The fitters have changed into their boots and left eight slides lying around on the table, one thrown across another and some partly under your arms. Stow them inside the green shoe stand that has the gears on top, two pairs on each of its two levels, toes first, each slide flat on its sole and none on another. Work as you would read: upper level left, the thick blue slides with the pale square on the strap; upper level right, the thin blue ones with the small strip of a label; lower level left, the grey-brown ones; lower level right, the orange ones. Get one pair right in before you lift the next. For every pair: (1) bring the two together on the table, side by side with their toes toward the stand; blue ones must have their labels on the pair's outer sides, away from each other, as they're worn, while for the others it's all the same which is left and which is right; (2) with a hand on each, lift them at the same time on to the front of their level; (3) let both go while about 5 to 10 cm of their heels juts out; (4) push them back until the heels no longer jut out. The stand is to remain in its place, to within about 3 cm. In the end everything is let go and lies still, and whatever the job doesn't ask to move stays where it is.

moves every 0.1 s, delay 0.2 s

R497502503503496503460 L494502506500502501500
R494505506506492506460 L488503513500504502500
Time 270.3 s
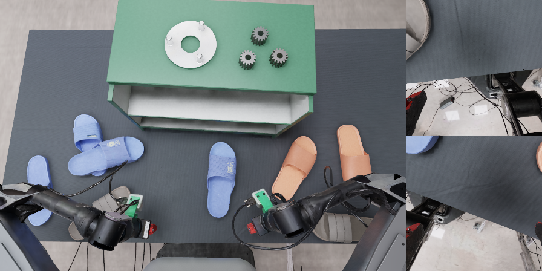C579 R548712223498599487592507539099 L451708220506599491599493488099

R488509510512486511460 L474507524498506503500
R484512512516481514470 L465509531497509503500
R482513512518479514483 L457511537498508503500
R482514513519480514494 L456511537498510501500
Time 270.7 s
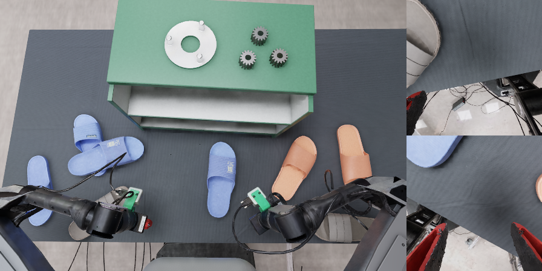C579 R544714228488599501583510555048 L445710226503599489597495475099

R482514512521481512500 L455511536498511500500
R484514511521482509500 L455510536498511499500
R483514509522483507500 L455510536499512498500
R483514510523484506500 L455510536501513497500
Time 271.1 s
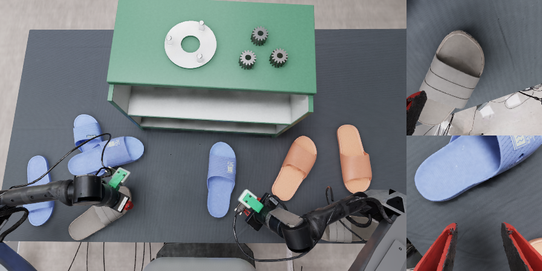C579 R536718237466590526560499580037 L429714241500599486589494455099

R484515508524485502500 L456510535502514496500
R486515509525487500500 L456510534503515496500
R484515508525488498500 L455510535504516497500
R485515507526489495500 L455510534505517498500
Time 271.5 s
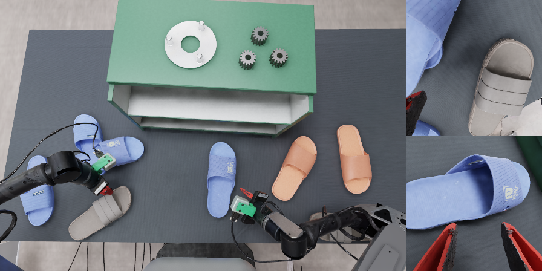C579 R529720245452573549539467586037 L412718255502599487574490433099

R484513506528490493500 L458512532505518498500
R483512505528490492500 L460514529504519498500
R484512503527492489500 L472515520503514499500
R486511503527494488500 L483515512501509499500
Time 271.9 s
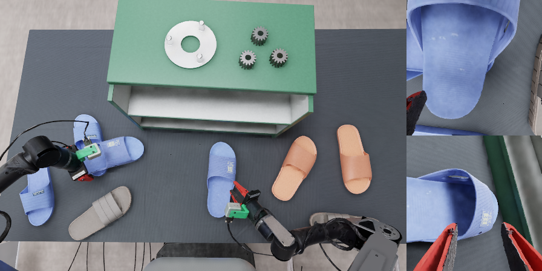C579 R524722251448551569521429568037 L396723269503600492549492413099

R487509500519496491500 L495509505500505499500
R490508498512498493500 L499503503
R493504499506499497500
R495503498
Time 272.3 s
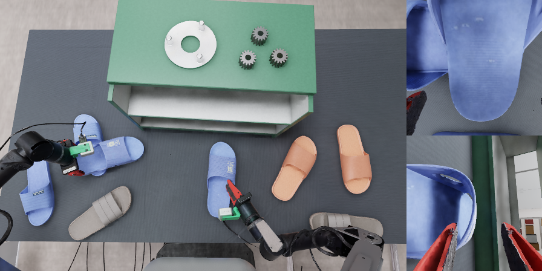C579 R520724254450533580503408540037 L389727273503600494538493408099

R497502499
R498501499
R498501499
hold
hold
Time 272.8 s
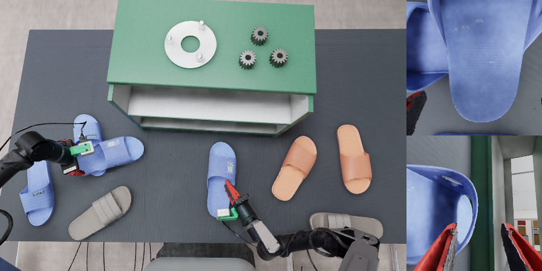C579 R519725254450531581501407537037 L389727273503600494538493408099

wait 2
R496502504 L501506499
R493503508499499500500 L501511498500500498500
R487505515 L501520495499500497500
R484505522500499500500 L500525495500499497500
R485504520 L500523495
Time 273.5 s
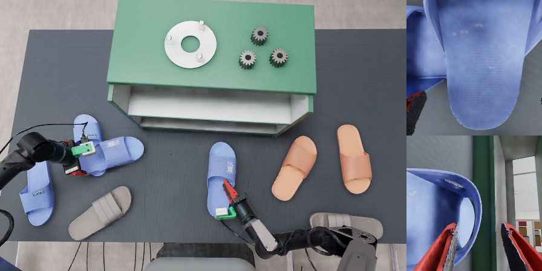C579 R517727255449532580501407538037 L390730273505600495538493408099

R487501517 L500518496
R491500511 L500512498
R494500508 L500509499
R497499504500499501464 L499505500499501501460
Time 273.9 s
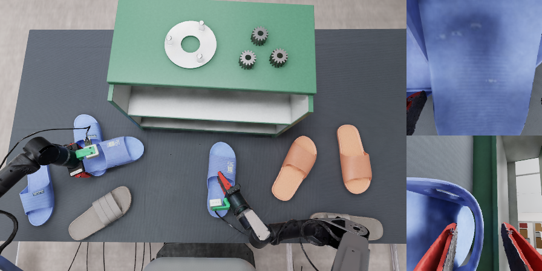C579 R513729262449532580500407538037 L390737272508600495539492408099

R499500502500500501464 L499502499499501501460
R501499502500500500479 L500501499500500500460
R501500502500500500495 L500501499500500500460
R501500502500500500495 L499501498499500500460
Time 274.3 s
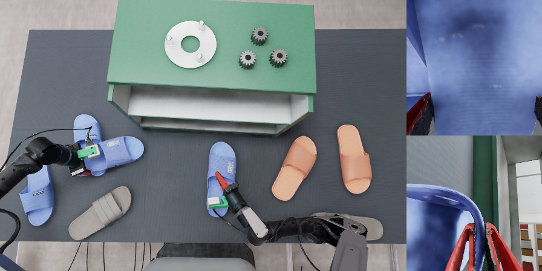C579 R511729263448532579501408538006 L390739272507600495538492408078

R501499501500500500495 L499501498499500500460
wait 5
L500489499
L500478499
L518471490502491495490
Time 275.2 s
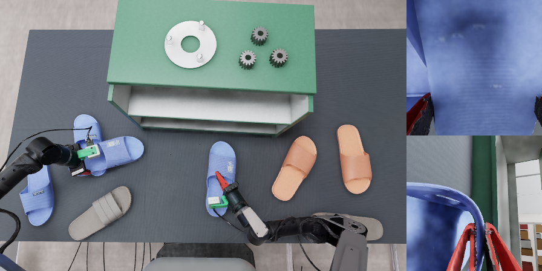C579 R511729263448532579501407538006 L390739272507600494538492408078

L534469486505481489490
L546475479504481490490
L548481477502482494490
L551486479502483496490
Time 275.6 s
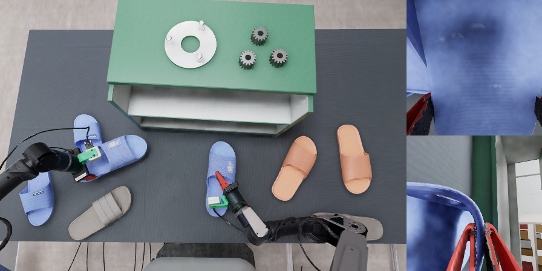C579 R511729263448532579501407538006 L400731266515599496553488416078

L551489482502482497490
L548494481502482498490
L548498479502483498490
L546503479502482498490
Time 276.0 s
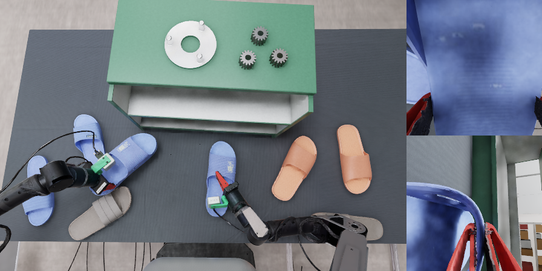C579 R511729263448532579501407538006 L418727256519598502575487436078

L544506479501481498490
L542510481500479497490
L542512484500477497490
R500491500 L542519488501479497490
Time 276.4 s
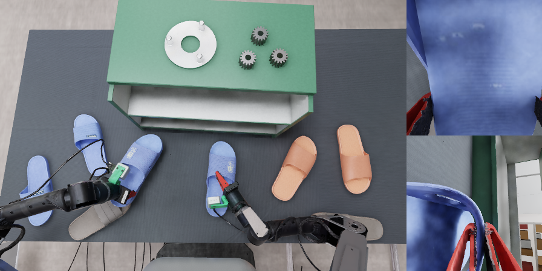C579 R511729263448532579501407538006 L434729248518598509592486464078

R501482500 L545524491502481497490
R481472501502499502496 L533525494502489498490
R461467503504497503496 L520524496502498499490
R440475503503495504496 L507517501
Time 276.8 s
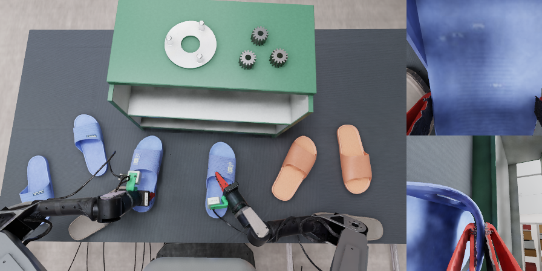C579 R511727263448534578501408540005 L448738243516598515599485495078

R426481501503493505496 L502511503
R430497503501496502496 L501505503500500500517
R436506503500499499496 L499502505501499500517
R459512501 L499502504501499501514
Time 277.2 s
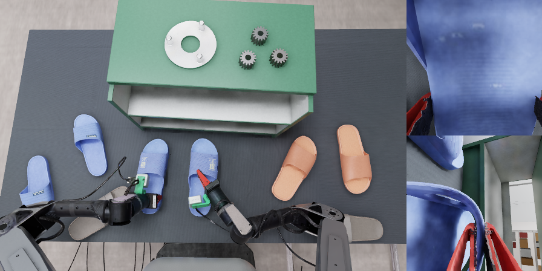C579 R492722265443531576500407538005 L451744242516597516599484495079

R477514498500499501496
R492513497 L500494500
R499510499 L499488499
R500503500 L497476498
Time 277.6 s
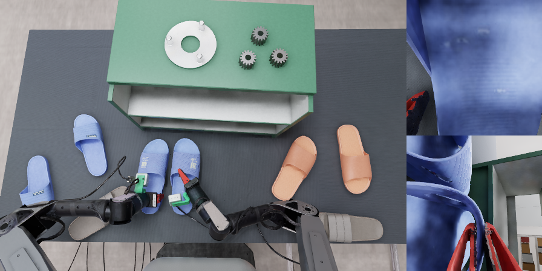C579 R478728265443533575499408539005 L451745242515597517599485495094

L494467498
L495469501510509498500
L496476504519518495500
L494484504524521497500
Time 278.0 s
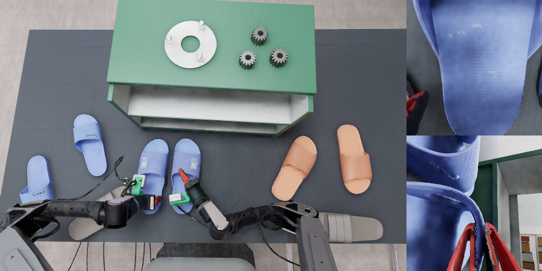C579 R478729265443532576499408538005 L451736241517597518598485491094

L492489504526521500500
L495490505526522502460
L495491506525521505460
L495492508526520508460
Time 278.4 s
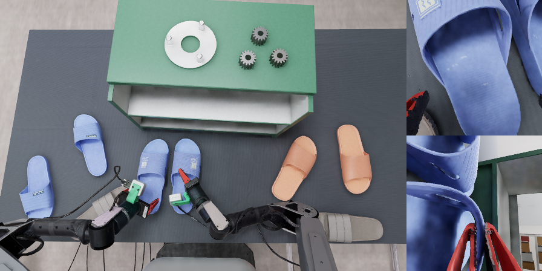C579 R478729265443532576499408538005 L450729244530585544589491455087

L497493508526521510474
L497496509525520512487
L496498511526519514500
L498500511526519515500
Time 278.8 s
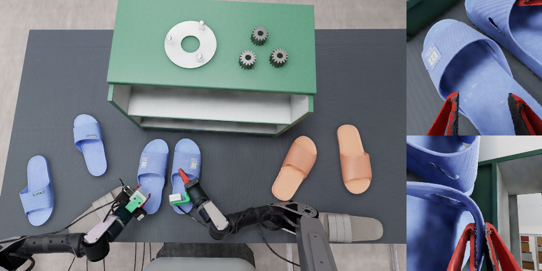C579 R478729266443532576499408538005 L450725248539568562569523431038

L499501511525519516500
L499502511525518518500
L498502511526517519500
L499502509525516519500
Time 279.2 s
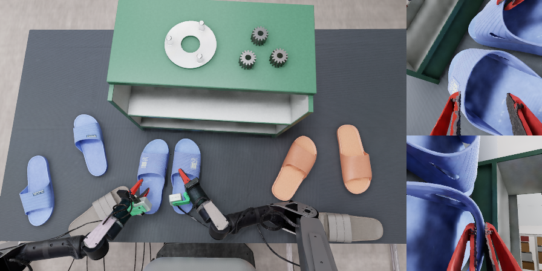C579 R478729266443532576499407538005 L450724253546550573538563433037

L500502509524515520500
L500501506518511515500
L501501504512508510500
L501501502506504505500
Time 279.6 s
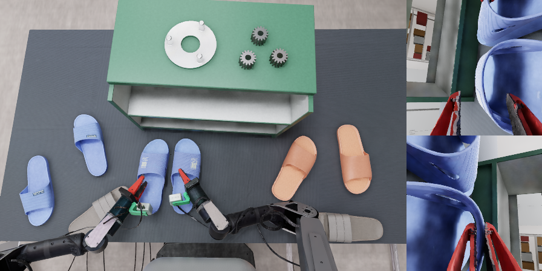C579 R478729266443532576499407538005 L450725257551536578504590456037

hold
hold
hold
hold
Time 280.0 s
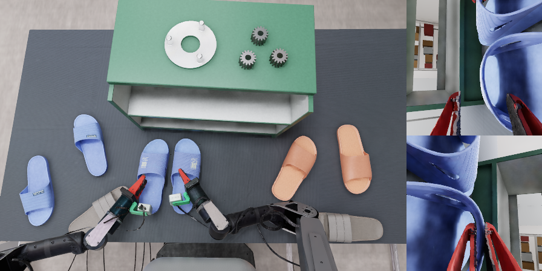C579 R478729266443532576499407538005 L450725258553534578495593463037

L505501503500501500500
L508504506
L515506511500503499500
L518506517500503499500
L516504517
L513502515
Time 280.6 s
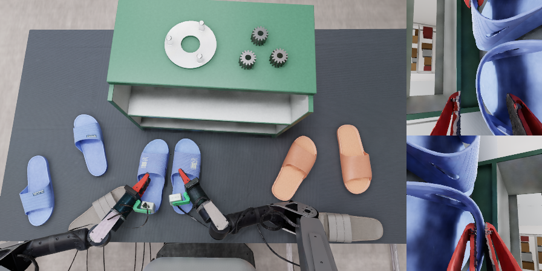C579 R478729266443532576499407538005 L453728260555534576494592462037

L508501511
L505500508
L503499504501500500463
L501499503501500500463
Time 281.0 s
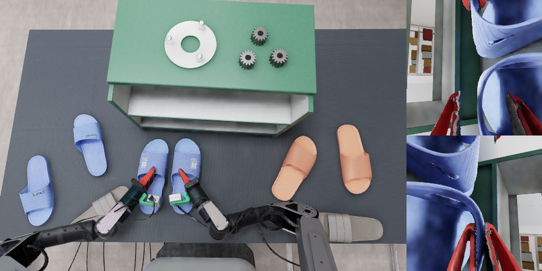C579 R478729266443532576499407538005 L458729265556534576495592462037

L501499502500500500478
L500500501499500500493
L500500501499500499494
L499500501500500499494
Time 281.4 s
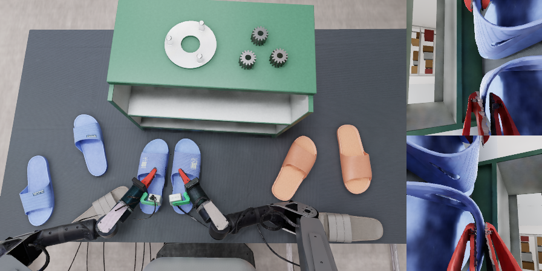C579 R478729266443532576499407538005 L458729266556533576494593464007

R501495499 L500496501
R501491499 L501492501
R505473499500498499496 L503474501
R507455499501496500496 L505457502
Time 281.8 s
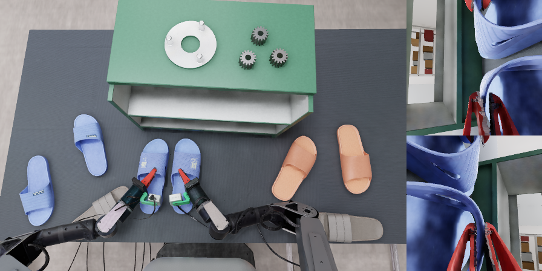C579 R478729265443532576499408538005 L458729266556534576494593463006

R509436502504494501496 L509440503502500499500
R513430503504493501496 L509435505
R516428504504492501496 L510432505503500499500
R518427504505492501496 L512432504503501499496
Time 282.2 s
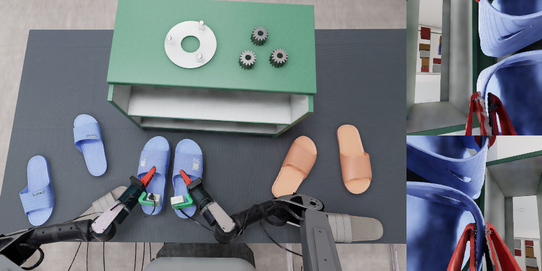C579 R481716264440536572496409542005 L460715266555537575495591459004

R519427505506492500496 L512432504504500500496
R518427504506492500496 L512432504504500500496
R516429505506494500496 L513435503504501499496
R515431505507495500496 L512436502504502499497
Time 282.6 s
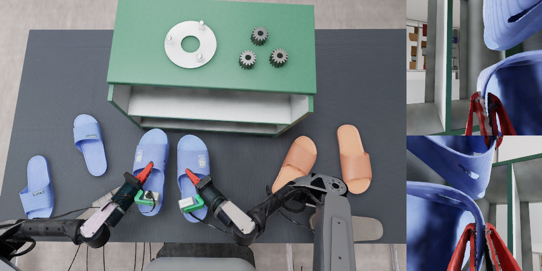C579 R488693263433537565491410542005 L463691268552537576495591459004

R510445503507496500496 L508452501504501499497
R506458502506497501496 L505464500504501499497
R502477500504498501496 L503482499
R501487498503498500496 L502489500503501500497
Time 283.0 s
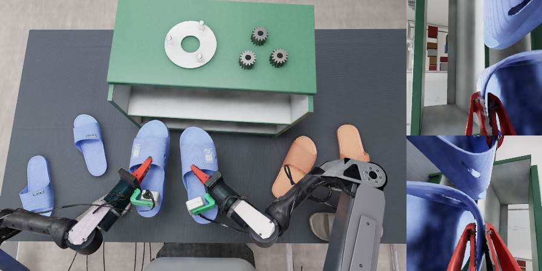C579 R492673264430535562489409539005 L466672269553536577495592460004

R500494497 L501495499
R500495497 L501495499
R499495497 L501495499
R499495497 L501495499
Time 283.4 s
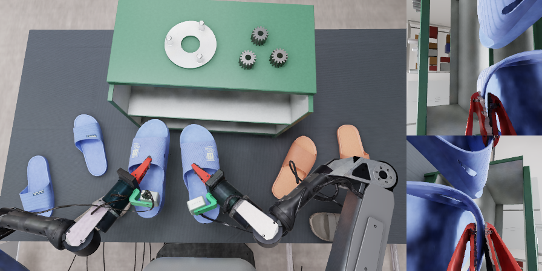C579 R493670265430535562488408538005 L466670269553536577495592461004

R499496498 L501495500
R499497499 L500497500
hold
hold
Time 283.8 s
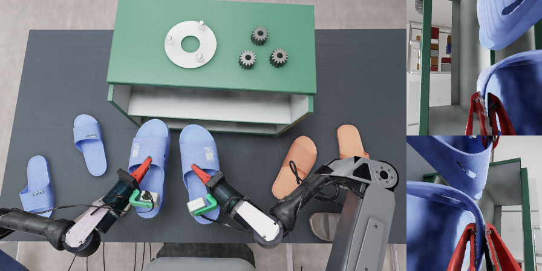C579 R493669264429534562488408537005 L467669269554535577495592462004

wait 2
R500500510 L500500509
R500500519500501500496 L500501518
R498501542501506499496 L498502537499500503497
R494502556501509498496 L499502550499500504497
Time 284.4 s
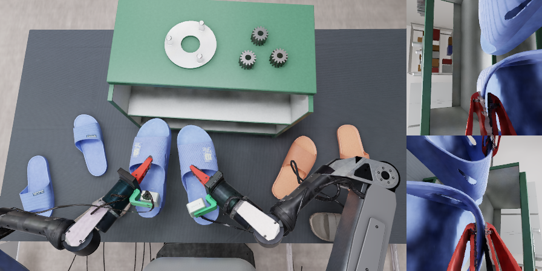C579 R492668265427533560489408537005 L467668270554534577495592462004

R487501562501510498496 L498499559500500505497
R482500560502510498496 L498501559499501506497
R478500557502509498496 L499501560499501505497
R478501556501508498496 L500501560499501504497
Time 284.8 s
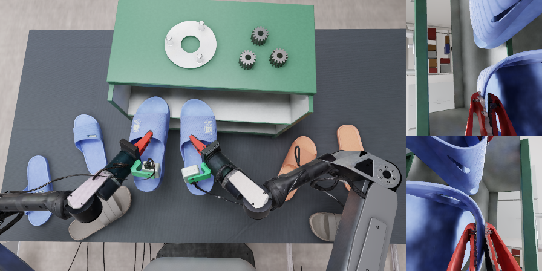C579 R491669287437533570492407537005 L466669290553538576489592461004

R484505553501505498496 L502505553
R491509550501503499496 L504507548
R497510537 L504508534
R500509526 L504508523
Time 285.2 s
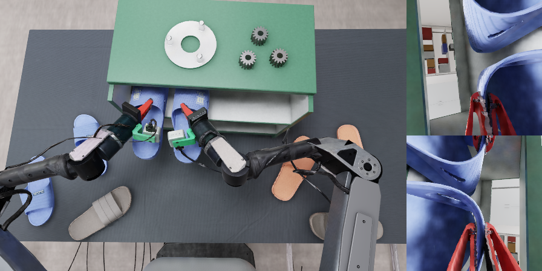C579 R485670309444533576493407535005 L465670312552541575484591462004

R499505515 L504505513
R498504509 L503505510
R499504505499500499524 L502504504499500500525
R498503502499500499524 L501504501499500500525
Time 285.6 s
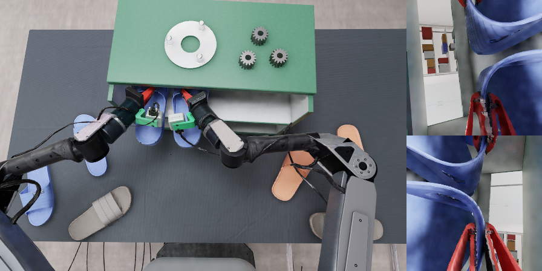C579 R485672319445532577494406535005 L466672321552541575484591462004

R498502500499500500517 L501503500499500500517
R498504500 L500503499
R499506499 L500504499
R499506499 L500504500
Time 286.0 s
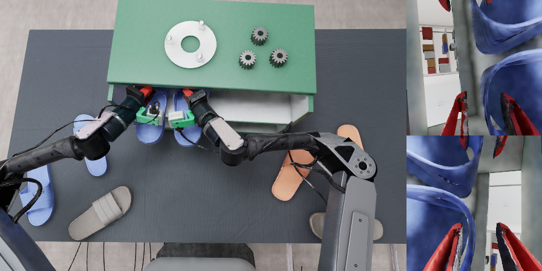C579 R485671320445532577493406534028 L467672322552541575484591462027

R499505499 L500504500
R499502492 L500502491
R500500484 L499499483
R498501465 L497501464500501500500
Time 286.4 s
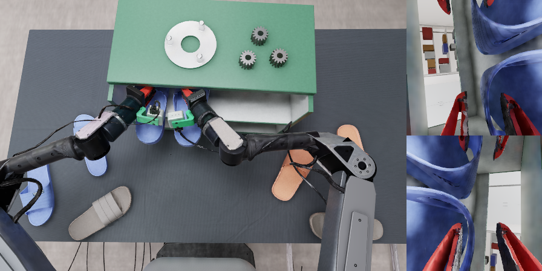C579 R485671320446532578493406534028 L467672322552541575484591462027

R498504452501499500500 L493504451501500500500
R498507443506498500478 L491506444506501498478
R501510440510499500478 L489510443510502497478
R501516439511499501489 L487514443510501497489
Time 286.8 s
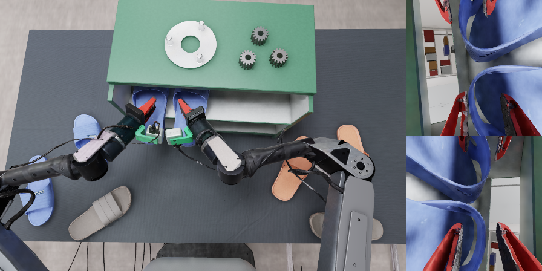C579 R484671306446530578493405531022 L467671307553538576483592465021

R499519438512498501500 L487515446511501496500
R498533447507498501500 L490525453508501497500
R498546456502498501500 L491537459504500498505
R500544473 L494534474500500499505
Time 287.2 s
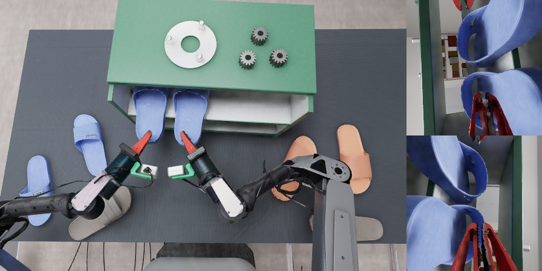C579 R485673285445513583492401510002 L464675286557522579487598483000

R500536484496500501500 L497529486
R501517494 L498514496
R501509498 L499508498
R501502500
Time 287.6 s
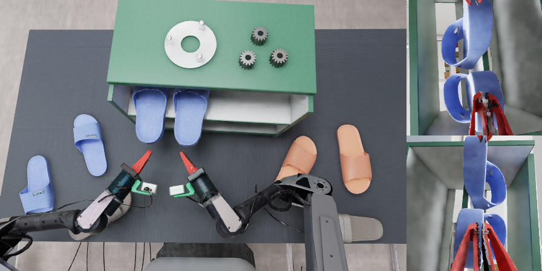C579 R484686276444512582494401510002 L462685277558519579488598485000

hold
hold
hold
hold
hold
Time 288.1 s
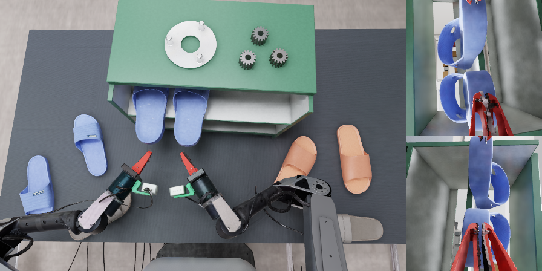C579 R484687275444512582494401510002 L462686276558520579488598485000

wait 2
R501500505 L500500505
R501501509 L500500509
R503501520 L500499520
R506502529 L502497528
R508500536 L503496533
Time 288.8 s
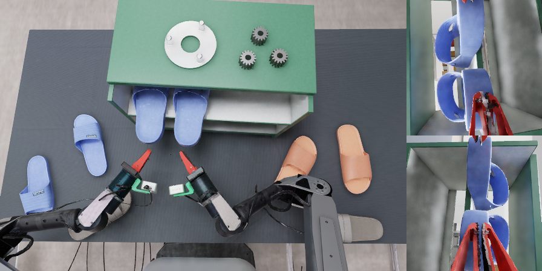C579 R483687277443511582494401510002 L462687279557520579488598484000

R508498538 L504496534
R509498541 L501496537
R510498541 L500496538
R509498540501502499505 L500496537
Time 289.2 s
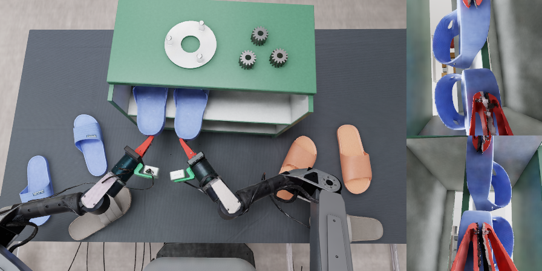C579 R483687288442511580494401510001 L463687290559520579488598484001

R509498540500502499505 L501496536
R509498534 L501496529
R509497527501503499500 L501496523
R507499518 L500496515
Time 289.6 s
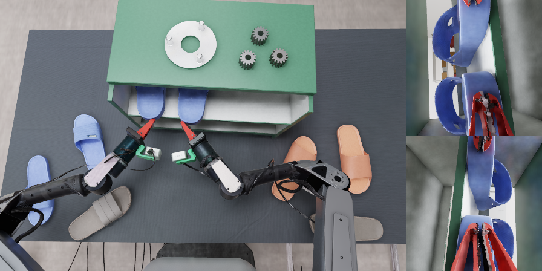C579 R484687301441512580494401510002 L464687303558520579488598484001

R506499512 L498496511
R505500508 L499497506
R505500506 L498497504
R505500505 L498497504
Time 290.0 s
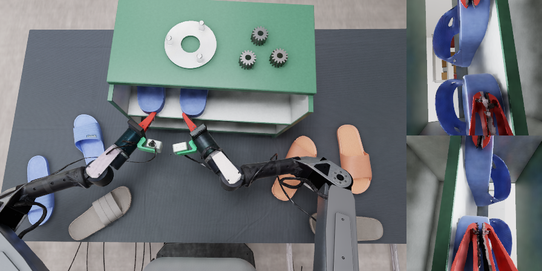C579 R485687306442512581493401509002 L465687308559520579488598484001

R505500505 L498497504
R505500504 L498497503
R504500504 L498497502
R503500503 L499497502
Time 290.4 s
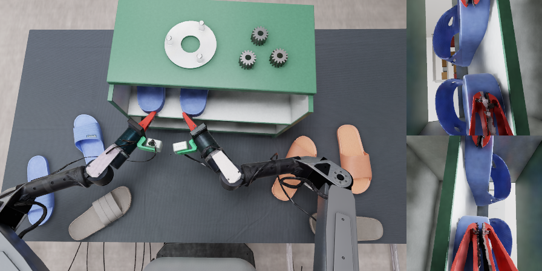C579 R485687307442512581493401509002 L464687308558520579488598484001

R502500502 L499498501
hold
hold
hold
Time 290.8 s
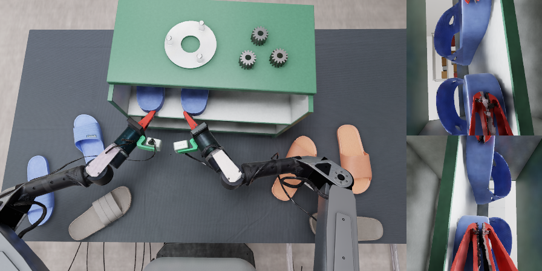C579 R486687307443512581493401509002 L464687309558520579488598484001

R500499494 L500499493
R500498488 L499498486
R501498470499497503500 L493499471495500498500
R500498455499494506500 L487501459489499495500
R522513451496495509534 L466512463481492493540
R543526455493497511534 L448522472476486492540
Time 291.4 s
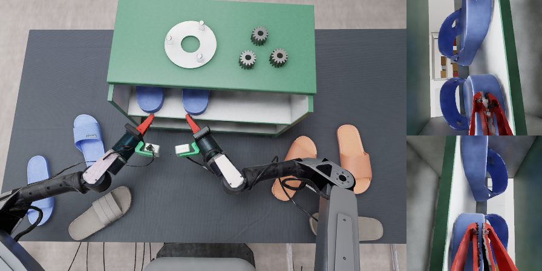C579 R487685302443510582495401509002 L463685302558521579491598480001

R560538462491501508521 L437526481475482492540
R565541466490503505500 L436527483476480493540
R565539466491504503500 L437525484478479493540
R565538466491505501500 L438524484479478493536
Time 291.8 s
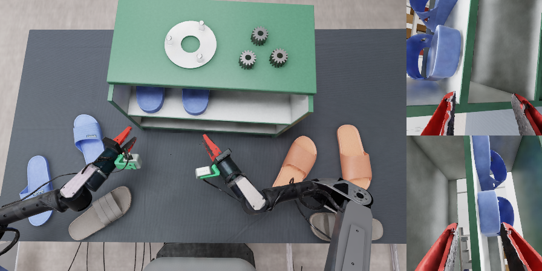C579 R503692287441508580509402516036 L443694292546542579509586449054

R564538466491505499500 L438524483479476493521
R564537465491505498500 L438524483480475493508
R563535465492505496500 L438523483481475493500
R561534465492505494500 L438523483482475492500
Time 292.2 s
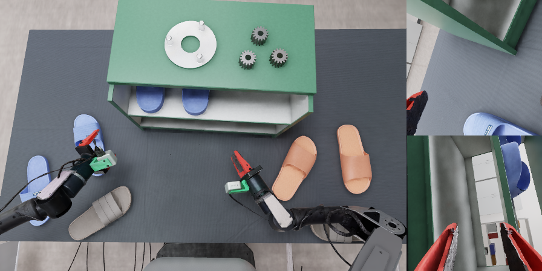C579 R527705276447514584514404525036 L419704286526562574536564433097

R546527471493504495500 L438522482483473492500
R532519477494502496500 L439522481483472493500
R513509486497500498500 L440521480484472493500
R501503491 L441521480485472492500
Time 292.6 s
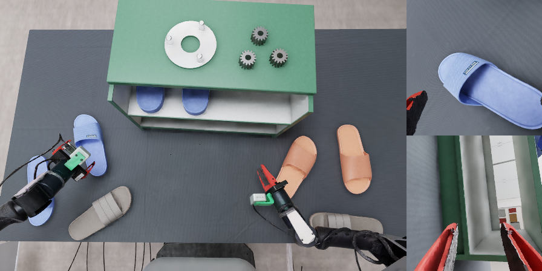C579 R549716266455524586510406532036 L395713279508579561567541438097

R494500494 L441520479486471492500
R493499495 L441520478487470493500
R492499496499497501500 L442521477487469493500
R492499496499497501500 L443522476487469493500
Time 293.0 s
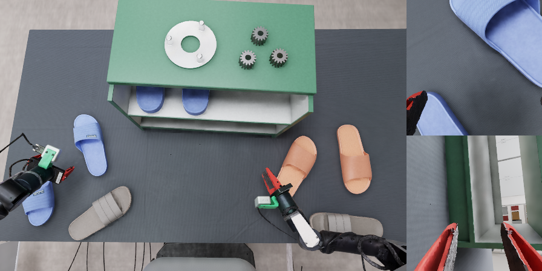C579 R552717264456526586509406533036 L371721272496590544591521465097

R495499497 L446524477488470494500
R497499498 L449526479489470494500
R498500499 L466525486492478495500
L480524492494486497500
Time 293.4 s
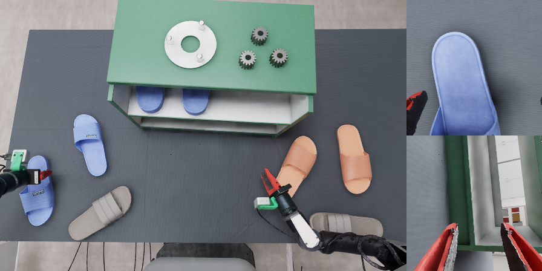C579 R551717264455526585509406533036 L348729263489596525599510506097

L495516497496494498500
L501508499
L504503500
L503503499
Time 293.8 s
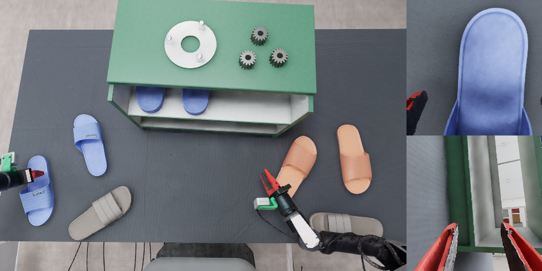C579 R551717263454526585509406533036 L339735260489598516597507524097

L502503499
L502503499
L502502499
L502501499
hold
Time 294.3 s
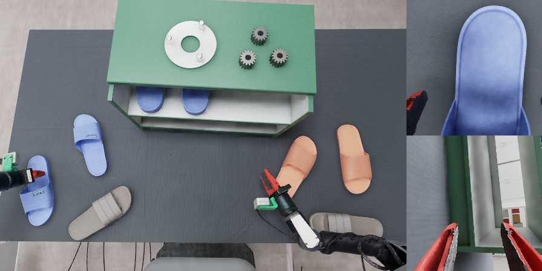C579 R551717263454526585509406533036 L339736260489598515597507524097

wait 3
L501506501
L501511501
L502519503500499499500
L502524504
L501522503
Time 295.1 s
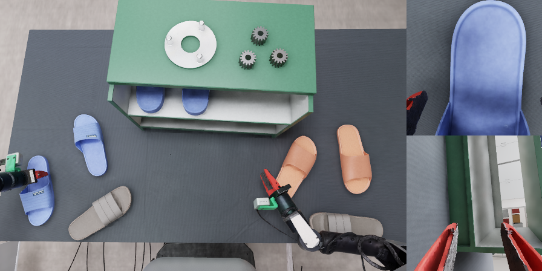C579 R551717263454526585509406533036 L340739260490598515597506524097

L501518503
L499511503
L498507502
L499504502500500500460
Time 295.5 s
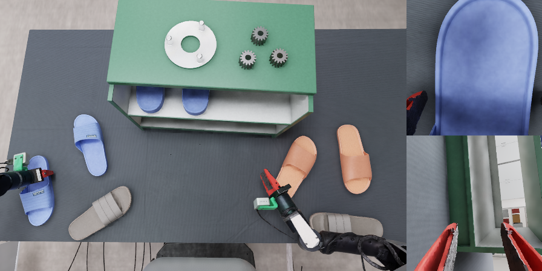C579 R551717263454526585509406533036 L341747261491598515597505525097

L500503501500500501460
L500503499499501501460
L499503499499501501460
L500503499499501501460
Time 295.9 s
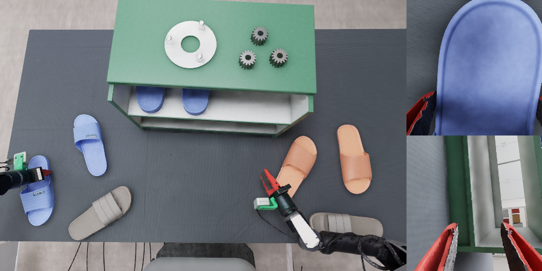C579 R551717263454526585509406533036 L341747262491598516596505526078

L500503499499501501460
L500502499
L500502499
L500503499
L500503499
L500502499
L500503499
L500503499
L500502499
L501490499
L501477500500501500490
L517470501501515500490
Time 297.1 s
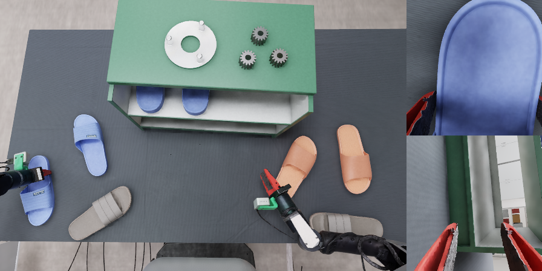C579 R551717263454526585509406533036 L341747261491598515597505525078

L528467503503529501490
L543476501501534500490
L549483502500534499490
L554488503500535499490
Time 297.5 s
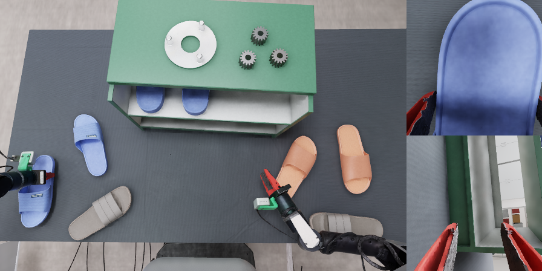C579 R551717263454526585509406533036 L351739261495599517600505497078

L556489504501535499490
L557491505501535500490
L559492507501535500490
L560493507501535499490
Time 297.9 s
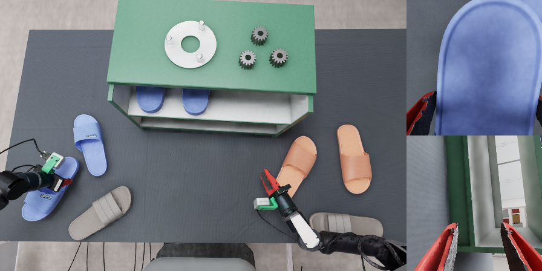C579 R551717263454526585509406533036 L372735260505599515586504449078

L561493508501535499490
L561493507501535499490
L562493507502535499490
L562495503502535499490
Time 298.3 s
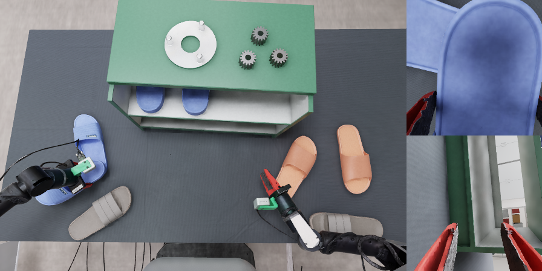C579 R551717263454526585509406533036 L395734261512599510550503414078

L561496501501536499490
L561498499501536499490
L561498497501536499490
L561499494501537499490
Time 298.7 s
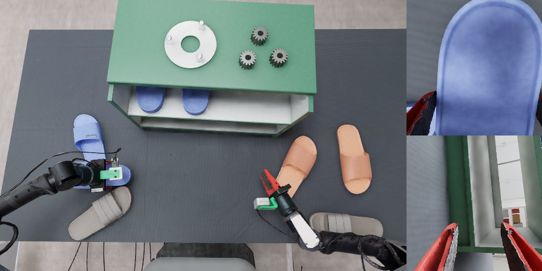C579 R551717263454526585509406533036 L418734260517598503502503400078

L561500493501537499490
L561501492500536499490
L562502490500536499490
L562502490501536498490
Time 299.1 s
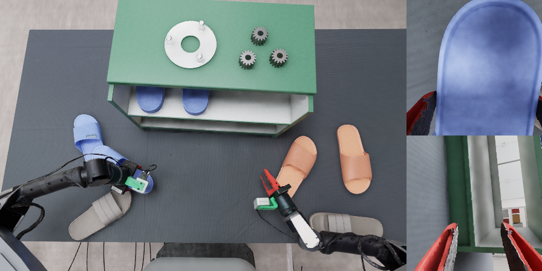C579 R551717263454526585509406533036 L441734257517598495453504412078

L562502489500536498490
L562503489500535498490
L564503489501535498490
L562507491502534498490
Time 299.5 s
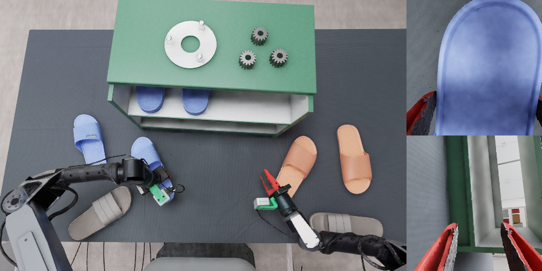C579 R551717263454526585509406533036 L464736253514598487416505447078

L560511493502534498490
L540518497501522500490
L522523499500511501490
L505520501500504501490
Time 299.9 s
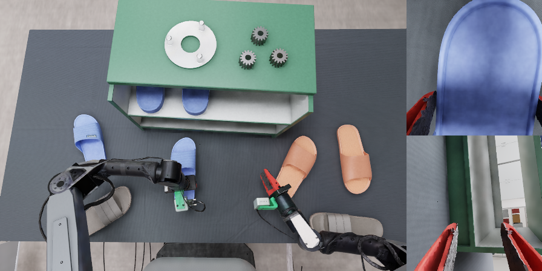C579 R551717263454526585509406533036 L486740249509598482401508490078

L500513503
L499504503501500500514
L499501504501500500513
L499500504501500500510
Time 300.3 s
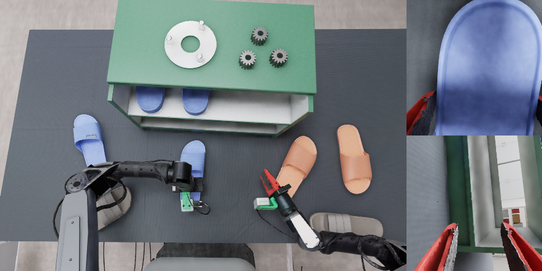C579 R551717263454526585509406533036 L489747248507598481400507497079

L498500503
L498500503
L498500503
L498493504
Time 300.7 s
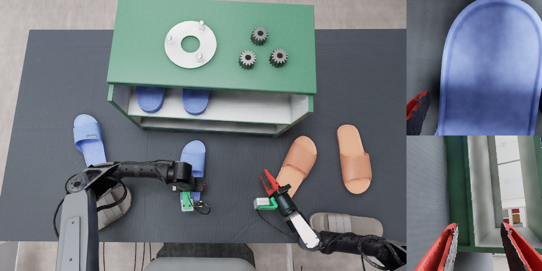C579 R551717263454526585509406533036 L489747248507598481400507497089

L498486505
L494471507505499497500
L491460508510499494500
L472462513517491490500
L455469517522481486500
L440481519518472488460
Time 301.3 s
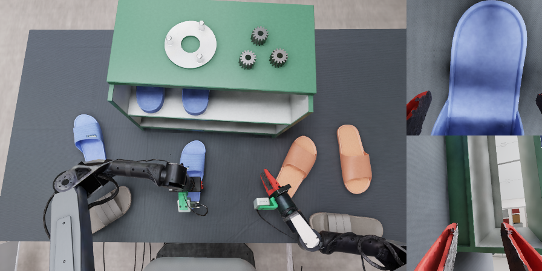C579 R551717263454526585509406533036 L488736251514599491401514496089

L437490521514468490460
L439497521512466490460
L440499519511466490479
L438501519511467491491
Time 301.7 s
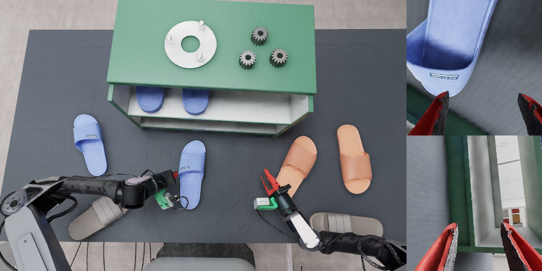C579 R551717263454526585509406533036 L468729261528592526413536466051

L438501519511468490500
L436500518512470490500
L434499519514471491500
L432499518515474492500
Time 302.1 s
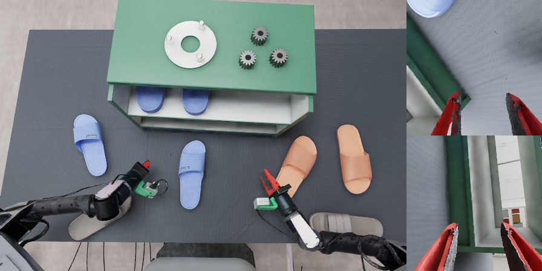C579 R551717263454526585509406533036 L446728270524581554444557440036

L431500517516476493500
L428499517517480495500
L429499516517483496500
L428503514516486498500
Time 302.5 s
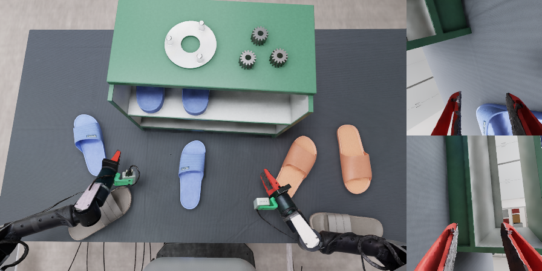C579 R551717263454526585509406533036 L421726280510562578476577441036

L430507513516490500500
L446511509511494502500
L462513504505497502500
L484508502
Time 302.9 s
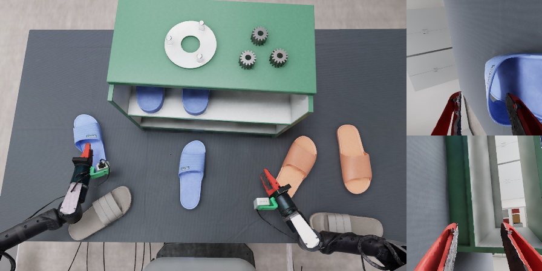C579 R551717263454526585509406533036 L394727287497541591488590459036

L495504500
hold
hold
L502501499
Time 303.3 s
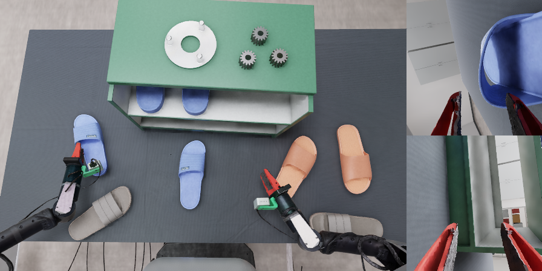C579 R551717263454526585509406533036 L387729288495538592487591462036

L502503505
L502504511
L503506520
L504507526
L503506524
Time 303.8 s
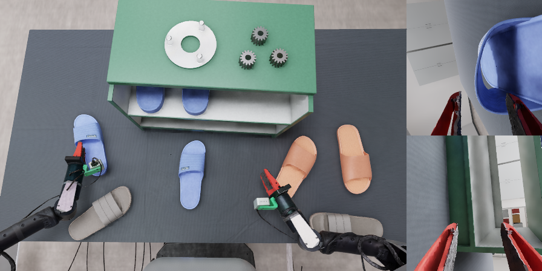C579 R551717263454526585509406533036 L387731290495539592488591461036

L503505520
L501502514
L500500510
L501499505501500499464
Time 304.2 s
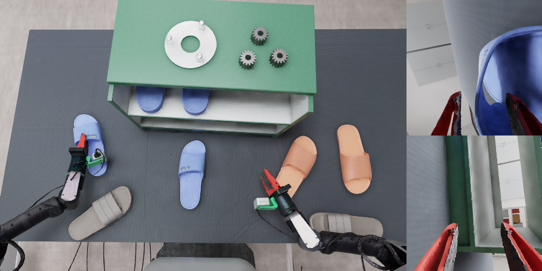C579 R551717263454526585509406533036 L388734297495539592488591461036

L500498503501500499464
L500498502500500500478
L500500502500500500492
L500500501500500500492
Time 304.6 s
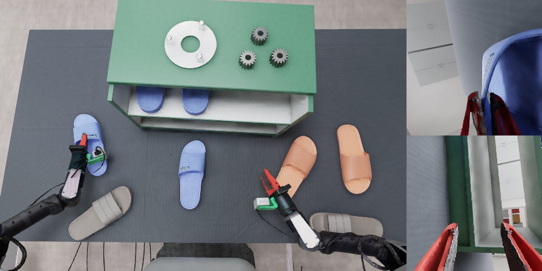C579 R551717263454526585509406533036 L388734299496538593488592462008

L500500501500500500493
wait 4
L501489500
L501478500
L520467492503499500493
L538462485505499501494
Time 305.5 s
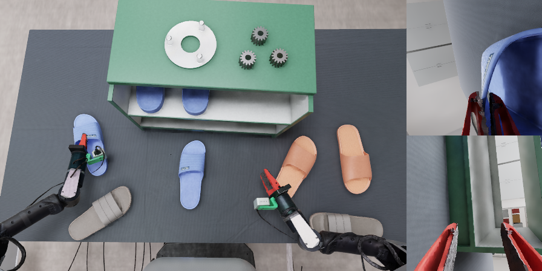C579 R551717263454526585509406533036 L388733299496539592489591460007

L555471478502502499494
L562479476500504499494
L566485474500506499494
L568489472499507498494
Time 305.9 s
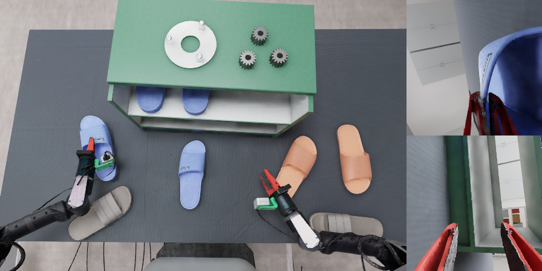C579 R551717263454526585509406533036 L403722292495537593488592462006

L567490471498509498495
L567488471498510498495
L568486475499511498495
L571486479499512497495
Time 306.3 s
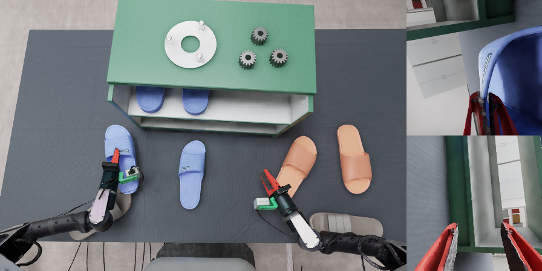C579 R551717263454526585509406533036 L428718281504540592484591461006

L573485486501513497495
L574484491503514497495
L574485493503514497495
L574485493503514497495
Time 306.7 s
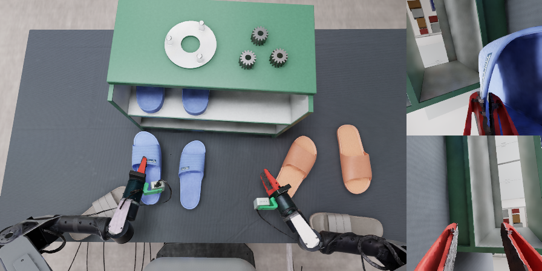C579 R551717263454526585509406533036 L455714274519540589478591464006

L575487494503513497495
L574489495503512498495
L574492494503511497495
L574493493504510497495
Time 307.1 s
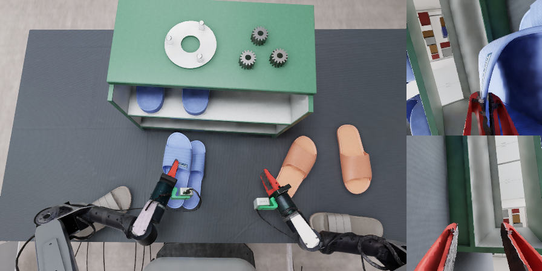C579 R551717263454526585509406533036 L482711271535538585473592470006

L572505492502506496495
L570516490499502495495
L550535492497496498495
L531547494497491502495
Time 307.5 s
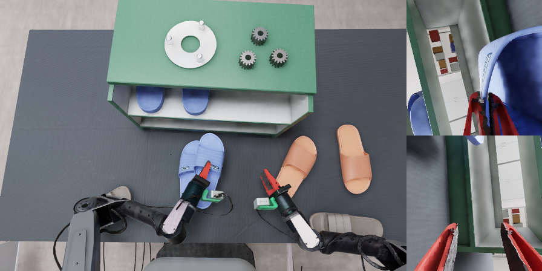C579 R551717263454526585509406533036 L509713270544535583473593475006

L512545496497492503495
L504534498499496502495
L501516501
L500510500
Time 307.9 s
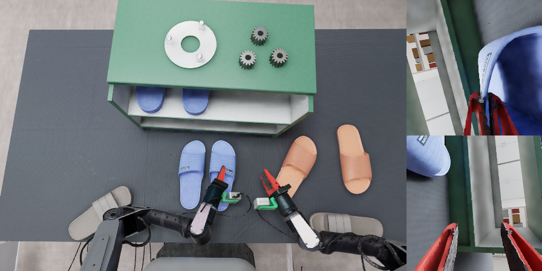C579 R551717263454526585509406533036 L520731267536540585473591469006

L500505499500500499523
L500504499499500500523
L499501499500499500516
hold
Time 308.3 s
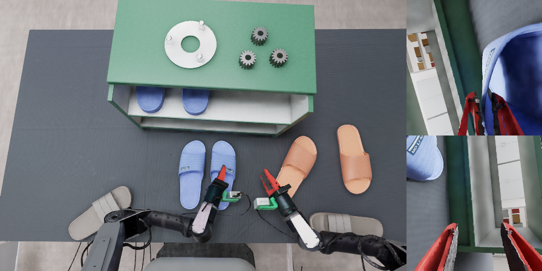C579 R551717263454526585509406533036 L520734268536538585473592470018

hold
L498501499
hold
L497499493
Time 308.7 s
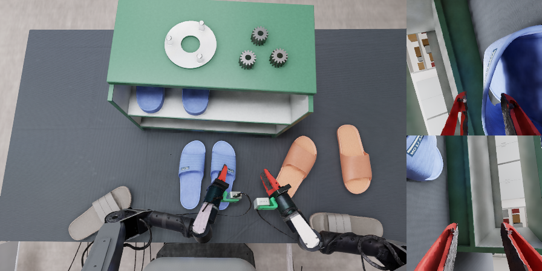C579 R551717263454526585509406533036 L521734268536538585473592470027

L497498487
L495496474
L492494466
R491503497500500501500 L491493468490503495500
R481506494499500502500 L490493474481506491500
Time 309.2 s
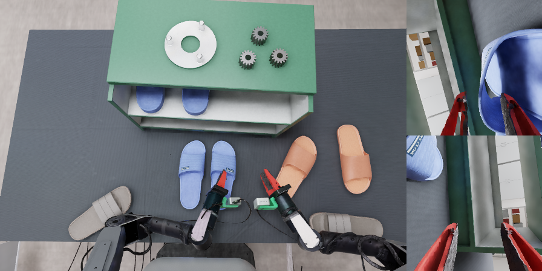C579 R551717263454526585509406533036 L519732261535537586474592471027

R460514487498499504500 L477485497480508487508
R443519482497498505500 L466483513481509484508
R431523484497498504500 L450488523493505481505
R430524490499499502500 L441497521501499478500
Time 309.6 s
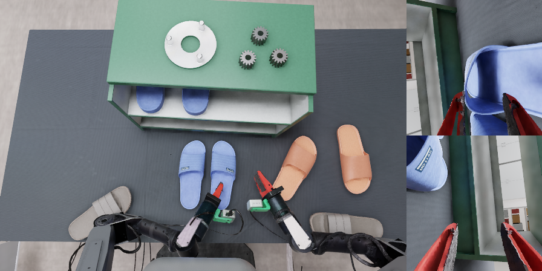C579 R543720261454526585509406533036 L516729252551551569485584448032

R443518496500500502500 L438514513509501485500
R458512499501500501500 L439519513518504493500
R478506500 L453520509515505500500
R492503500 L467517506511506505500
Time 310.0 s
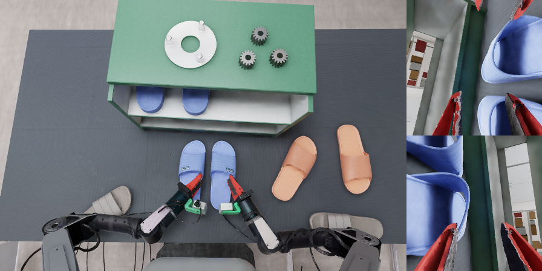C579 R521728259453525585510406533036 L498725259568529568509588454035

L485506504506504503500
L493503502
R501502500
R502502500
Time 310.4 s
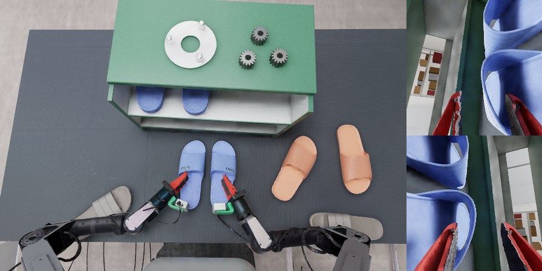C579 R517729259453525584510406533036 L487730261571522566504594465035

hold
hold
hold
R499502505499501500500 L505501503
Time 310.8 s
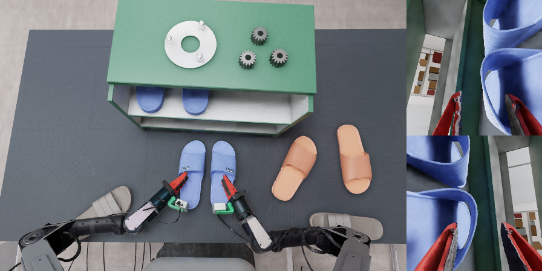C579 R518729259453525585509406534036 L487730261571522567504594465035

R498504510 L509503507
R495506518500502499500 L516504513
R491506524 L521503517
R488503522 L520501516
R488500518 L517500513
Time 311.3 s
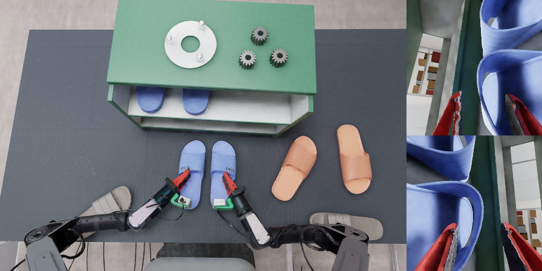C579 R518732263456527586508406534036 L490732264571522567504593465035

R490499511 L510500509
R492498508 L507500506
R495498504499500501464 L504500503500500500465
R496498502499500501464 L502499502500500500465
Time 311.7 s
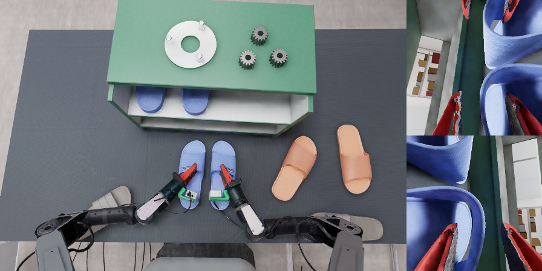C579 R516734269457527586508406533036 L495733268572522566504593465035

R496497501500499502479 L500498501501500500479
R498498501500500501492 L500500501500500500493
R499499500500500500494 L500501501500500500494
R499499500500499501494 L500501501500500500494
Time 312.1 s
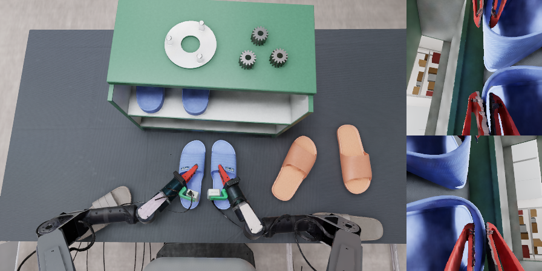C579 R514733269456527586509406534008 L496733269572522566505593465007

R500499500500500501494
R501494500 L501496501
R502489500 L503490500
R508471500 L511471500
R515454501 L517454500
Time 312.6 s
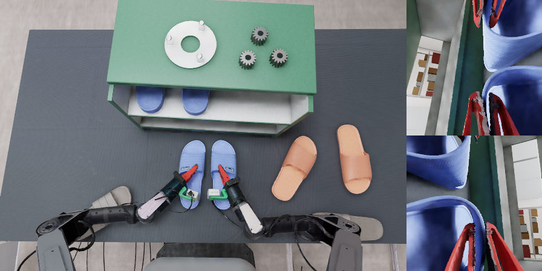C579 R514733269456528585509407535007 L496733269571522566504593464006

R524440504503499500494 L529438500502501498494
R530436504503499500494 L535435499502501498495
R535434505503500500494 L539433498502501497495
R536435505504500499494 L541433497502502497495
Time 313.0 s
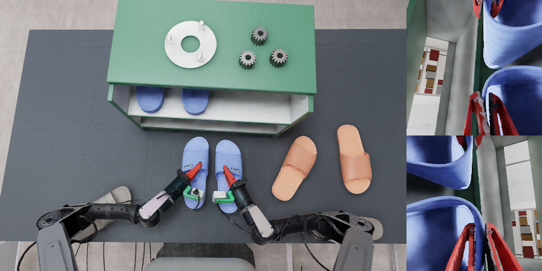C579 R519718268455530584510408538007 L501719270569526568502593463006

R536434506504500499494 L541434496502502497495
R536434506504500499494 L540433496503502497495
R533433506505501500494 L537434495503503497495
R531433505505501500494 L533434495502503498495
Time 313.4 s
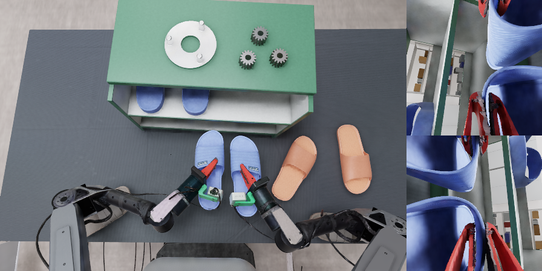C579 R531697267453531583508408539007 L514696271568525569503593463006

R521445504505501500494 L523448495502502498495
R515456505505501500494 L516461494503502498495
R507476503503501500494 L508482494
R502485502504500500494 L503491497
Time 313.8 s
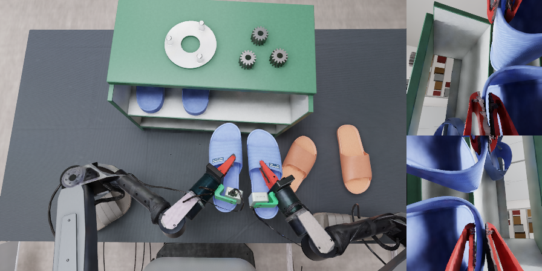C579 R541678268454530584508408538007 L524676271569523569504593464006

R500493500 L501495498
R500495500 L501496498
R500495500 L501496498
R500495500 L500496498
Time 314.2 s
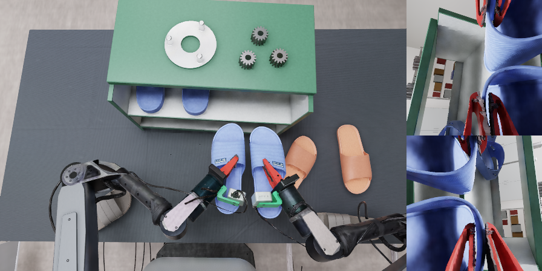C579 R541674269454529584508407536007 L525674270569523568504593464006

R500497499 L500497499
hold
hold
hold
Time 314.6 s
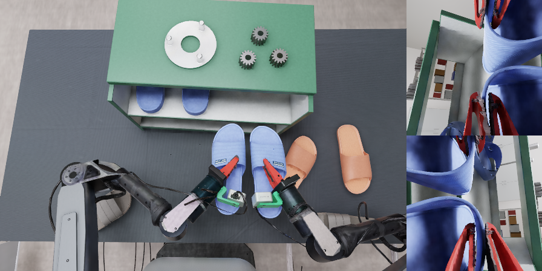C579 R541673269454527585509407535007 L525673269570522568505593464006

hold
R500500508 L501500508
R501500517 L501501516
R503500536499502501495 L501502534499500500495
R505499549499503502495 L500503548
R505496557500504503495 L497501558498499501495
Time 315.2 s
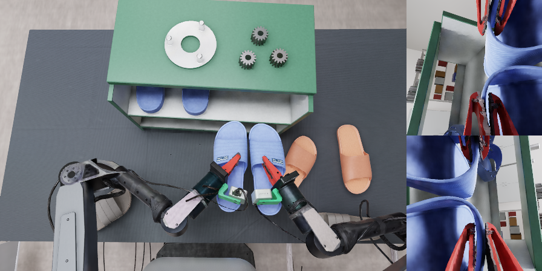C579 R541673272453528584509407536007 L527672273571522567505593464006

R503495558500504504495 L497502559497499501495
R500498558500503504495 L498502559
R499501558499503504495 L499505559498499500495
R498506551 L499508550
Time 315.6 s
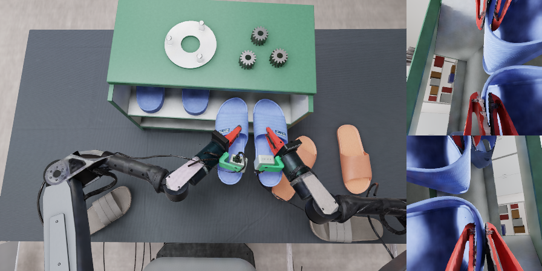C579 R545674294458527586515408536007 L528673294572524565505592461005

R497508544 L500508543
R497507531 L502507529
R497506521 L503505519
R497504513 L502504511
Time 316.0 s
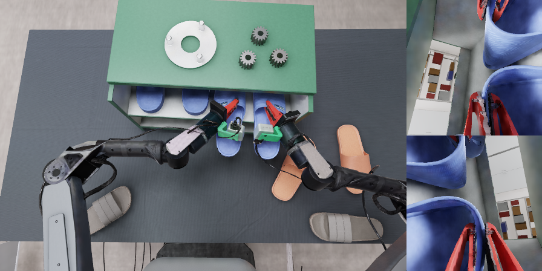C579 R546676312459527587518409536007 L527676313571525566506591460005

R496503509 L501504509
R497502505500499500523 L500503506499499501523
R497502503500499500523 L499503503499499501523
R497501501500500500516 L499502502499500501516
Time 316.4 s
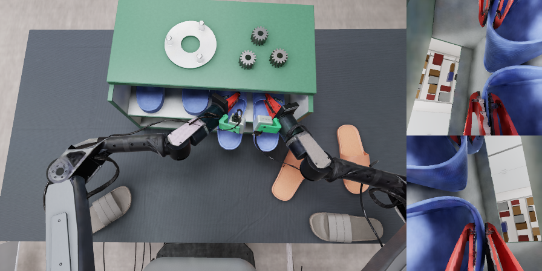C579 R546677317459526587519409536009 L529676317572524565506591460008

R498502501 L499504501
R498503501 L498504502
R499503501 L499504501
R499502501 L499503500
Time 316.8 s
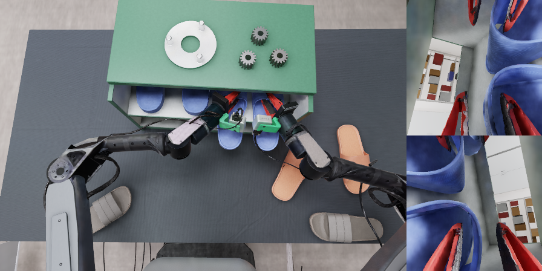C579 R545677317459526587519408536028 L528676318571524566505592460026

R499500492 L499501492
R499498484 L499499483
R498500465 L499501465501500500500
R500503453500499499500 L496503453501499501500
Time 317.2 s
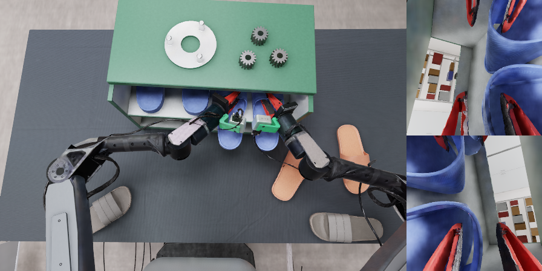C579 R544677316459526587518408536028 L529676316571525565504591460026

R503507443504497494478 L495507445505497504478
R505507441508495489478 L494507445510495508478
R506510439509494486489 L495508444512495510490
R507510440510493485500 L498507443513495510500
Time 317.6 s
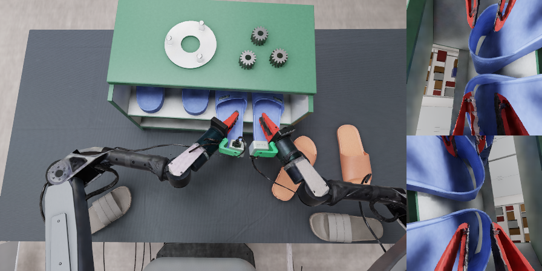C579 R542676298456523587511406531010 L526676299566524571501594467009

R507523449506495490500 L501517446509497507500
R507536457502498494505 L502529450504499504500
R505539472498500496505 L501530468
R502534482496500499500 L501526484
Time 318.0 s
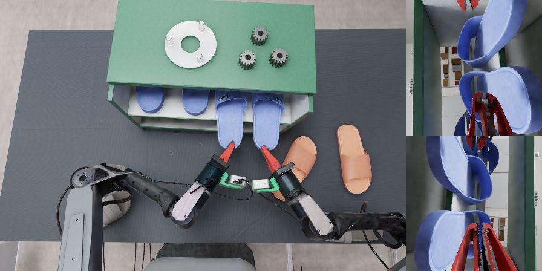C579 R542679278452517586493401516001 L524681279558519579489598484001

R502518493 L500512495
R502510497 L499506499
R501503499 L499502501
L499501501
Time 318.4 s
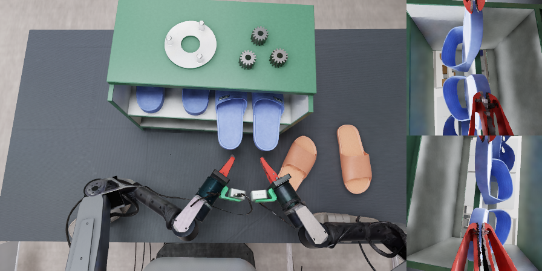C579 R543689272452520585491402518001 L524688272558520579489598484001

hold
R502501504 L500501505
R504501508 L501501509
R508500518 L500501520
R509499526 L499500529
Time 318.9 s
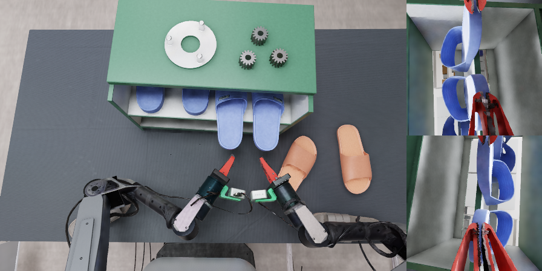C579 R543689272451520585491402518001 L524689273558520579489598484001

R509496533 L497498536
R505493536 L498498536
R505492538 L497497540
R502491538 L497496539
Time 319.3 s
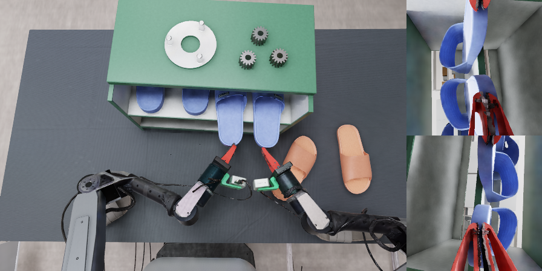C579 R546690281451521585491402519001 L526689283560519578489598484001

R500493536 L497497539
R501494536 L497498538
R500495528 L497499531
R500496522 L497499525
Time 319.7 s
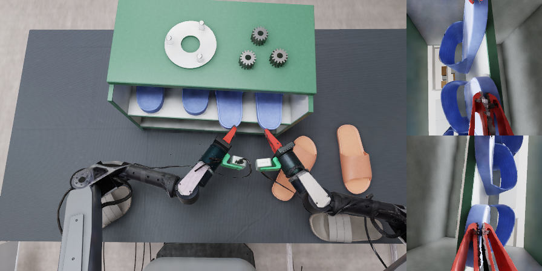C579 R548689295452521585490402518001 L526688297560520578489598483001

R499497514 L499499516
R500498510 L499498511
R499498505 L499498506
R499498503 L499498503
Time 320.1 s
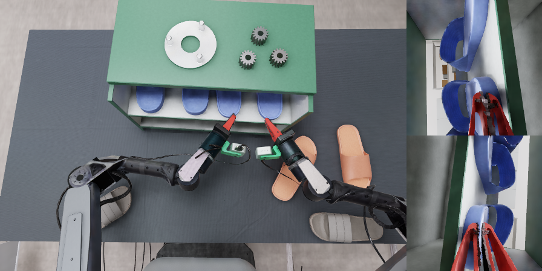C579 R548689302452520586490402518001 L526688305559519579489598484001

R500498502 L499499502
R500498501 L499499502
R500498501 L499499502
R500498501 L499499502
L499499502
L499499502
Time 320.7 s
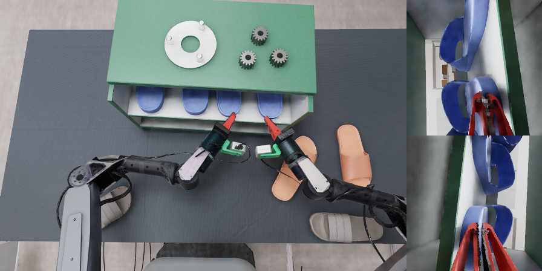C579 R548688303452520586490402518001 L526688305559520579489598484001

hold
hold
hold
hold
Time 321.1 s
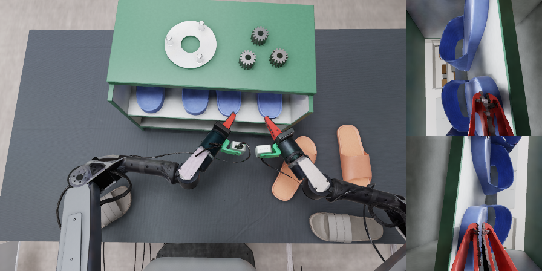C579 R548688303452520586490402517001 L526688306558520579489598484001

R499499494 L500500493
R499498488 L500499485
R502498473499499496500 L497499469498504503500
R504499461498499493500 L493501456496508506500
R522509456495500484540 L472510455493509513540
R536519455492500476540 L453519460490509519540
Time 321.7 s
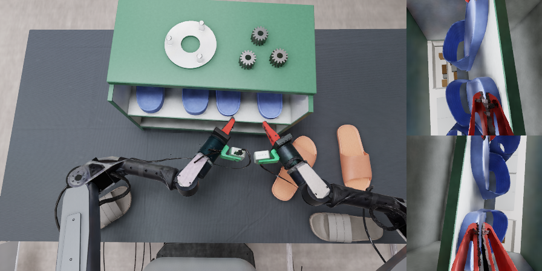C579 R546686297451521585488402517001 L525687299559522578486598483001

R547524458490501473540 L439522468490507521540
R550523461490501473540 L436522472491506522540
R550522462490500473540 L436523472490505522540
R549522462489498473536 L437521471490505521536
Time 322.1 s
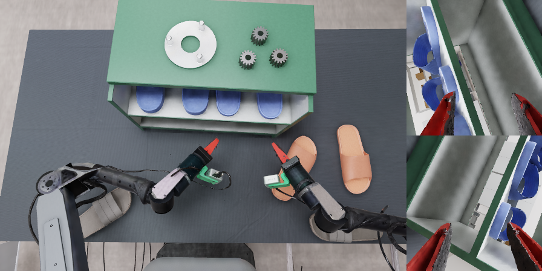C579 R557695279460546580456415527055 L507695283558548566458587474054

R548521461487497474520 L437521470489505520520
R548520461486496475508 L437521470488504519508
R547519461485494477500 L437520470487503519500
R547519460484493478500 L438520469486503518500
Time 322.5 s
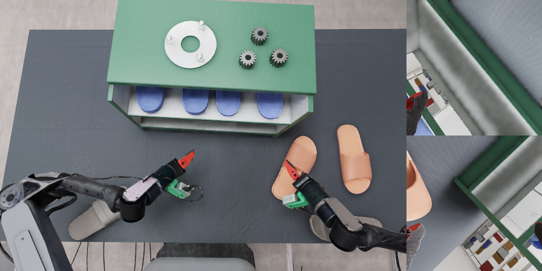C579 R575705264478571567426443536098 L482704271544573552431565467097

R547519459483493479500 L439519468485502516500
R546519459481492480500 L438519467484501516500
R546518458479491483500 L438518466482500514500
R546517458477491485500 L439518465481499513500
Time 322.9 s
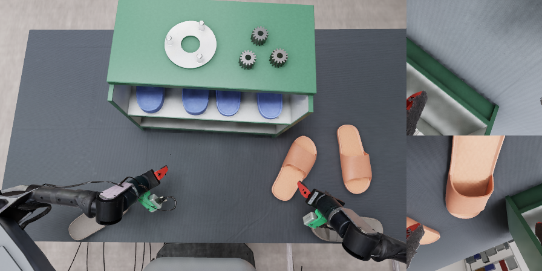C579 R591713247495589546408478533099 L457713259524591533416537460098

R547516457476491488500 L437517466480496511500
R545516457475491490500 L438517465478495509500
R543518457474492493500 L440520463477493507500
R539519458472491496500 L444521463476491506500
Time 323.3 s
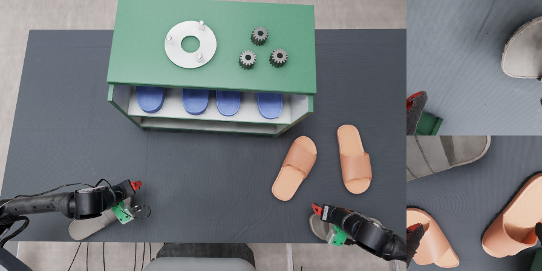C579 R608720231508599515402505518099 L433719246507600507412509454098

R528518469478493499500 L461521470481493503500
R518516479485496500500 L476520479486495500500
R507510488492498500500 L491513487493498499500
R502504494496499500500 L499505494
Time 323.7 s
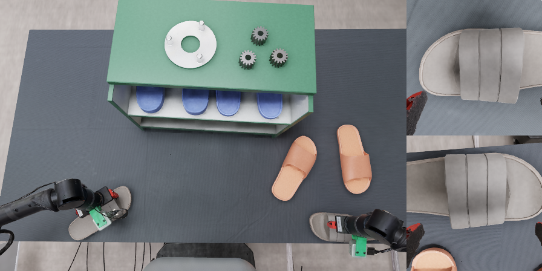C579 R621727217513598485401513504099 L413727234499598479416488446098

R500501497 L503501497
R501501499 L503501497
R501501499 L503502497
L503501497
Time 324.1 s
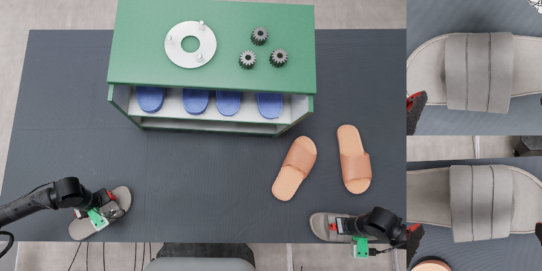C579 R622728215513597480401513502099 L411728232500597475417486446098

L502501497
hold
hold
hold
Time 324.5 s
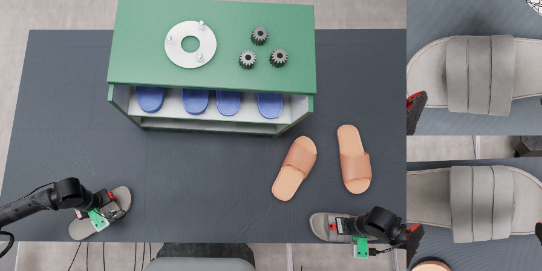C579 R622728215513597480401513501099 L412729232501597475417487446098

hold
R500507497 L501507499
R500514494 L503513497499500499500
R500521492499500501500 L503519495
R501524492 L502522495
R501519494 L501517496
R500514495 L501511498
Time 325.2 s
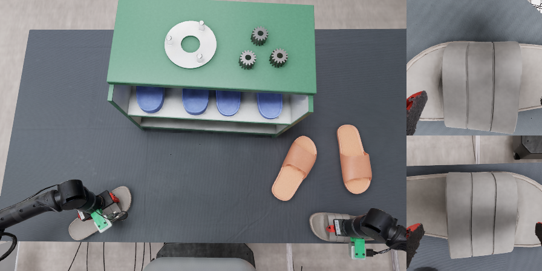C579 R623734213512597479401513501099 L413734230502597474417487446098

R499507498500500500460 L501505501500500500460
R499503499500500500460 L501503501500500500460
R499501501500501500460 L500501501500500500460
R499500501500501500460 L500501501500500500460
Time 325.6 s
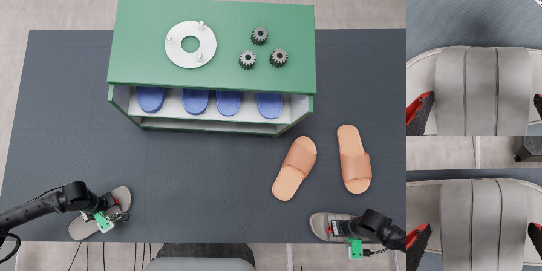C579 R623738211513597478401513500077 L413738229502597474417487446077

R499500502501500500460 L500501501500500500460
R499500502501500500460 L499501501500500501460
hold
hold
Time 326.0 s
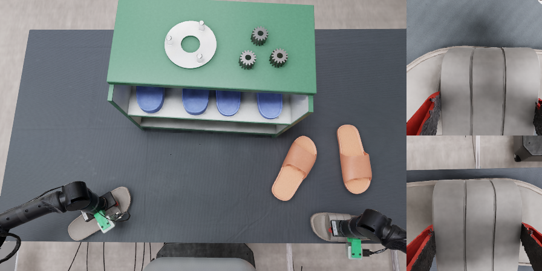C579 R623738211513597477401513501067 L413738229502597474417487445068

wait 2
L500489501
L500477501
L516472517501490500490
L531474531500480500490
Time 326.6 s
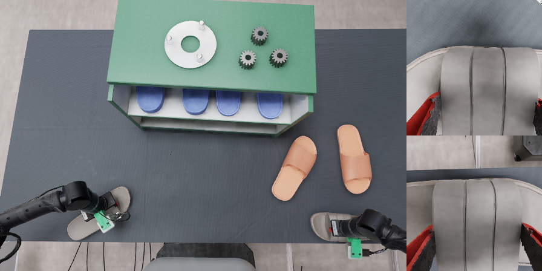C579 R623738211513597477401513501067 L413736229501597474417486446068

R500488500 L546484545501480499490
R499476500500501500490 L552492549501481499490
R480473511501510499490 L555496549501481498490
R465475521502519498490 L555496548501480498490
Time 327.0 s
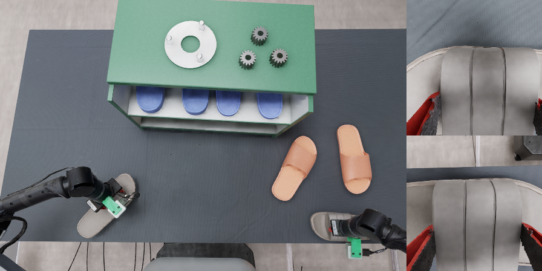C579 R622737212512597478401513501067 L424729241507597475436485425068

R446485533502515501490 L555496548501479498490
R435493538502509503490 L555497548502479498490
R431497538501506504490 L553502545501477498490
R430497536500505503490 L550507542500476499490
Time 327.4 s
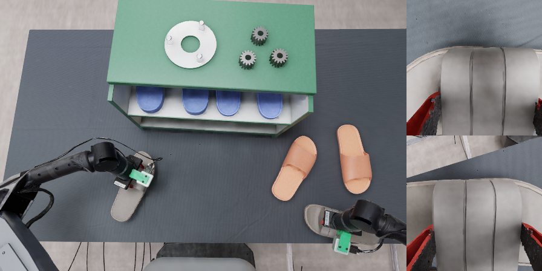C579 R609729219509597476405516527067 L444729261515597480463487408068

R430497535500506502490 L532516526499483499490
R430497535500507501490 L517523510499491499490
R429497533500509501490 L504520498498496500490
R429497532500510501490 L501512498
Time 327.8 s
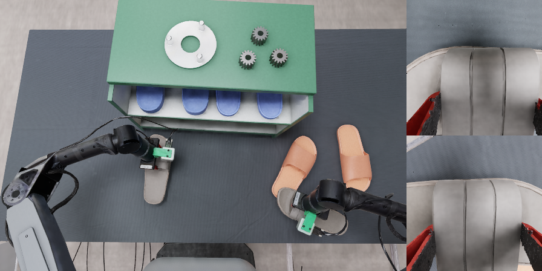C579 R584728231503597475410514541067 L460733275521597486491488401068

R428498530500512501490 L502503500499499500520
R427498529500514501490 L503500500499499499520
R427498527500515501490 L503499500500500499517
R428499526501517501490
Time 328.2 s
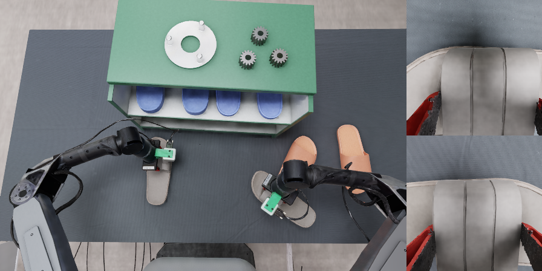C579 R559728244499597475421515560067 L460738274521597485494486401077

R428499525501518501490 L500493500
R428498525500519501490 L498487501
R428498525500520502490 L496478501506501499500
R429498524501521502490 L493471502513501498500
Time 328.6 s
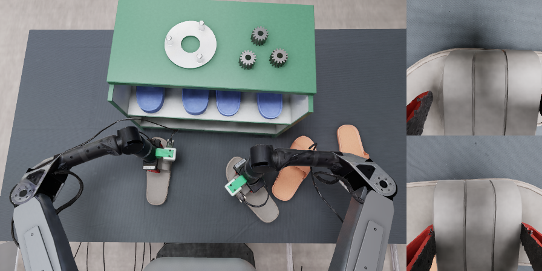C579 R533729255492597477443515581067 L460738274521597485494486401087

R429498523501522501490 L493477493522500494500
R429498523501522502490 L494486484529498491500
R431502521501523502490 L493495477528498488460
R435507519500524502490 L493501476525497487460
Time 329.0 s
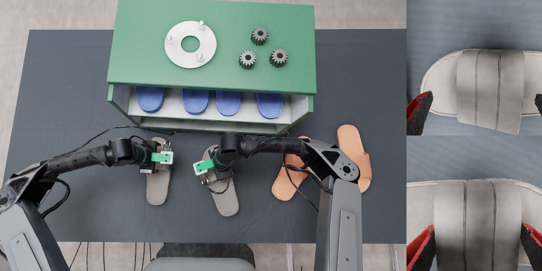C579 R508729265484597481474514596067 L460729275527596509494511401087

R456517510499517501490 L491503482523496488462
R475525501498509501490 L493504484522497489481
R490523495497504500490 L493505487521497491492
R497517496 L493506488521498492500
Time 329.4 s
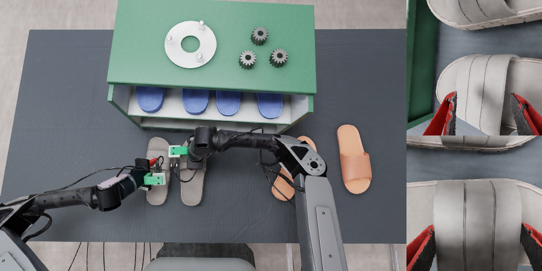C579 R488733274478597489502512599067 L459728269542579545503549413040

R500508499499501500522 L494505489521500495500
R500502500500500500522 L493505488521502497500
R500500500500500500518 L494505489522504499500
L492507489523505502500
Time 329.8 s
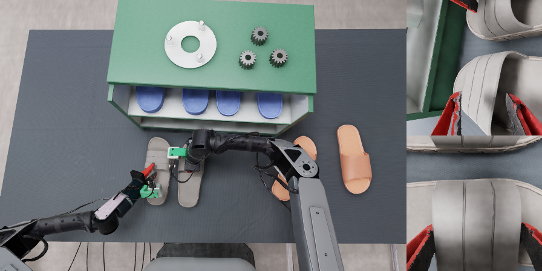C579 R487739273478597487506515599077 L458728266549554568511574434036

R501494501 L494507488522506504500
R503487501 L496507488522508506500
R505478502506496502500 L497506491517506505500
R506472502513491505500 L497506493512505504500
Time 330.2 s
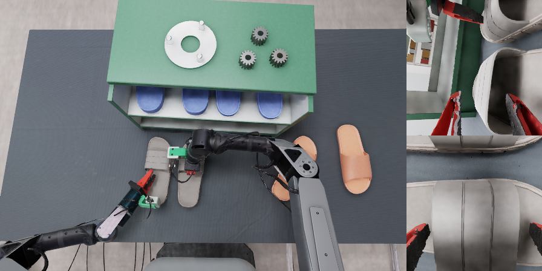C579 R487738273478597487506515599088 L456729263554529579505593463036

R506479496522486509500 L500503496506503502500
R505488489528483513500 L500502499
R504498481527485516460
R505505478525488517460
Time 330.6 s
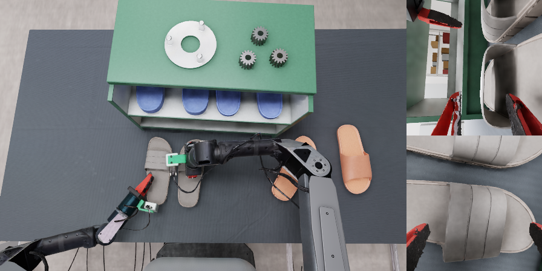C579 R485728272469595506489490599088 L455731260558520579498597477036

R508510481524494516462
R508513482523497516481
R510514483523500514493
R511516483522503511500
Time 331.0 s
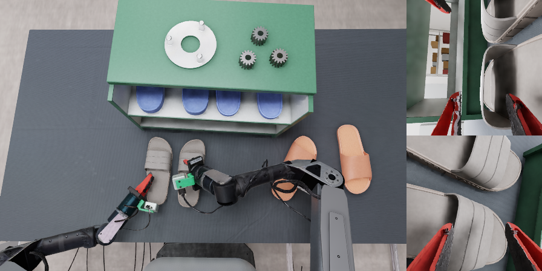C579 R484726267445575537483447583041 L455731260558520579498597477036

R512516481522506509500
R511515480522507507500
R511515478522507503500
R511515480523508500500
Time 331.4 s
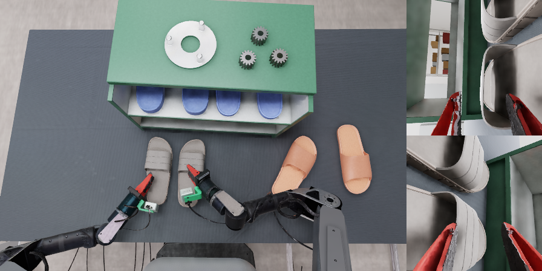C579 R486727265437545564498417556037 L455731260558520579498597477036

R509515483518507498500
R505514484512505497500
R501508491505502498500
R498505495
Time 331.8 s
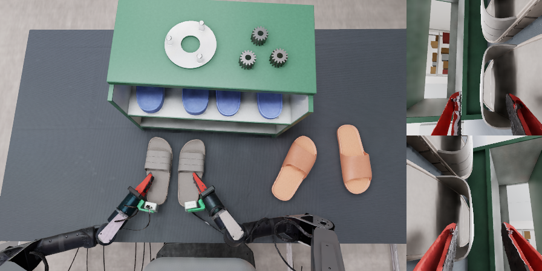C579 R491730260445521581502404527037 L455731260558520579498597477036

R499502499
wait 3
R496503504 L503502505
R492504508 L506503510499501500500
R486505515 L512503517499502499500
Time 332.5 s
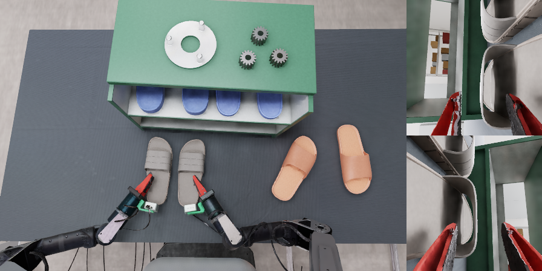C579 R491731259446520582501403524037 L455731260558520579498597476036

R482504519499499501500 L514503522
R484502519 L514503520
R487499516 L512503515
R492500511 L508502510
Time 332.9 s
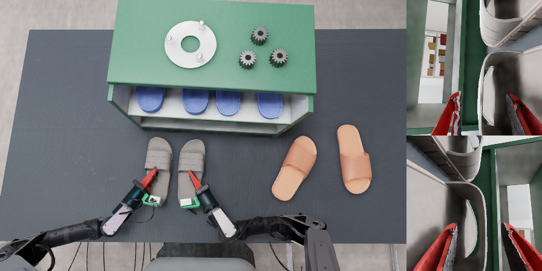C579 R487734264446521581500403525037 L459733266559521578499597475036

R494500507 L505502507
R497500504500499500464 L503502504500501500464
R498499502500499500464 L501501502500501500464
R500499501500500500478 L499501502500500500478
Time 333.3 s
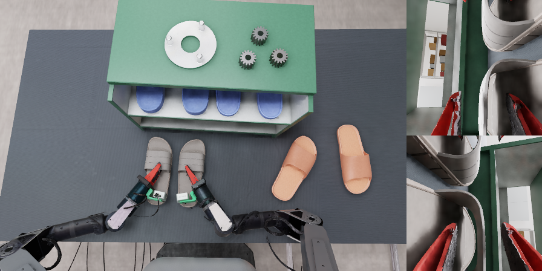C579 R484734268445520581501403525030 L462733270559520578499597475029

hold
hold
hold
R500498500 L499497501
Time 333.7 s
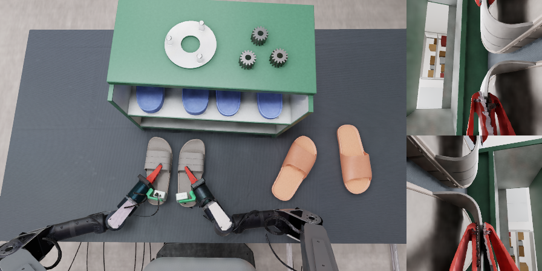C579 R483734268445520581501403524003 L462733270560520577499597475003

R500494500 L500493501
R499480501 L501479501
R499466503 L503466501
R496451505 L503454503502499500498
R495445506 L503450503
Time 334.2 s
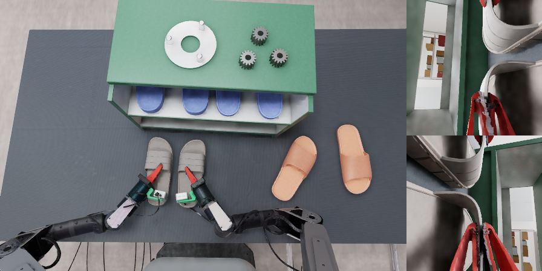C579 R483732268446524580499404528003 L463730270560522577499596473003

R495454505503500502499 L503460502
R495465503503499502499 L501471501502499500498
R497483501 L499486501
R498490501 L500492500
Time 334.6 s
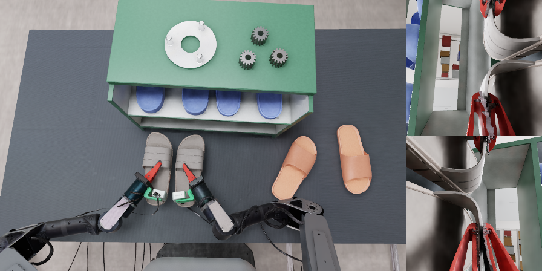C579 R483716269446522581500404526003 L465715271559521578499597474003

R499494500 L499496500
R499495500 L499497500
R499495500 L499497500
R499495500 L500497500
R499496500 L500498500
R499497500
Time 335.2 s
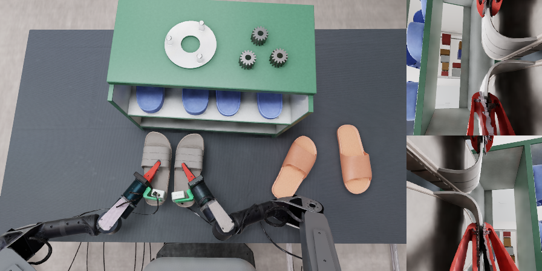C579 R482714270445522581500403526003 L465713271558521578499597474003

R500498500
hold
hold
hold
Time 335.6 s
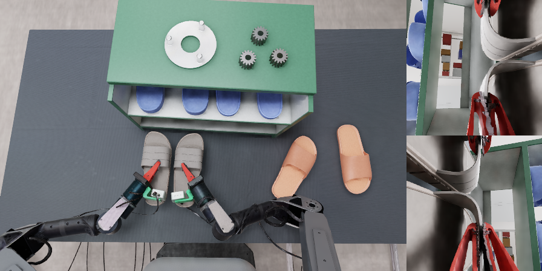C579 R482713270445521581500403526003 L465712271558521578499597475003

hold
R501500508 L500500508
R501501517 L501500517
R502501535 L501501534
R504501548499501499499 L504501545
R506498558 L504499554500500499498
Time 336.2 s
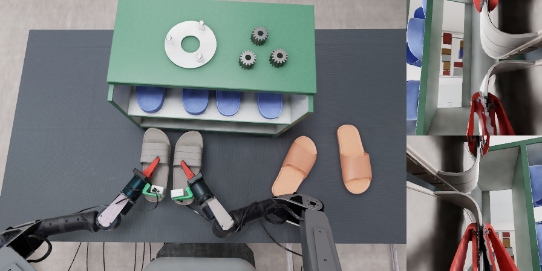C579 R481713273444521580501403526003 L464712276558521579498597475003

R507497563500501499499 L505499556499501498498
R507500563 L505501556
R508501563500501498499 L505504556
R507505554 L506508548
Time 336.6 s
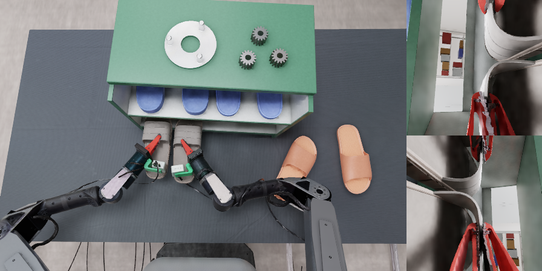C579 R481713293444523580501404528003 L464712296559521578500597474003

R506507546 L506510541500500499498
R504507532 L506508528
R502506522 L505505520
R500503513 L503505513
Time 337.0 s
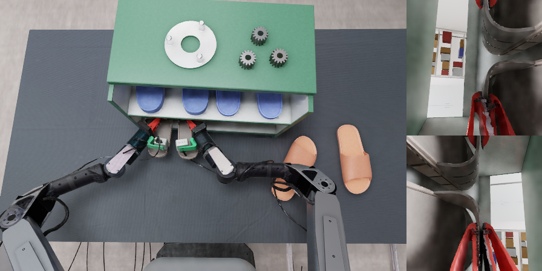C579 R485716313446524581500404528003 L465715314559520578500597474003

R500503510 L502505509
R501503506499500501527 L501505504499500499526
R501503503499500500527 L501505502498500499526
R501503501498501500518 L500505500499500500518
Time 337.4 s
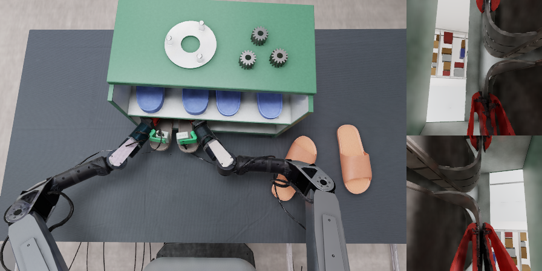C579 R485716317445523580500404528006 L466715319559520578501597475006

R501504501 L500504499
R501503501 L500504499
R502504500 L500504500
R502504500 L500503500
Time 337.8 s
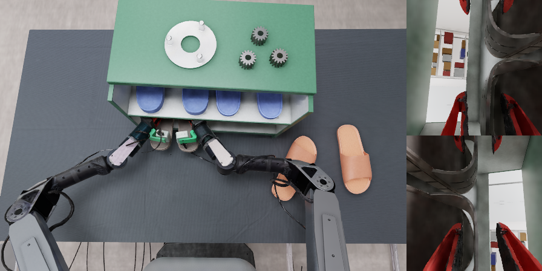C579 R484716318445523580500404527028 L466715320559519578501597475027

R501502491 L500501490
R500500480 L499499480
R498501457501500499500 L498503458
R499505440 L493507443500499502500
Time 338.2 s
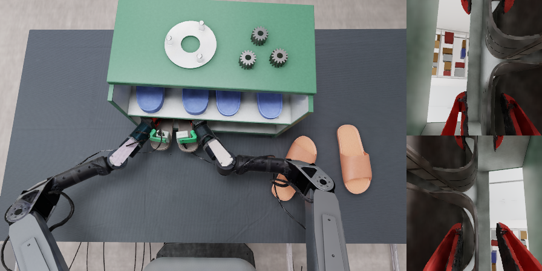C579 R485715317446523581500404528028 L467715318559519578501597476027

R501507430503502496478 L490506433503500506478
R504506429506504493478 L488503431505500508478
R501519432504503495489 L488512438505499507489
R499534437502502496500 L490525443504499505500
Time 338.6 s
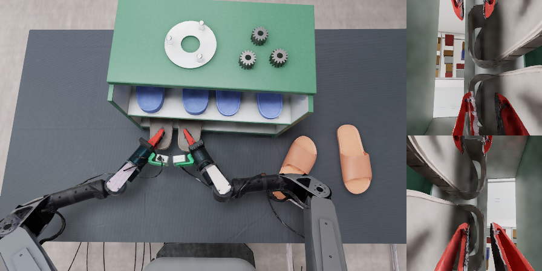C579 R484714295450521584495402521010 L466716296559519579495598480010

R498539456 L494531463501500503500
R498537474496501500505 L497528480
R499520491498500500505 L497514495500499501505
R499507496499500501505 L499506498500499500505
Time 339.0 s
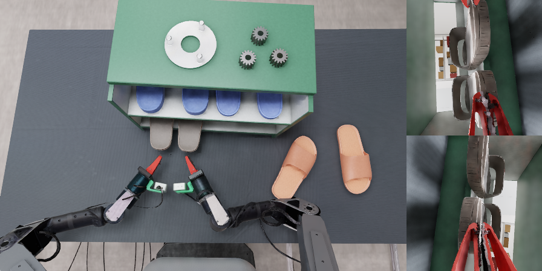C579 R485725276453520586490402517000 L463724277558519580489598485001

R499500498500500501505 L502500499
R499500499500500500505
R499500500500500500505
hold
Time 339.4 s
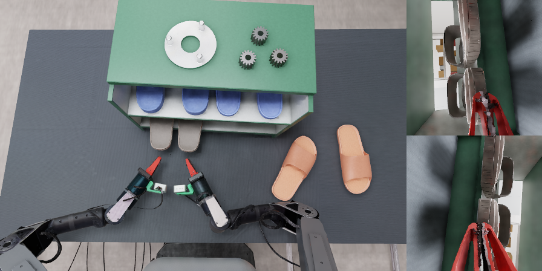C579 R485728275454521586490402518001 L462726277557519580489598485001

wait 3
R499498506 L501500507
R498497511 L501498514
R498493524 L503496526
R497492534 L504495535
R500490541 L505494540
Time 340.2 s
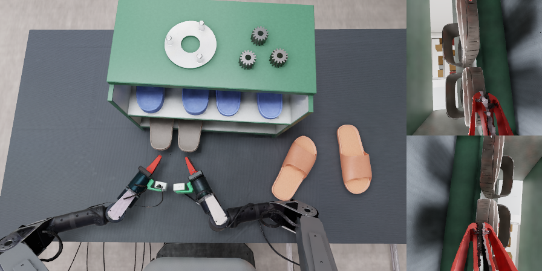C579 R484728277454521586490402519002 L463727280557519580489598484001

R502490543 L504493541
R503491543 L503493542
R505493544 L502495542
R504494538 L502496536
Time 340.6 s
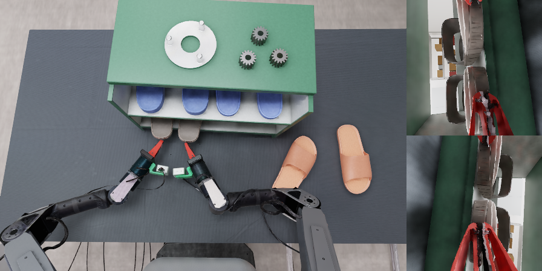C579 R484726291453521586491402519002 L464726294557519580489598484001

R504495531 L503496529
R502495520 L502497519
R501496512 L501497513
R499497506 L500498507
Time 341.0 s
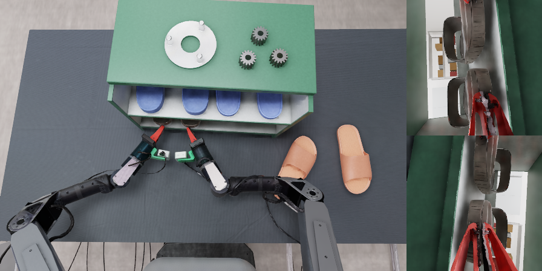C579 R486725304454521586490402518002 L465725306557519580489598485001

R499498503 L499497504
L499497502
L499497502
L499497502
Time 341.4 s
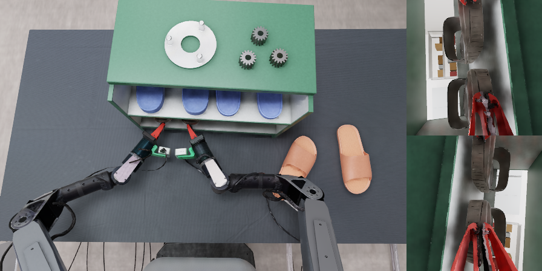C579 R486725306454520586490402518002 L465726308557519580489598485001

L499497502
L499497502
L500498501
hold
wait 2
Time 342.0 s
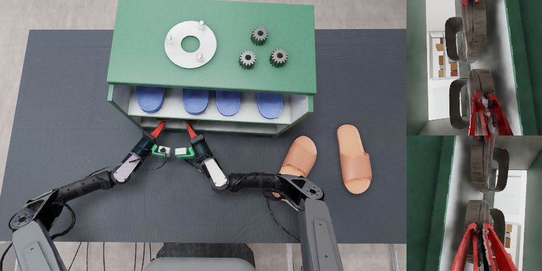C579 R486724307454520586490402518002 L465725309557518580489598485001

R500500493
R500498487
R503497473496499504500 L499499495
R506498463491498508500 L499498489
R528503469481502514540 L500497473
R551508480473506517540 L500497461501500501500
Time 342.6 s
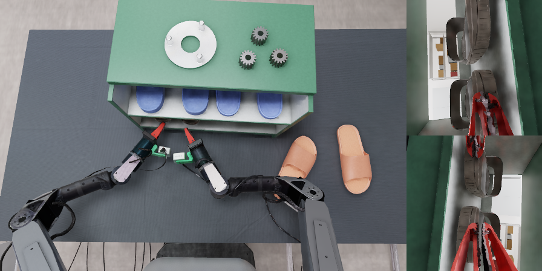C579 R484722300451520585495402520002 L466724308557518580490598485001

R568507491474510515540 L517503448500501500535
R575504498476513512540 L532506443500502500535
R576504499477516510540 L548508441498504497521
R576503499478518509536 L553508444497504496500
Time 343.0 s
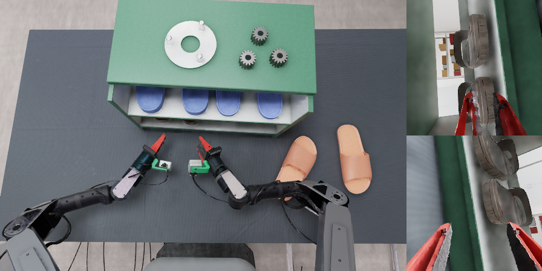C579 R499724290449537578521418553055 L468722293556517581488598488023

R575502497479520509520 L554507446496503496500
R575502496479522508507 L555506445494503496500
R573501496481524508500 L554506446492503495500
R572500496482525508500 L552505448492502495500
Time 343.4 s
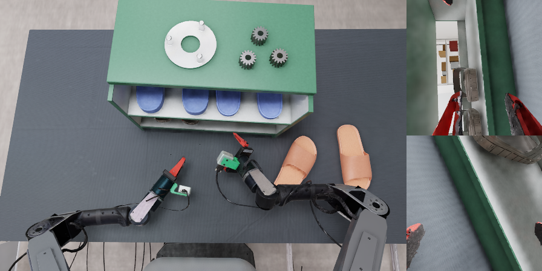C579 R524726288460556573549446569098 L487725272560518578489598486035

R571500494483526507500 L540503460494502497500
R571498494484528507500 L530501470494502497500
R569498493485529507500 L513500486497501499500
R568497493486530507500 L505500494
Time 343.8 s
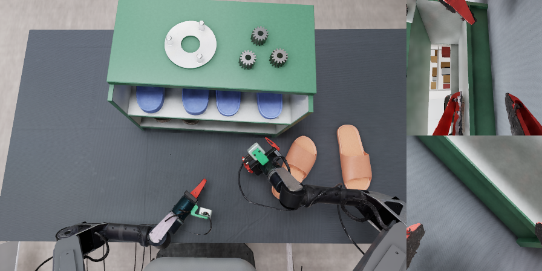C579 R549728285475571566577473557098 L504727255563522575493597477035

R567497493488531507500 L501502497
R567497494489532507500 L500502497
R567497493490533506500 L500502497
R567496492491534506500 L500502498
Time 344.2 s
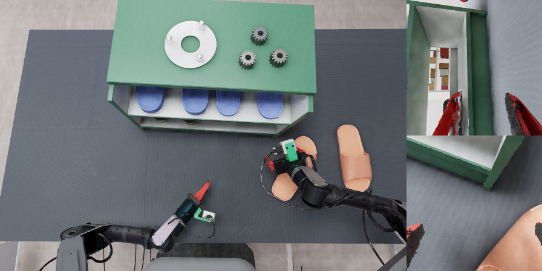C579 R572728281491582557597495524098 L506726253563523574493597476035

R564497491492535506500
R564497491493536506500
R562497490494536506500
R561497489495536506500
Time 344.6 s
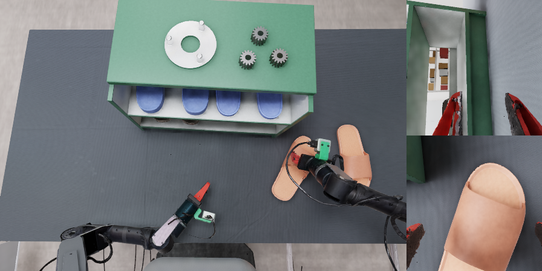C579 R595728278506589546597506476098 L506727253563523574493597476035

R560497488496536506500
R559497487496536506500
R558498487497536506500
R557498487498537506500
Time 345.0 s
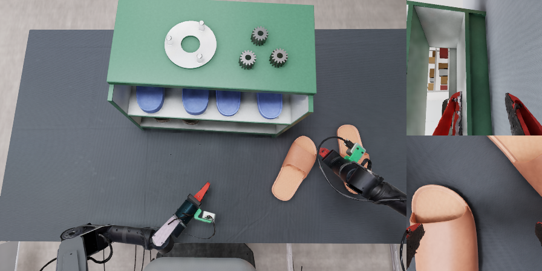C579 R617727274515593533571513431098 L506727253563523574493597476035

R554501487498537506500
R551504488499536505500
R538508491499527504500
R525510494499519503500
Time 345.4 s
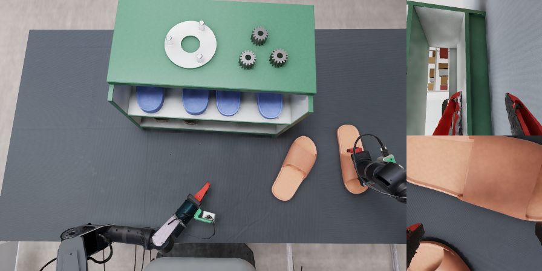C579 R637728270520596521526515405098 L506727253563523574493597476035

R512508496499509502500
R504505497
R500503497
R500502497
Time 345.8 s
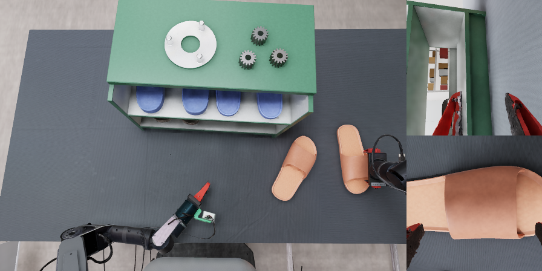C579 R647729268521596516502516401098 L506727253563523574493597476035

R500502497
R500501498
hold
hold
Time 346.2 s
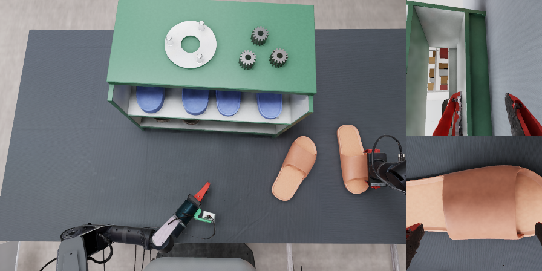C579 R647730268521597516502516401098 L506727253563523574493597476035

hold
R500506499
R500511499499500500500
R502519500
R502524502
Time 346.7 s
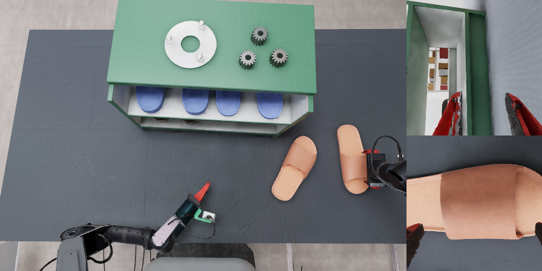C579 R647731267521597515502515401098 L506727253563523574493597476035

R501522502
R502519501
R502513502
R501509501
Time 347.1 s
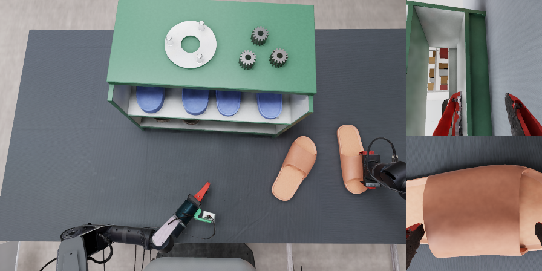C579 R648738267520597514502514401098 L506727253563523574493597476035

R500504502499500500460
R500502502499500500460
R501501501500500499460
R501500501500500499460
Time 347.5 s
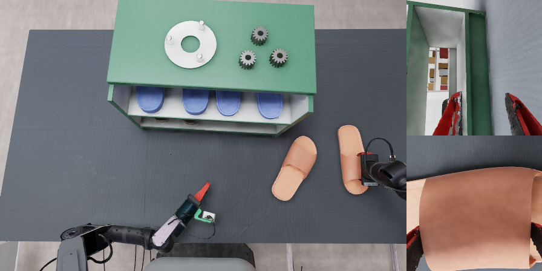C579 R648741268520597514502514401086 L506727253563523574493597476035

R500500500500500500460
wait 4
R499488500
R499477500500499500490
R486465503501484500490
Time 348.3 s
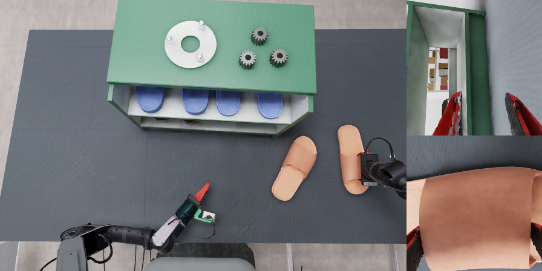C579 R648741268521597514502514401085 L506727253563523574493597476035

R475458507502471501490
R464461506503467502490
R458465507503467502490
R453471505503466502490
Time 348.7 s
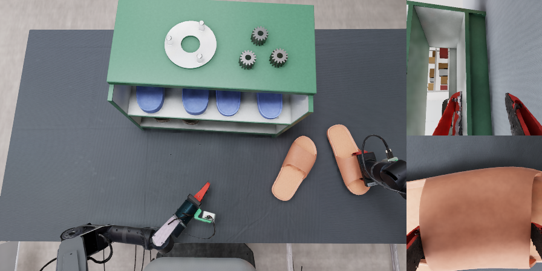C579 R639731269515597517531512406085 L506727253563523574493597476035

R450473506503465502490
R449480504502464501490
R448485505502463500490
R445491505501463499490
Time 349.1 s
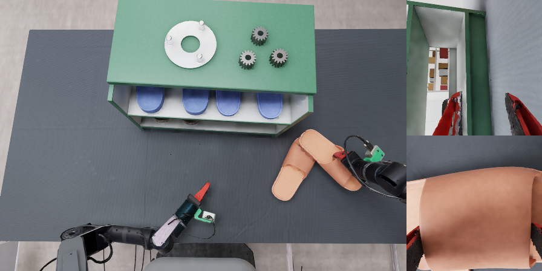C579 R621722270503597523573514433085 L506727253563523574493597476035

R441494505501463500490
R438495505501463501490
R437496505501463501490
R437497504501463500490
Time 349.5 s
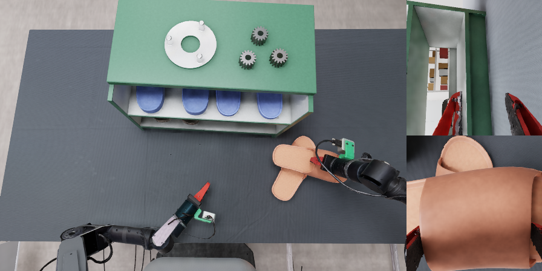C579 R601719270492597522597513478085 L506727253563523574493597476035

R436498503501462501490
R435499502501462501490
R435500502501463500490
R435504501500463501490
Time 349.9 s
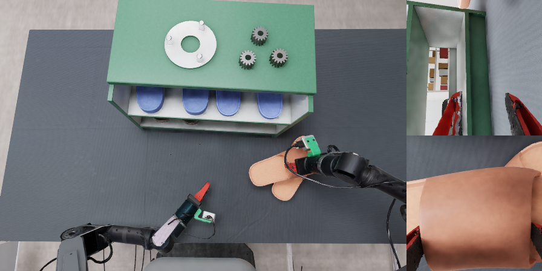C579 R578720271483597515595513529085 L506727253563523574493597476035

R433507500500464502490
R434511498500465501490
R433514495499465501490
R432516494499465502490
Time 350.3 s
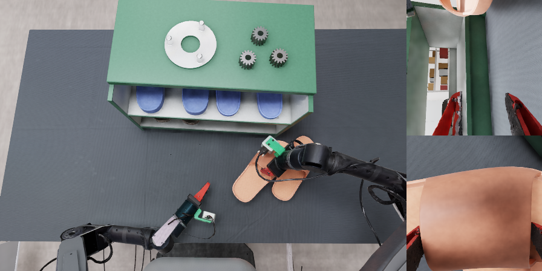C579 R555722271477597505568512572085 L506727253563523574493597476035

R432517494500465501490
R433520494499468501490
R433523494499470502490
R453527494498481502490
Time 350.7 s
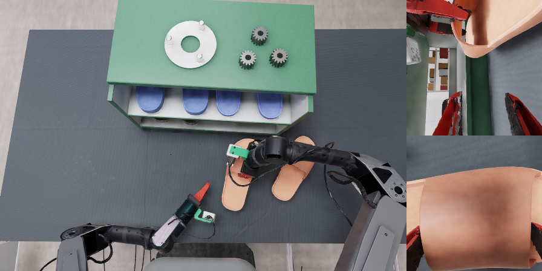C579 R532729270477597494527512596085 L506727253563523574493597476035

R473528494497491501490
R490522496498497500490
R498515499
R499506501500500500515
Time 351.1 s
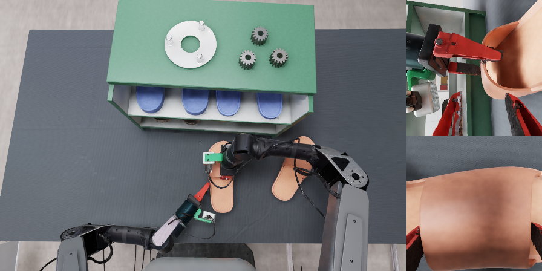C579 R517739268478596486503515599085 L506727253563523574493597476035

R500502501500500500515
R500500502501500500512
hold
hold
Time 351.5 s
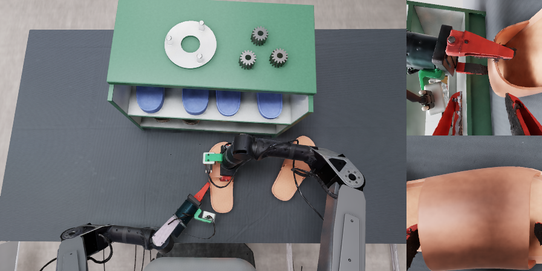C579 R517741268478597485504516599098 L506727253563523574493597476035

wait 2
R502493501
R503487502
R509473505506499501500 L509504501499500499500
R515462507511498502500 L517508502
R535464507522499503500 L521512505
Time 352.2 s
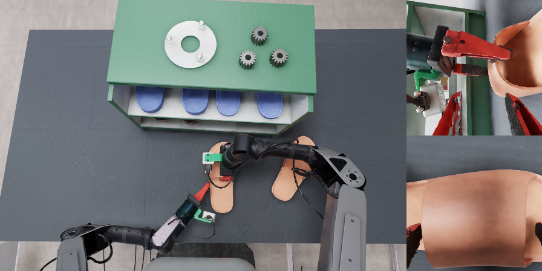C579 R516739268478597487502514599098 L506727253563523574493597476035

R551471507530502504500 L520512507501500500500
R559486500530506505460 L512508505
R561499498528510505460 L506501502
R559508492524513505460 L502499500
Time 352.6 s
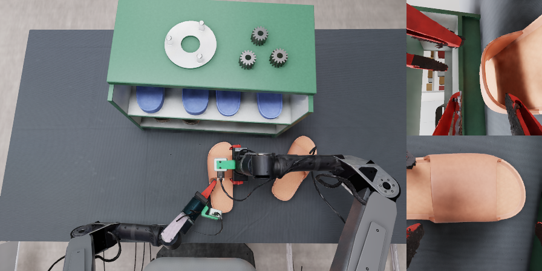C579 R527726271473594519501481598092 L512732255563524574492597476035

R558511488521514504471
R557511486520514503483
R557511484519515502494
R557511481518513499500
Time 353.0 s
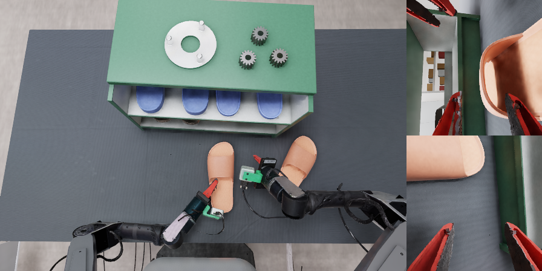C579 R546725272472576558518445581040 L513732255563524574492597476035

R557510479518511497500
R556511478518508494500
R556514477518506490500
R555520478518503486500
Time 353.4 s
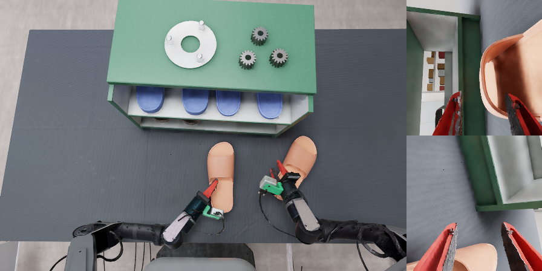C579 R565724269482552583530422555037 L513732255563523574492597476035

R551523478518500483500
R538523481512498485500
R526521484508497488500
R514511491504498494500
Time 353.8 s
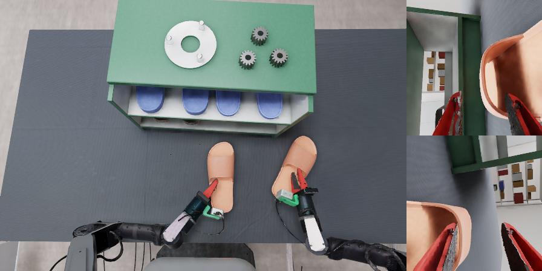C579 R584728264491528596516406529037 L513732255563523574492597476035

R506506496
R501501499
hold
hold
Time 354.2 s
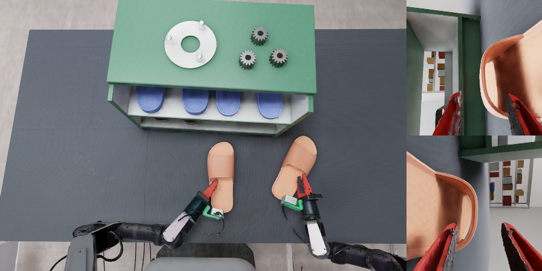C579 R589732261492523597508403524037 L513732255563523574492597476035

R501502505 L504501504
R500504510499500499500 L508503507
R499505519 L514504512499499499500
R498505525 L518504517
R496504524 L517503517
R495503521 L513503514
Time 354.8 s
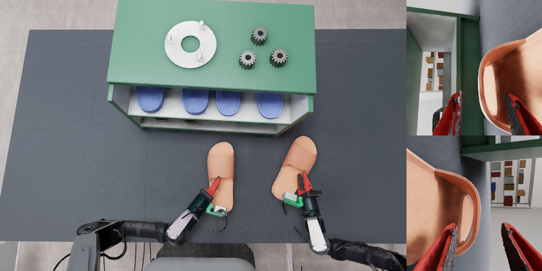C579 R590733265492525597507403525037 L517734258562523574493597475035

R496502515 L508502510
R497501510 L505501507
R498500505500500500464 L502500504500500500465
R499500503500500499464 L501500502500500500465
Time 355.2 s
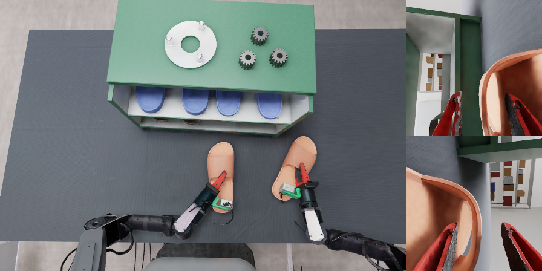C579 R589735271492524597507403524037 L521735262562523575494597475035

R500500502500500499478 L500501502500500500479
R500499502500500500493 L500501502500500501494
R500501501500500500494 L499501501500500501494
R500501501500500500494 L499501501499500500495
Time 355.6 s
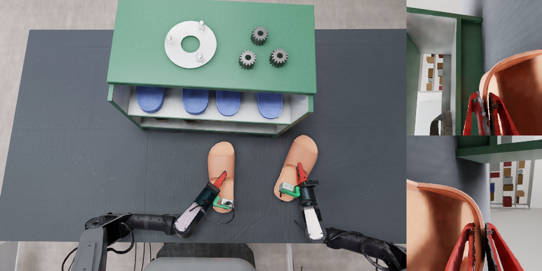C579 R588735272492524597506403524007 L522734263563523575494597475006

hold
hold
hold
hold
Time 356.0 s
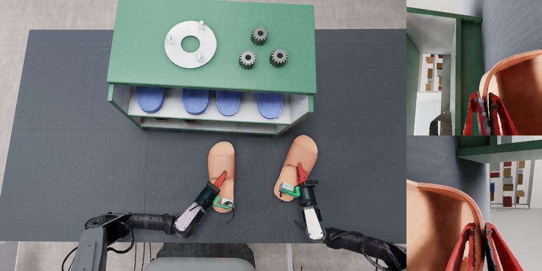C579 R588735272492524597506403524007 L522734263563523574494597475006

hold
R500491500
R501482500
R483472492500497500495
R467465485502493499495
R449474480501489502495
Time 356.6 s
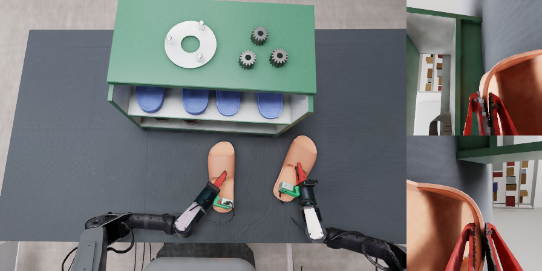C579 R587733271491526596506404527007 L522735263563523574494597475006

R442487478500487504495
R436495481500485504495
R428497484501483505495
R433503491502484503495
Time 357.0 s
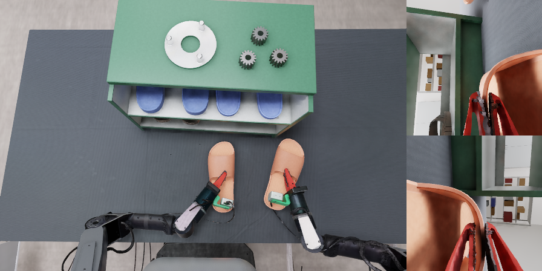C579 R570726265477526594502404527007 L522735263563523574494597475006

R438510495502485501495
R462517498501491500495
R482518500501497501495
R494513500
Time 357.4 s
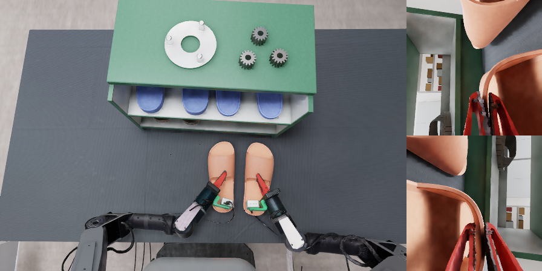C579 R546730261458526587497404527007 L522735263563523574494597475006

R497508498
R499502498
R499501498
R499501498
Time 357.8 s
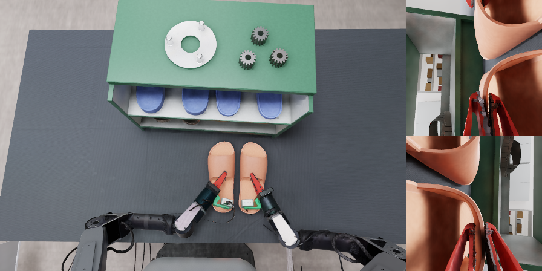C579 R544735262457524587497403525007 L522735263563523574494597475006

R499500498
R499500498
R499500498
hold
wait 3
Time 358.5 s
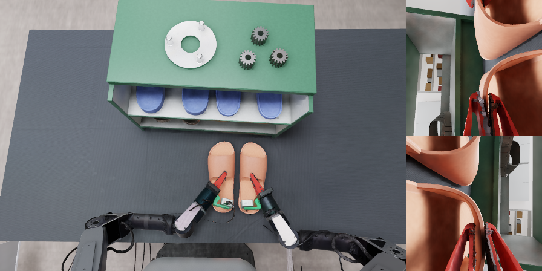C579 R544735262457524587497403525007 L522735263563523574494597475006

hold
R500497500 L500496500
R500494500 L500493500
R500481501500500501495 L501479501
R500467504500500502495 L502466503501501501495
R500453508502500503495 L504452506
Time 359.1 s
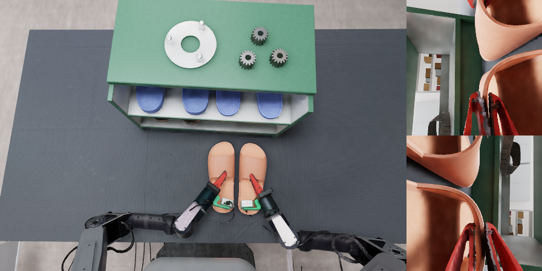C579 R542734261456525586498404527007 L522734263562525574494596472006

R503446512503501503495 L505447506
R503456510503501502495 L506457503
R503468508503501501495 L506468501502502499495
R504483506 L503484500
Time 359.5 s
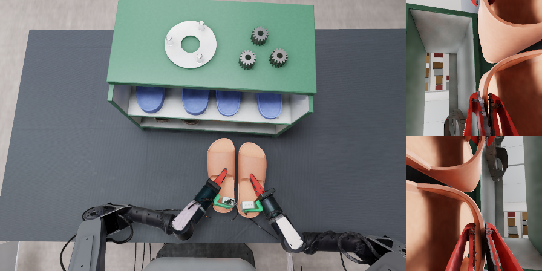C579 R541721261454525585502404529007 L522720265562527574492596472006

R503489505 L502490501
R503493504 L501495500
R502493504 L501495500
R502493504 L502495500
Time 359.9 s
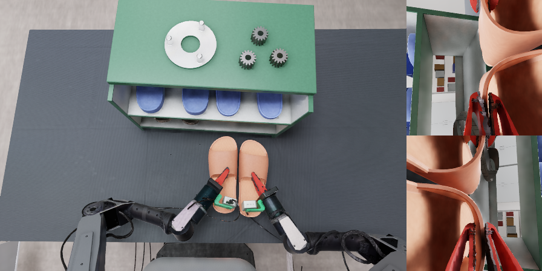C579 R541716262454525586503404529007 L522715265563527573491596472006

R502493504 L501495500
R502495503 L501496500
R501497501 L501496501
R501498501 L501498500
L501498500
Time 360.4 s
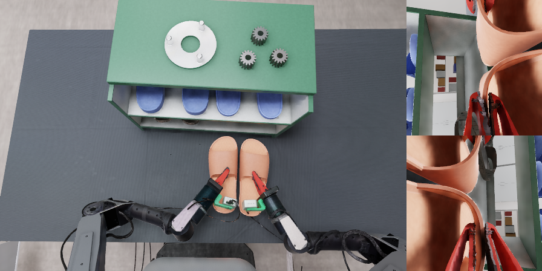C579 R542715263455524586503404528007 L522714265563526573491596473006

hold
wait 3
R500500508 L500500509
R501501517 L500500518
R502501536 L501501537
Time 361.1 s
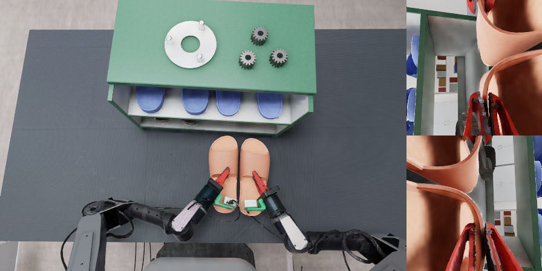C579 R542714263455523586503404527007 L523714265563526573492596473006

R503500550501500501495 L501502550
R504495560503500501495 L501501558
R502494562504499501495 L502500559501499502495
R502496563503499501495 L503502559
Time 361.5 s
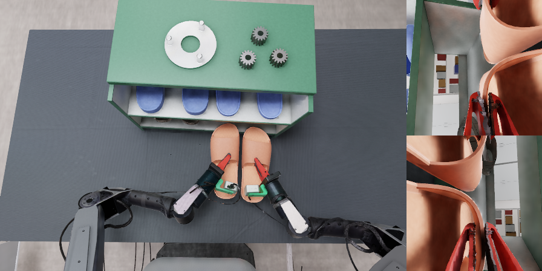C579 R544716277456524586503404528007 L524714279564526573492596473006

R502498562 L503502559
R500502556 L502507552
R498505549 L500509546
R496505535 L500509533
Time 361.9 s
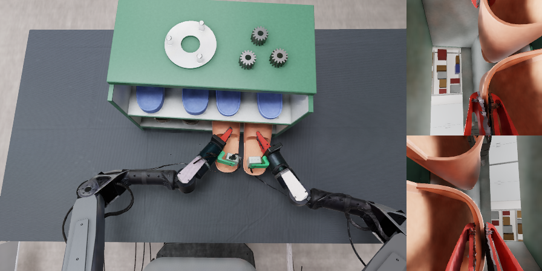C579 R547716300455522587503403526007 L526714302564526573491596474006

R496503524 L500505524
R496502515 L501503514
R496502511 L500502510
R498502506500500501523 L498502506500500500523
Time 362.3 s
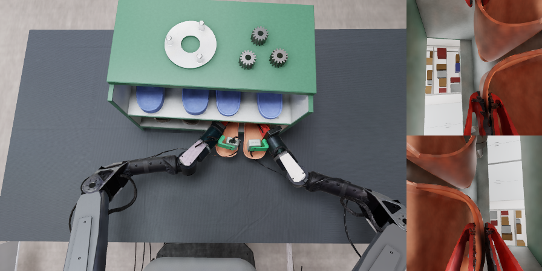C579 R547718312455521587503403525007 L526717314563526573490596475006

R498502503500500501523 L497502504500499500523
R498502501500500501516 L496502503499499500516
R499504500 L496504503
R499505500 L496504503
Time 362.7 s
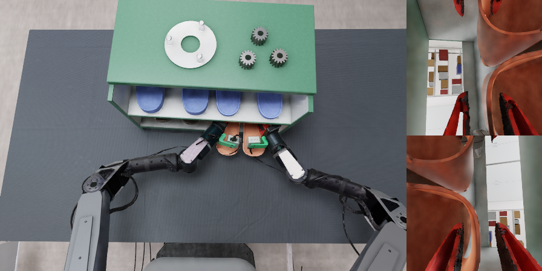C579 R547717314454519587504403523027 L527716315564525573491597476026

R499505500 L495504503
R499504500 L496504502
R499501490 L497502491
R499499481 L498500482
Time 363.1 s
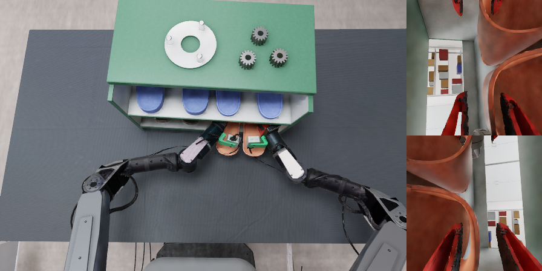C579 R547717314454519587504403523028 L527716315564525573491597476026

R497502459500498499500 L498502461500500500500
R500506444501498497500 L497507445501500501500
R499508433502495494478 L498509434503500501478
R498506430503491491478 L498507433506499502478
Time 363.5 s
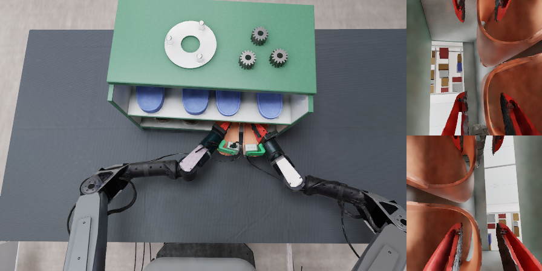C579 R543716305452518586504403522028 L527716306563524574491597476026

R499518437502492492489 L499516437505499502490
R501531445501494494500 L499526442503499501500
R501536462499497496500 L498530463
R501533477498499498505 L498528480
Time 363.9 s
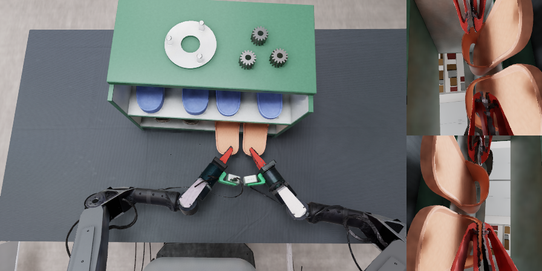C579 R541719281445517582493401515001 L526719281562519576488598485001

R502519491499500499505 L498514494
R500508496499500500505 L498506498
R499502498499500500505 L499502499
R499501499500500500505 L499502499
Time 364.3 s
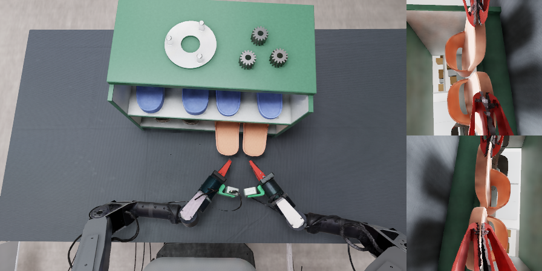C579 R542728273445519581489402516001 L526727274561520577488598485001

L499502499
L499502499
hold
hold
hold
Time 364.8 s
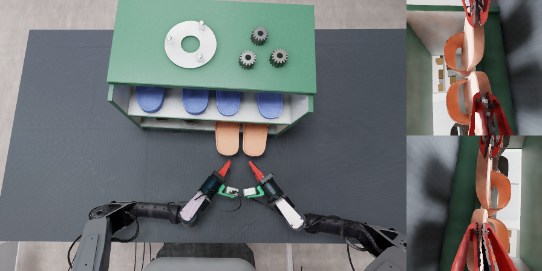C579 R542728273444520581489402516002 L525727273561520577488598485001

R502500504 L500501505
R503501509 L501501510
R504500519 L501500520
R504498527 L503498529
R503495533 L504495534
R502493536 L503493535
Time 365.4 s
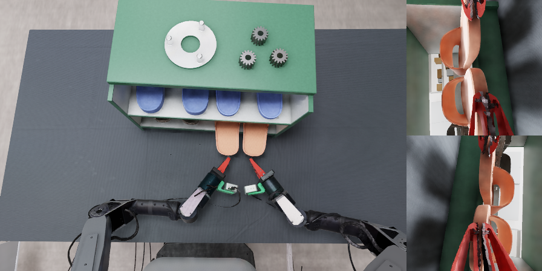C579 R543730277444520581489402516002 L525729278561520577488598484001

R501492537 L503492536
R501491538 L503493536
R501492537 L503494535
R501493536 L503495535
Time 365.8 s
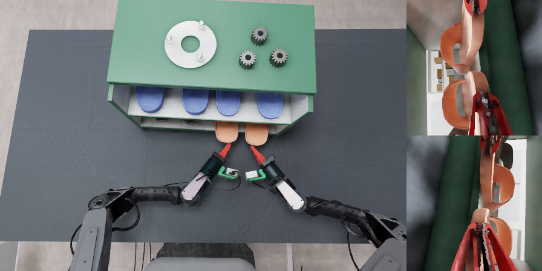C579 R544729289444520581489402517002 L526728291561520577488598484001

R500495529 L503495528
R500495522 L503495522
R499496514 L503497513
R499497510 L502496509
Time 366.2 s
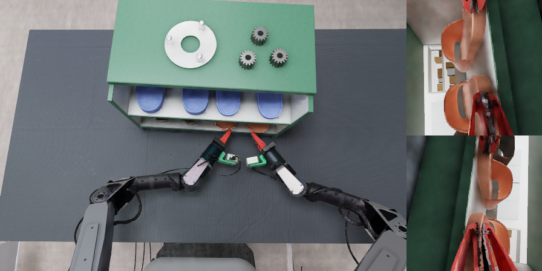C579 R545728300444520581488402516002 L527728303561520577487598484001

R500497506 L501497505
R500498503 L501496504
R501498502 L501496502
R501498502 L501496502
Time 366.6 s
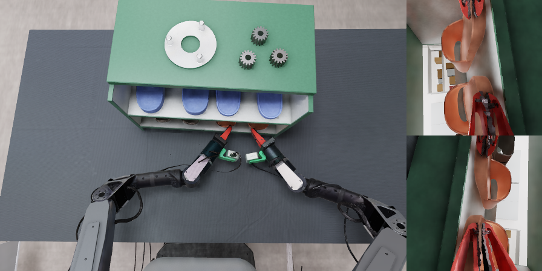C579 R545728303444519581488402515002 L527728305561520577487598485001

R501498502 L501496502
R501498502 L501496502
L501497502
L501498501
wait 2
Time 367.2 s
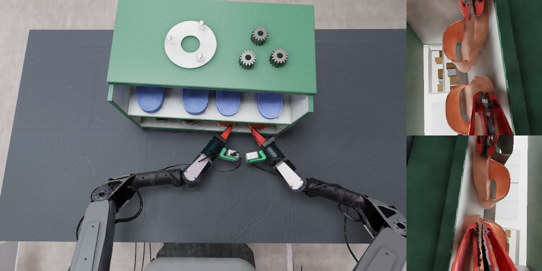C579 R545727304444519581489402515002 L527727305561520577488598485001

hold
R499500494500500500505 L500499494500500500505
R499499488500500500505 L499498489500500500505
R500494472499499501500 L496494472
R503492459498498501500 L491493459498501499500
R526483458498499500540 L472486457497501499540
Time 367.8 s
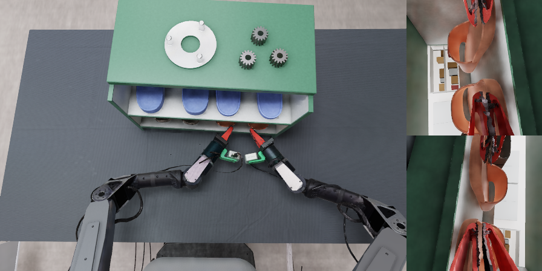C579 R543726301443518580490402515003 L528724303561518577488598486001

R545474463500501499540 L455477464499500500540
R548476476501503497540 L455479479501499501540
R538483485501503496540 L465487488500498502540
R520492492500502498540 L483494495500499501540
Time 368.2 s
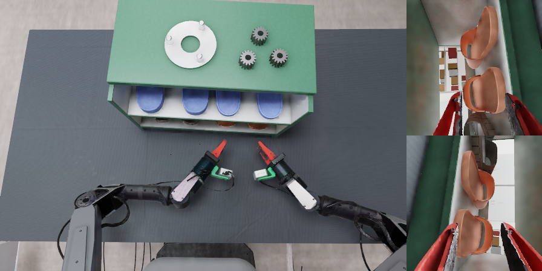C579 R551718287442519579491402517042 L518717288562519576489598485040

R506496495500500499535 L495497497500500500535
R501499498500500500519 L499501499500500500520
R499499498501500500507 L500500499500501500508
R498499498
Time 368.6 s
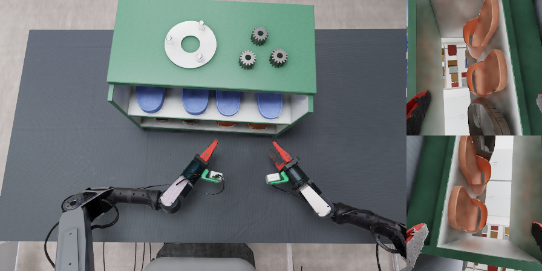C579 R559715284445520581489402517095 L511714286560520577488598485094

R498500498
hold
hold
hold
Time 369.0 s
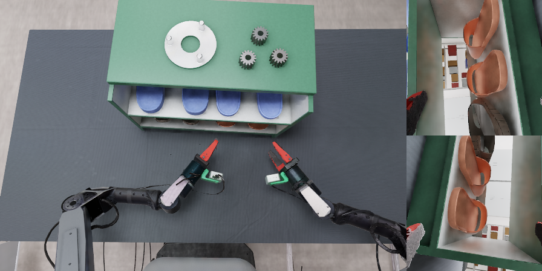C579 R558715284445520581489402517099 L511714286561519577488598485098

hold
hold
hold
hold
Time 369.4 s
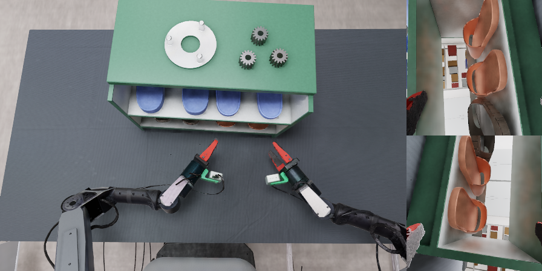C579 R558715284445520581489402516099 L511714286561519577488598485098

hold
hold
hold
hold
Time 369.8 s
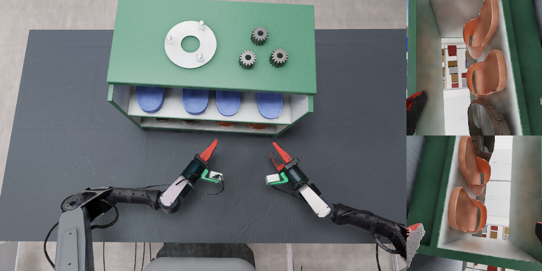C579 R558715284445520581489402516099 L511714286561519577488598485098

hold
hold
hold
hold
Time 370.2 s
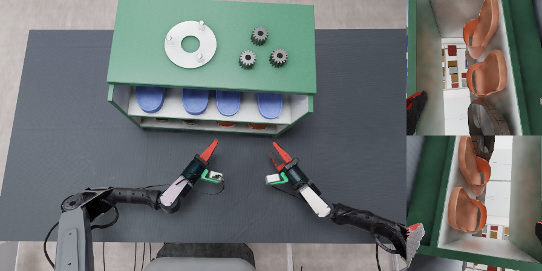C579 R558715284445520581489402516099 L511714286561520577488598485098

done
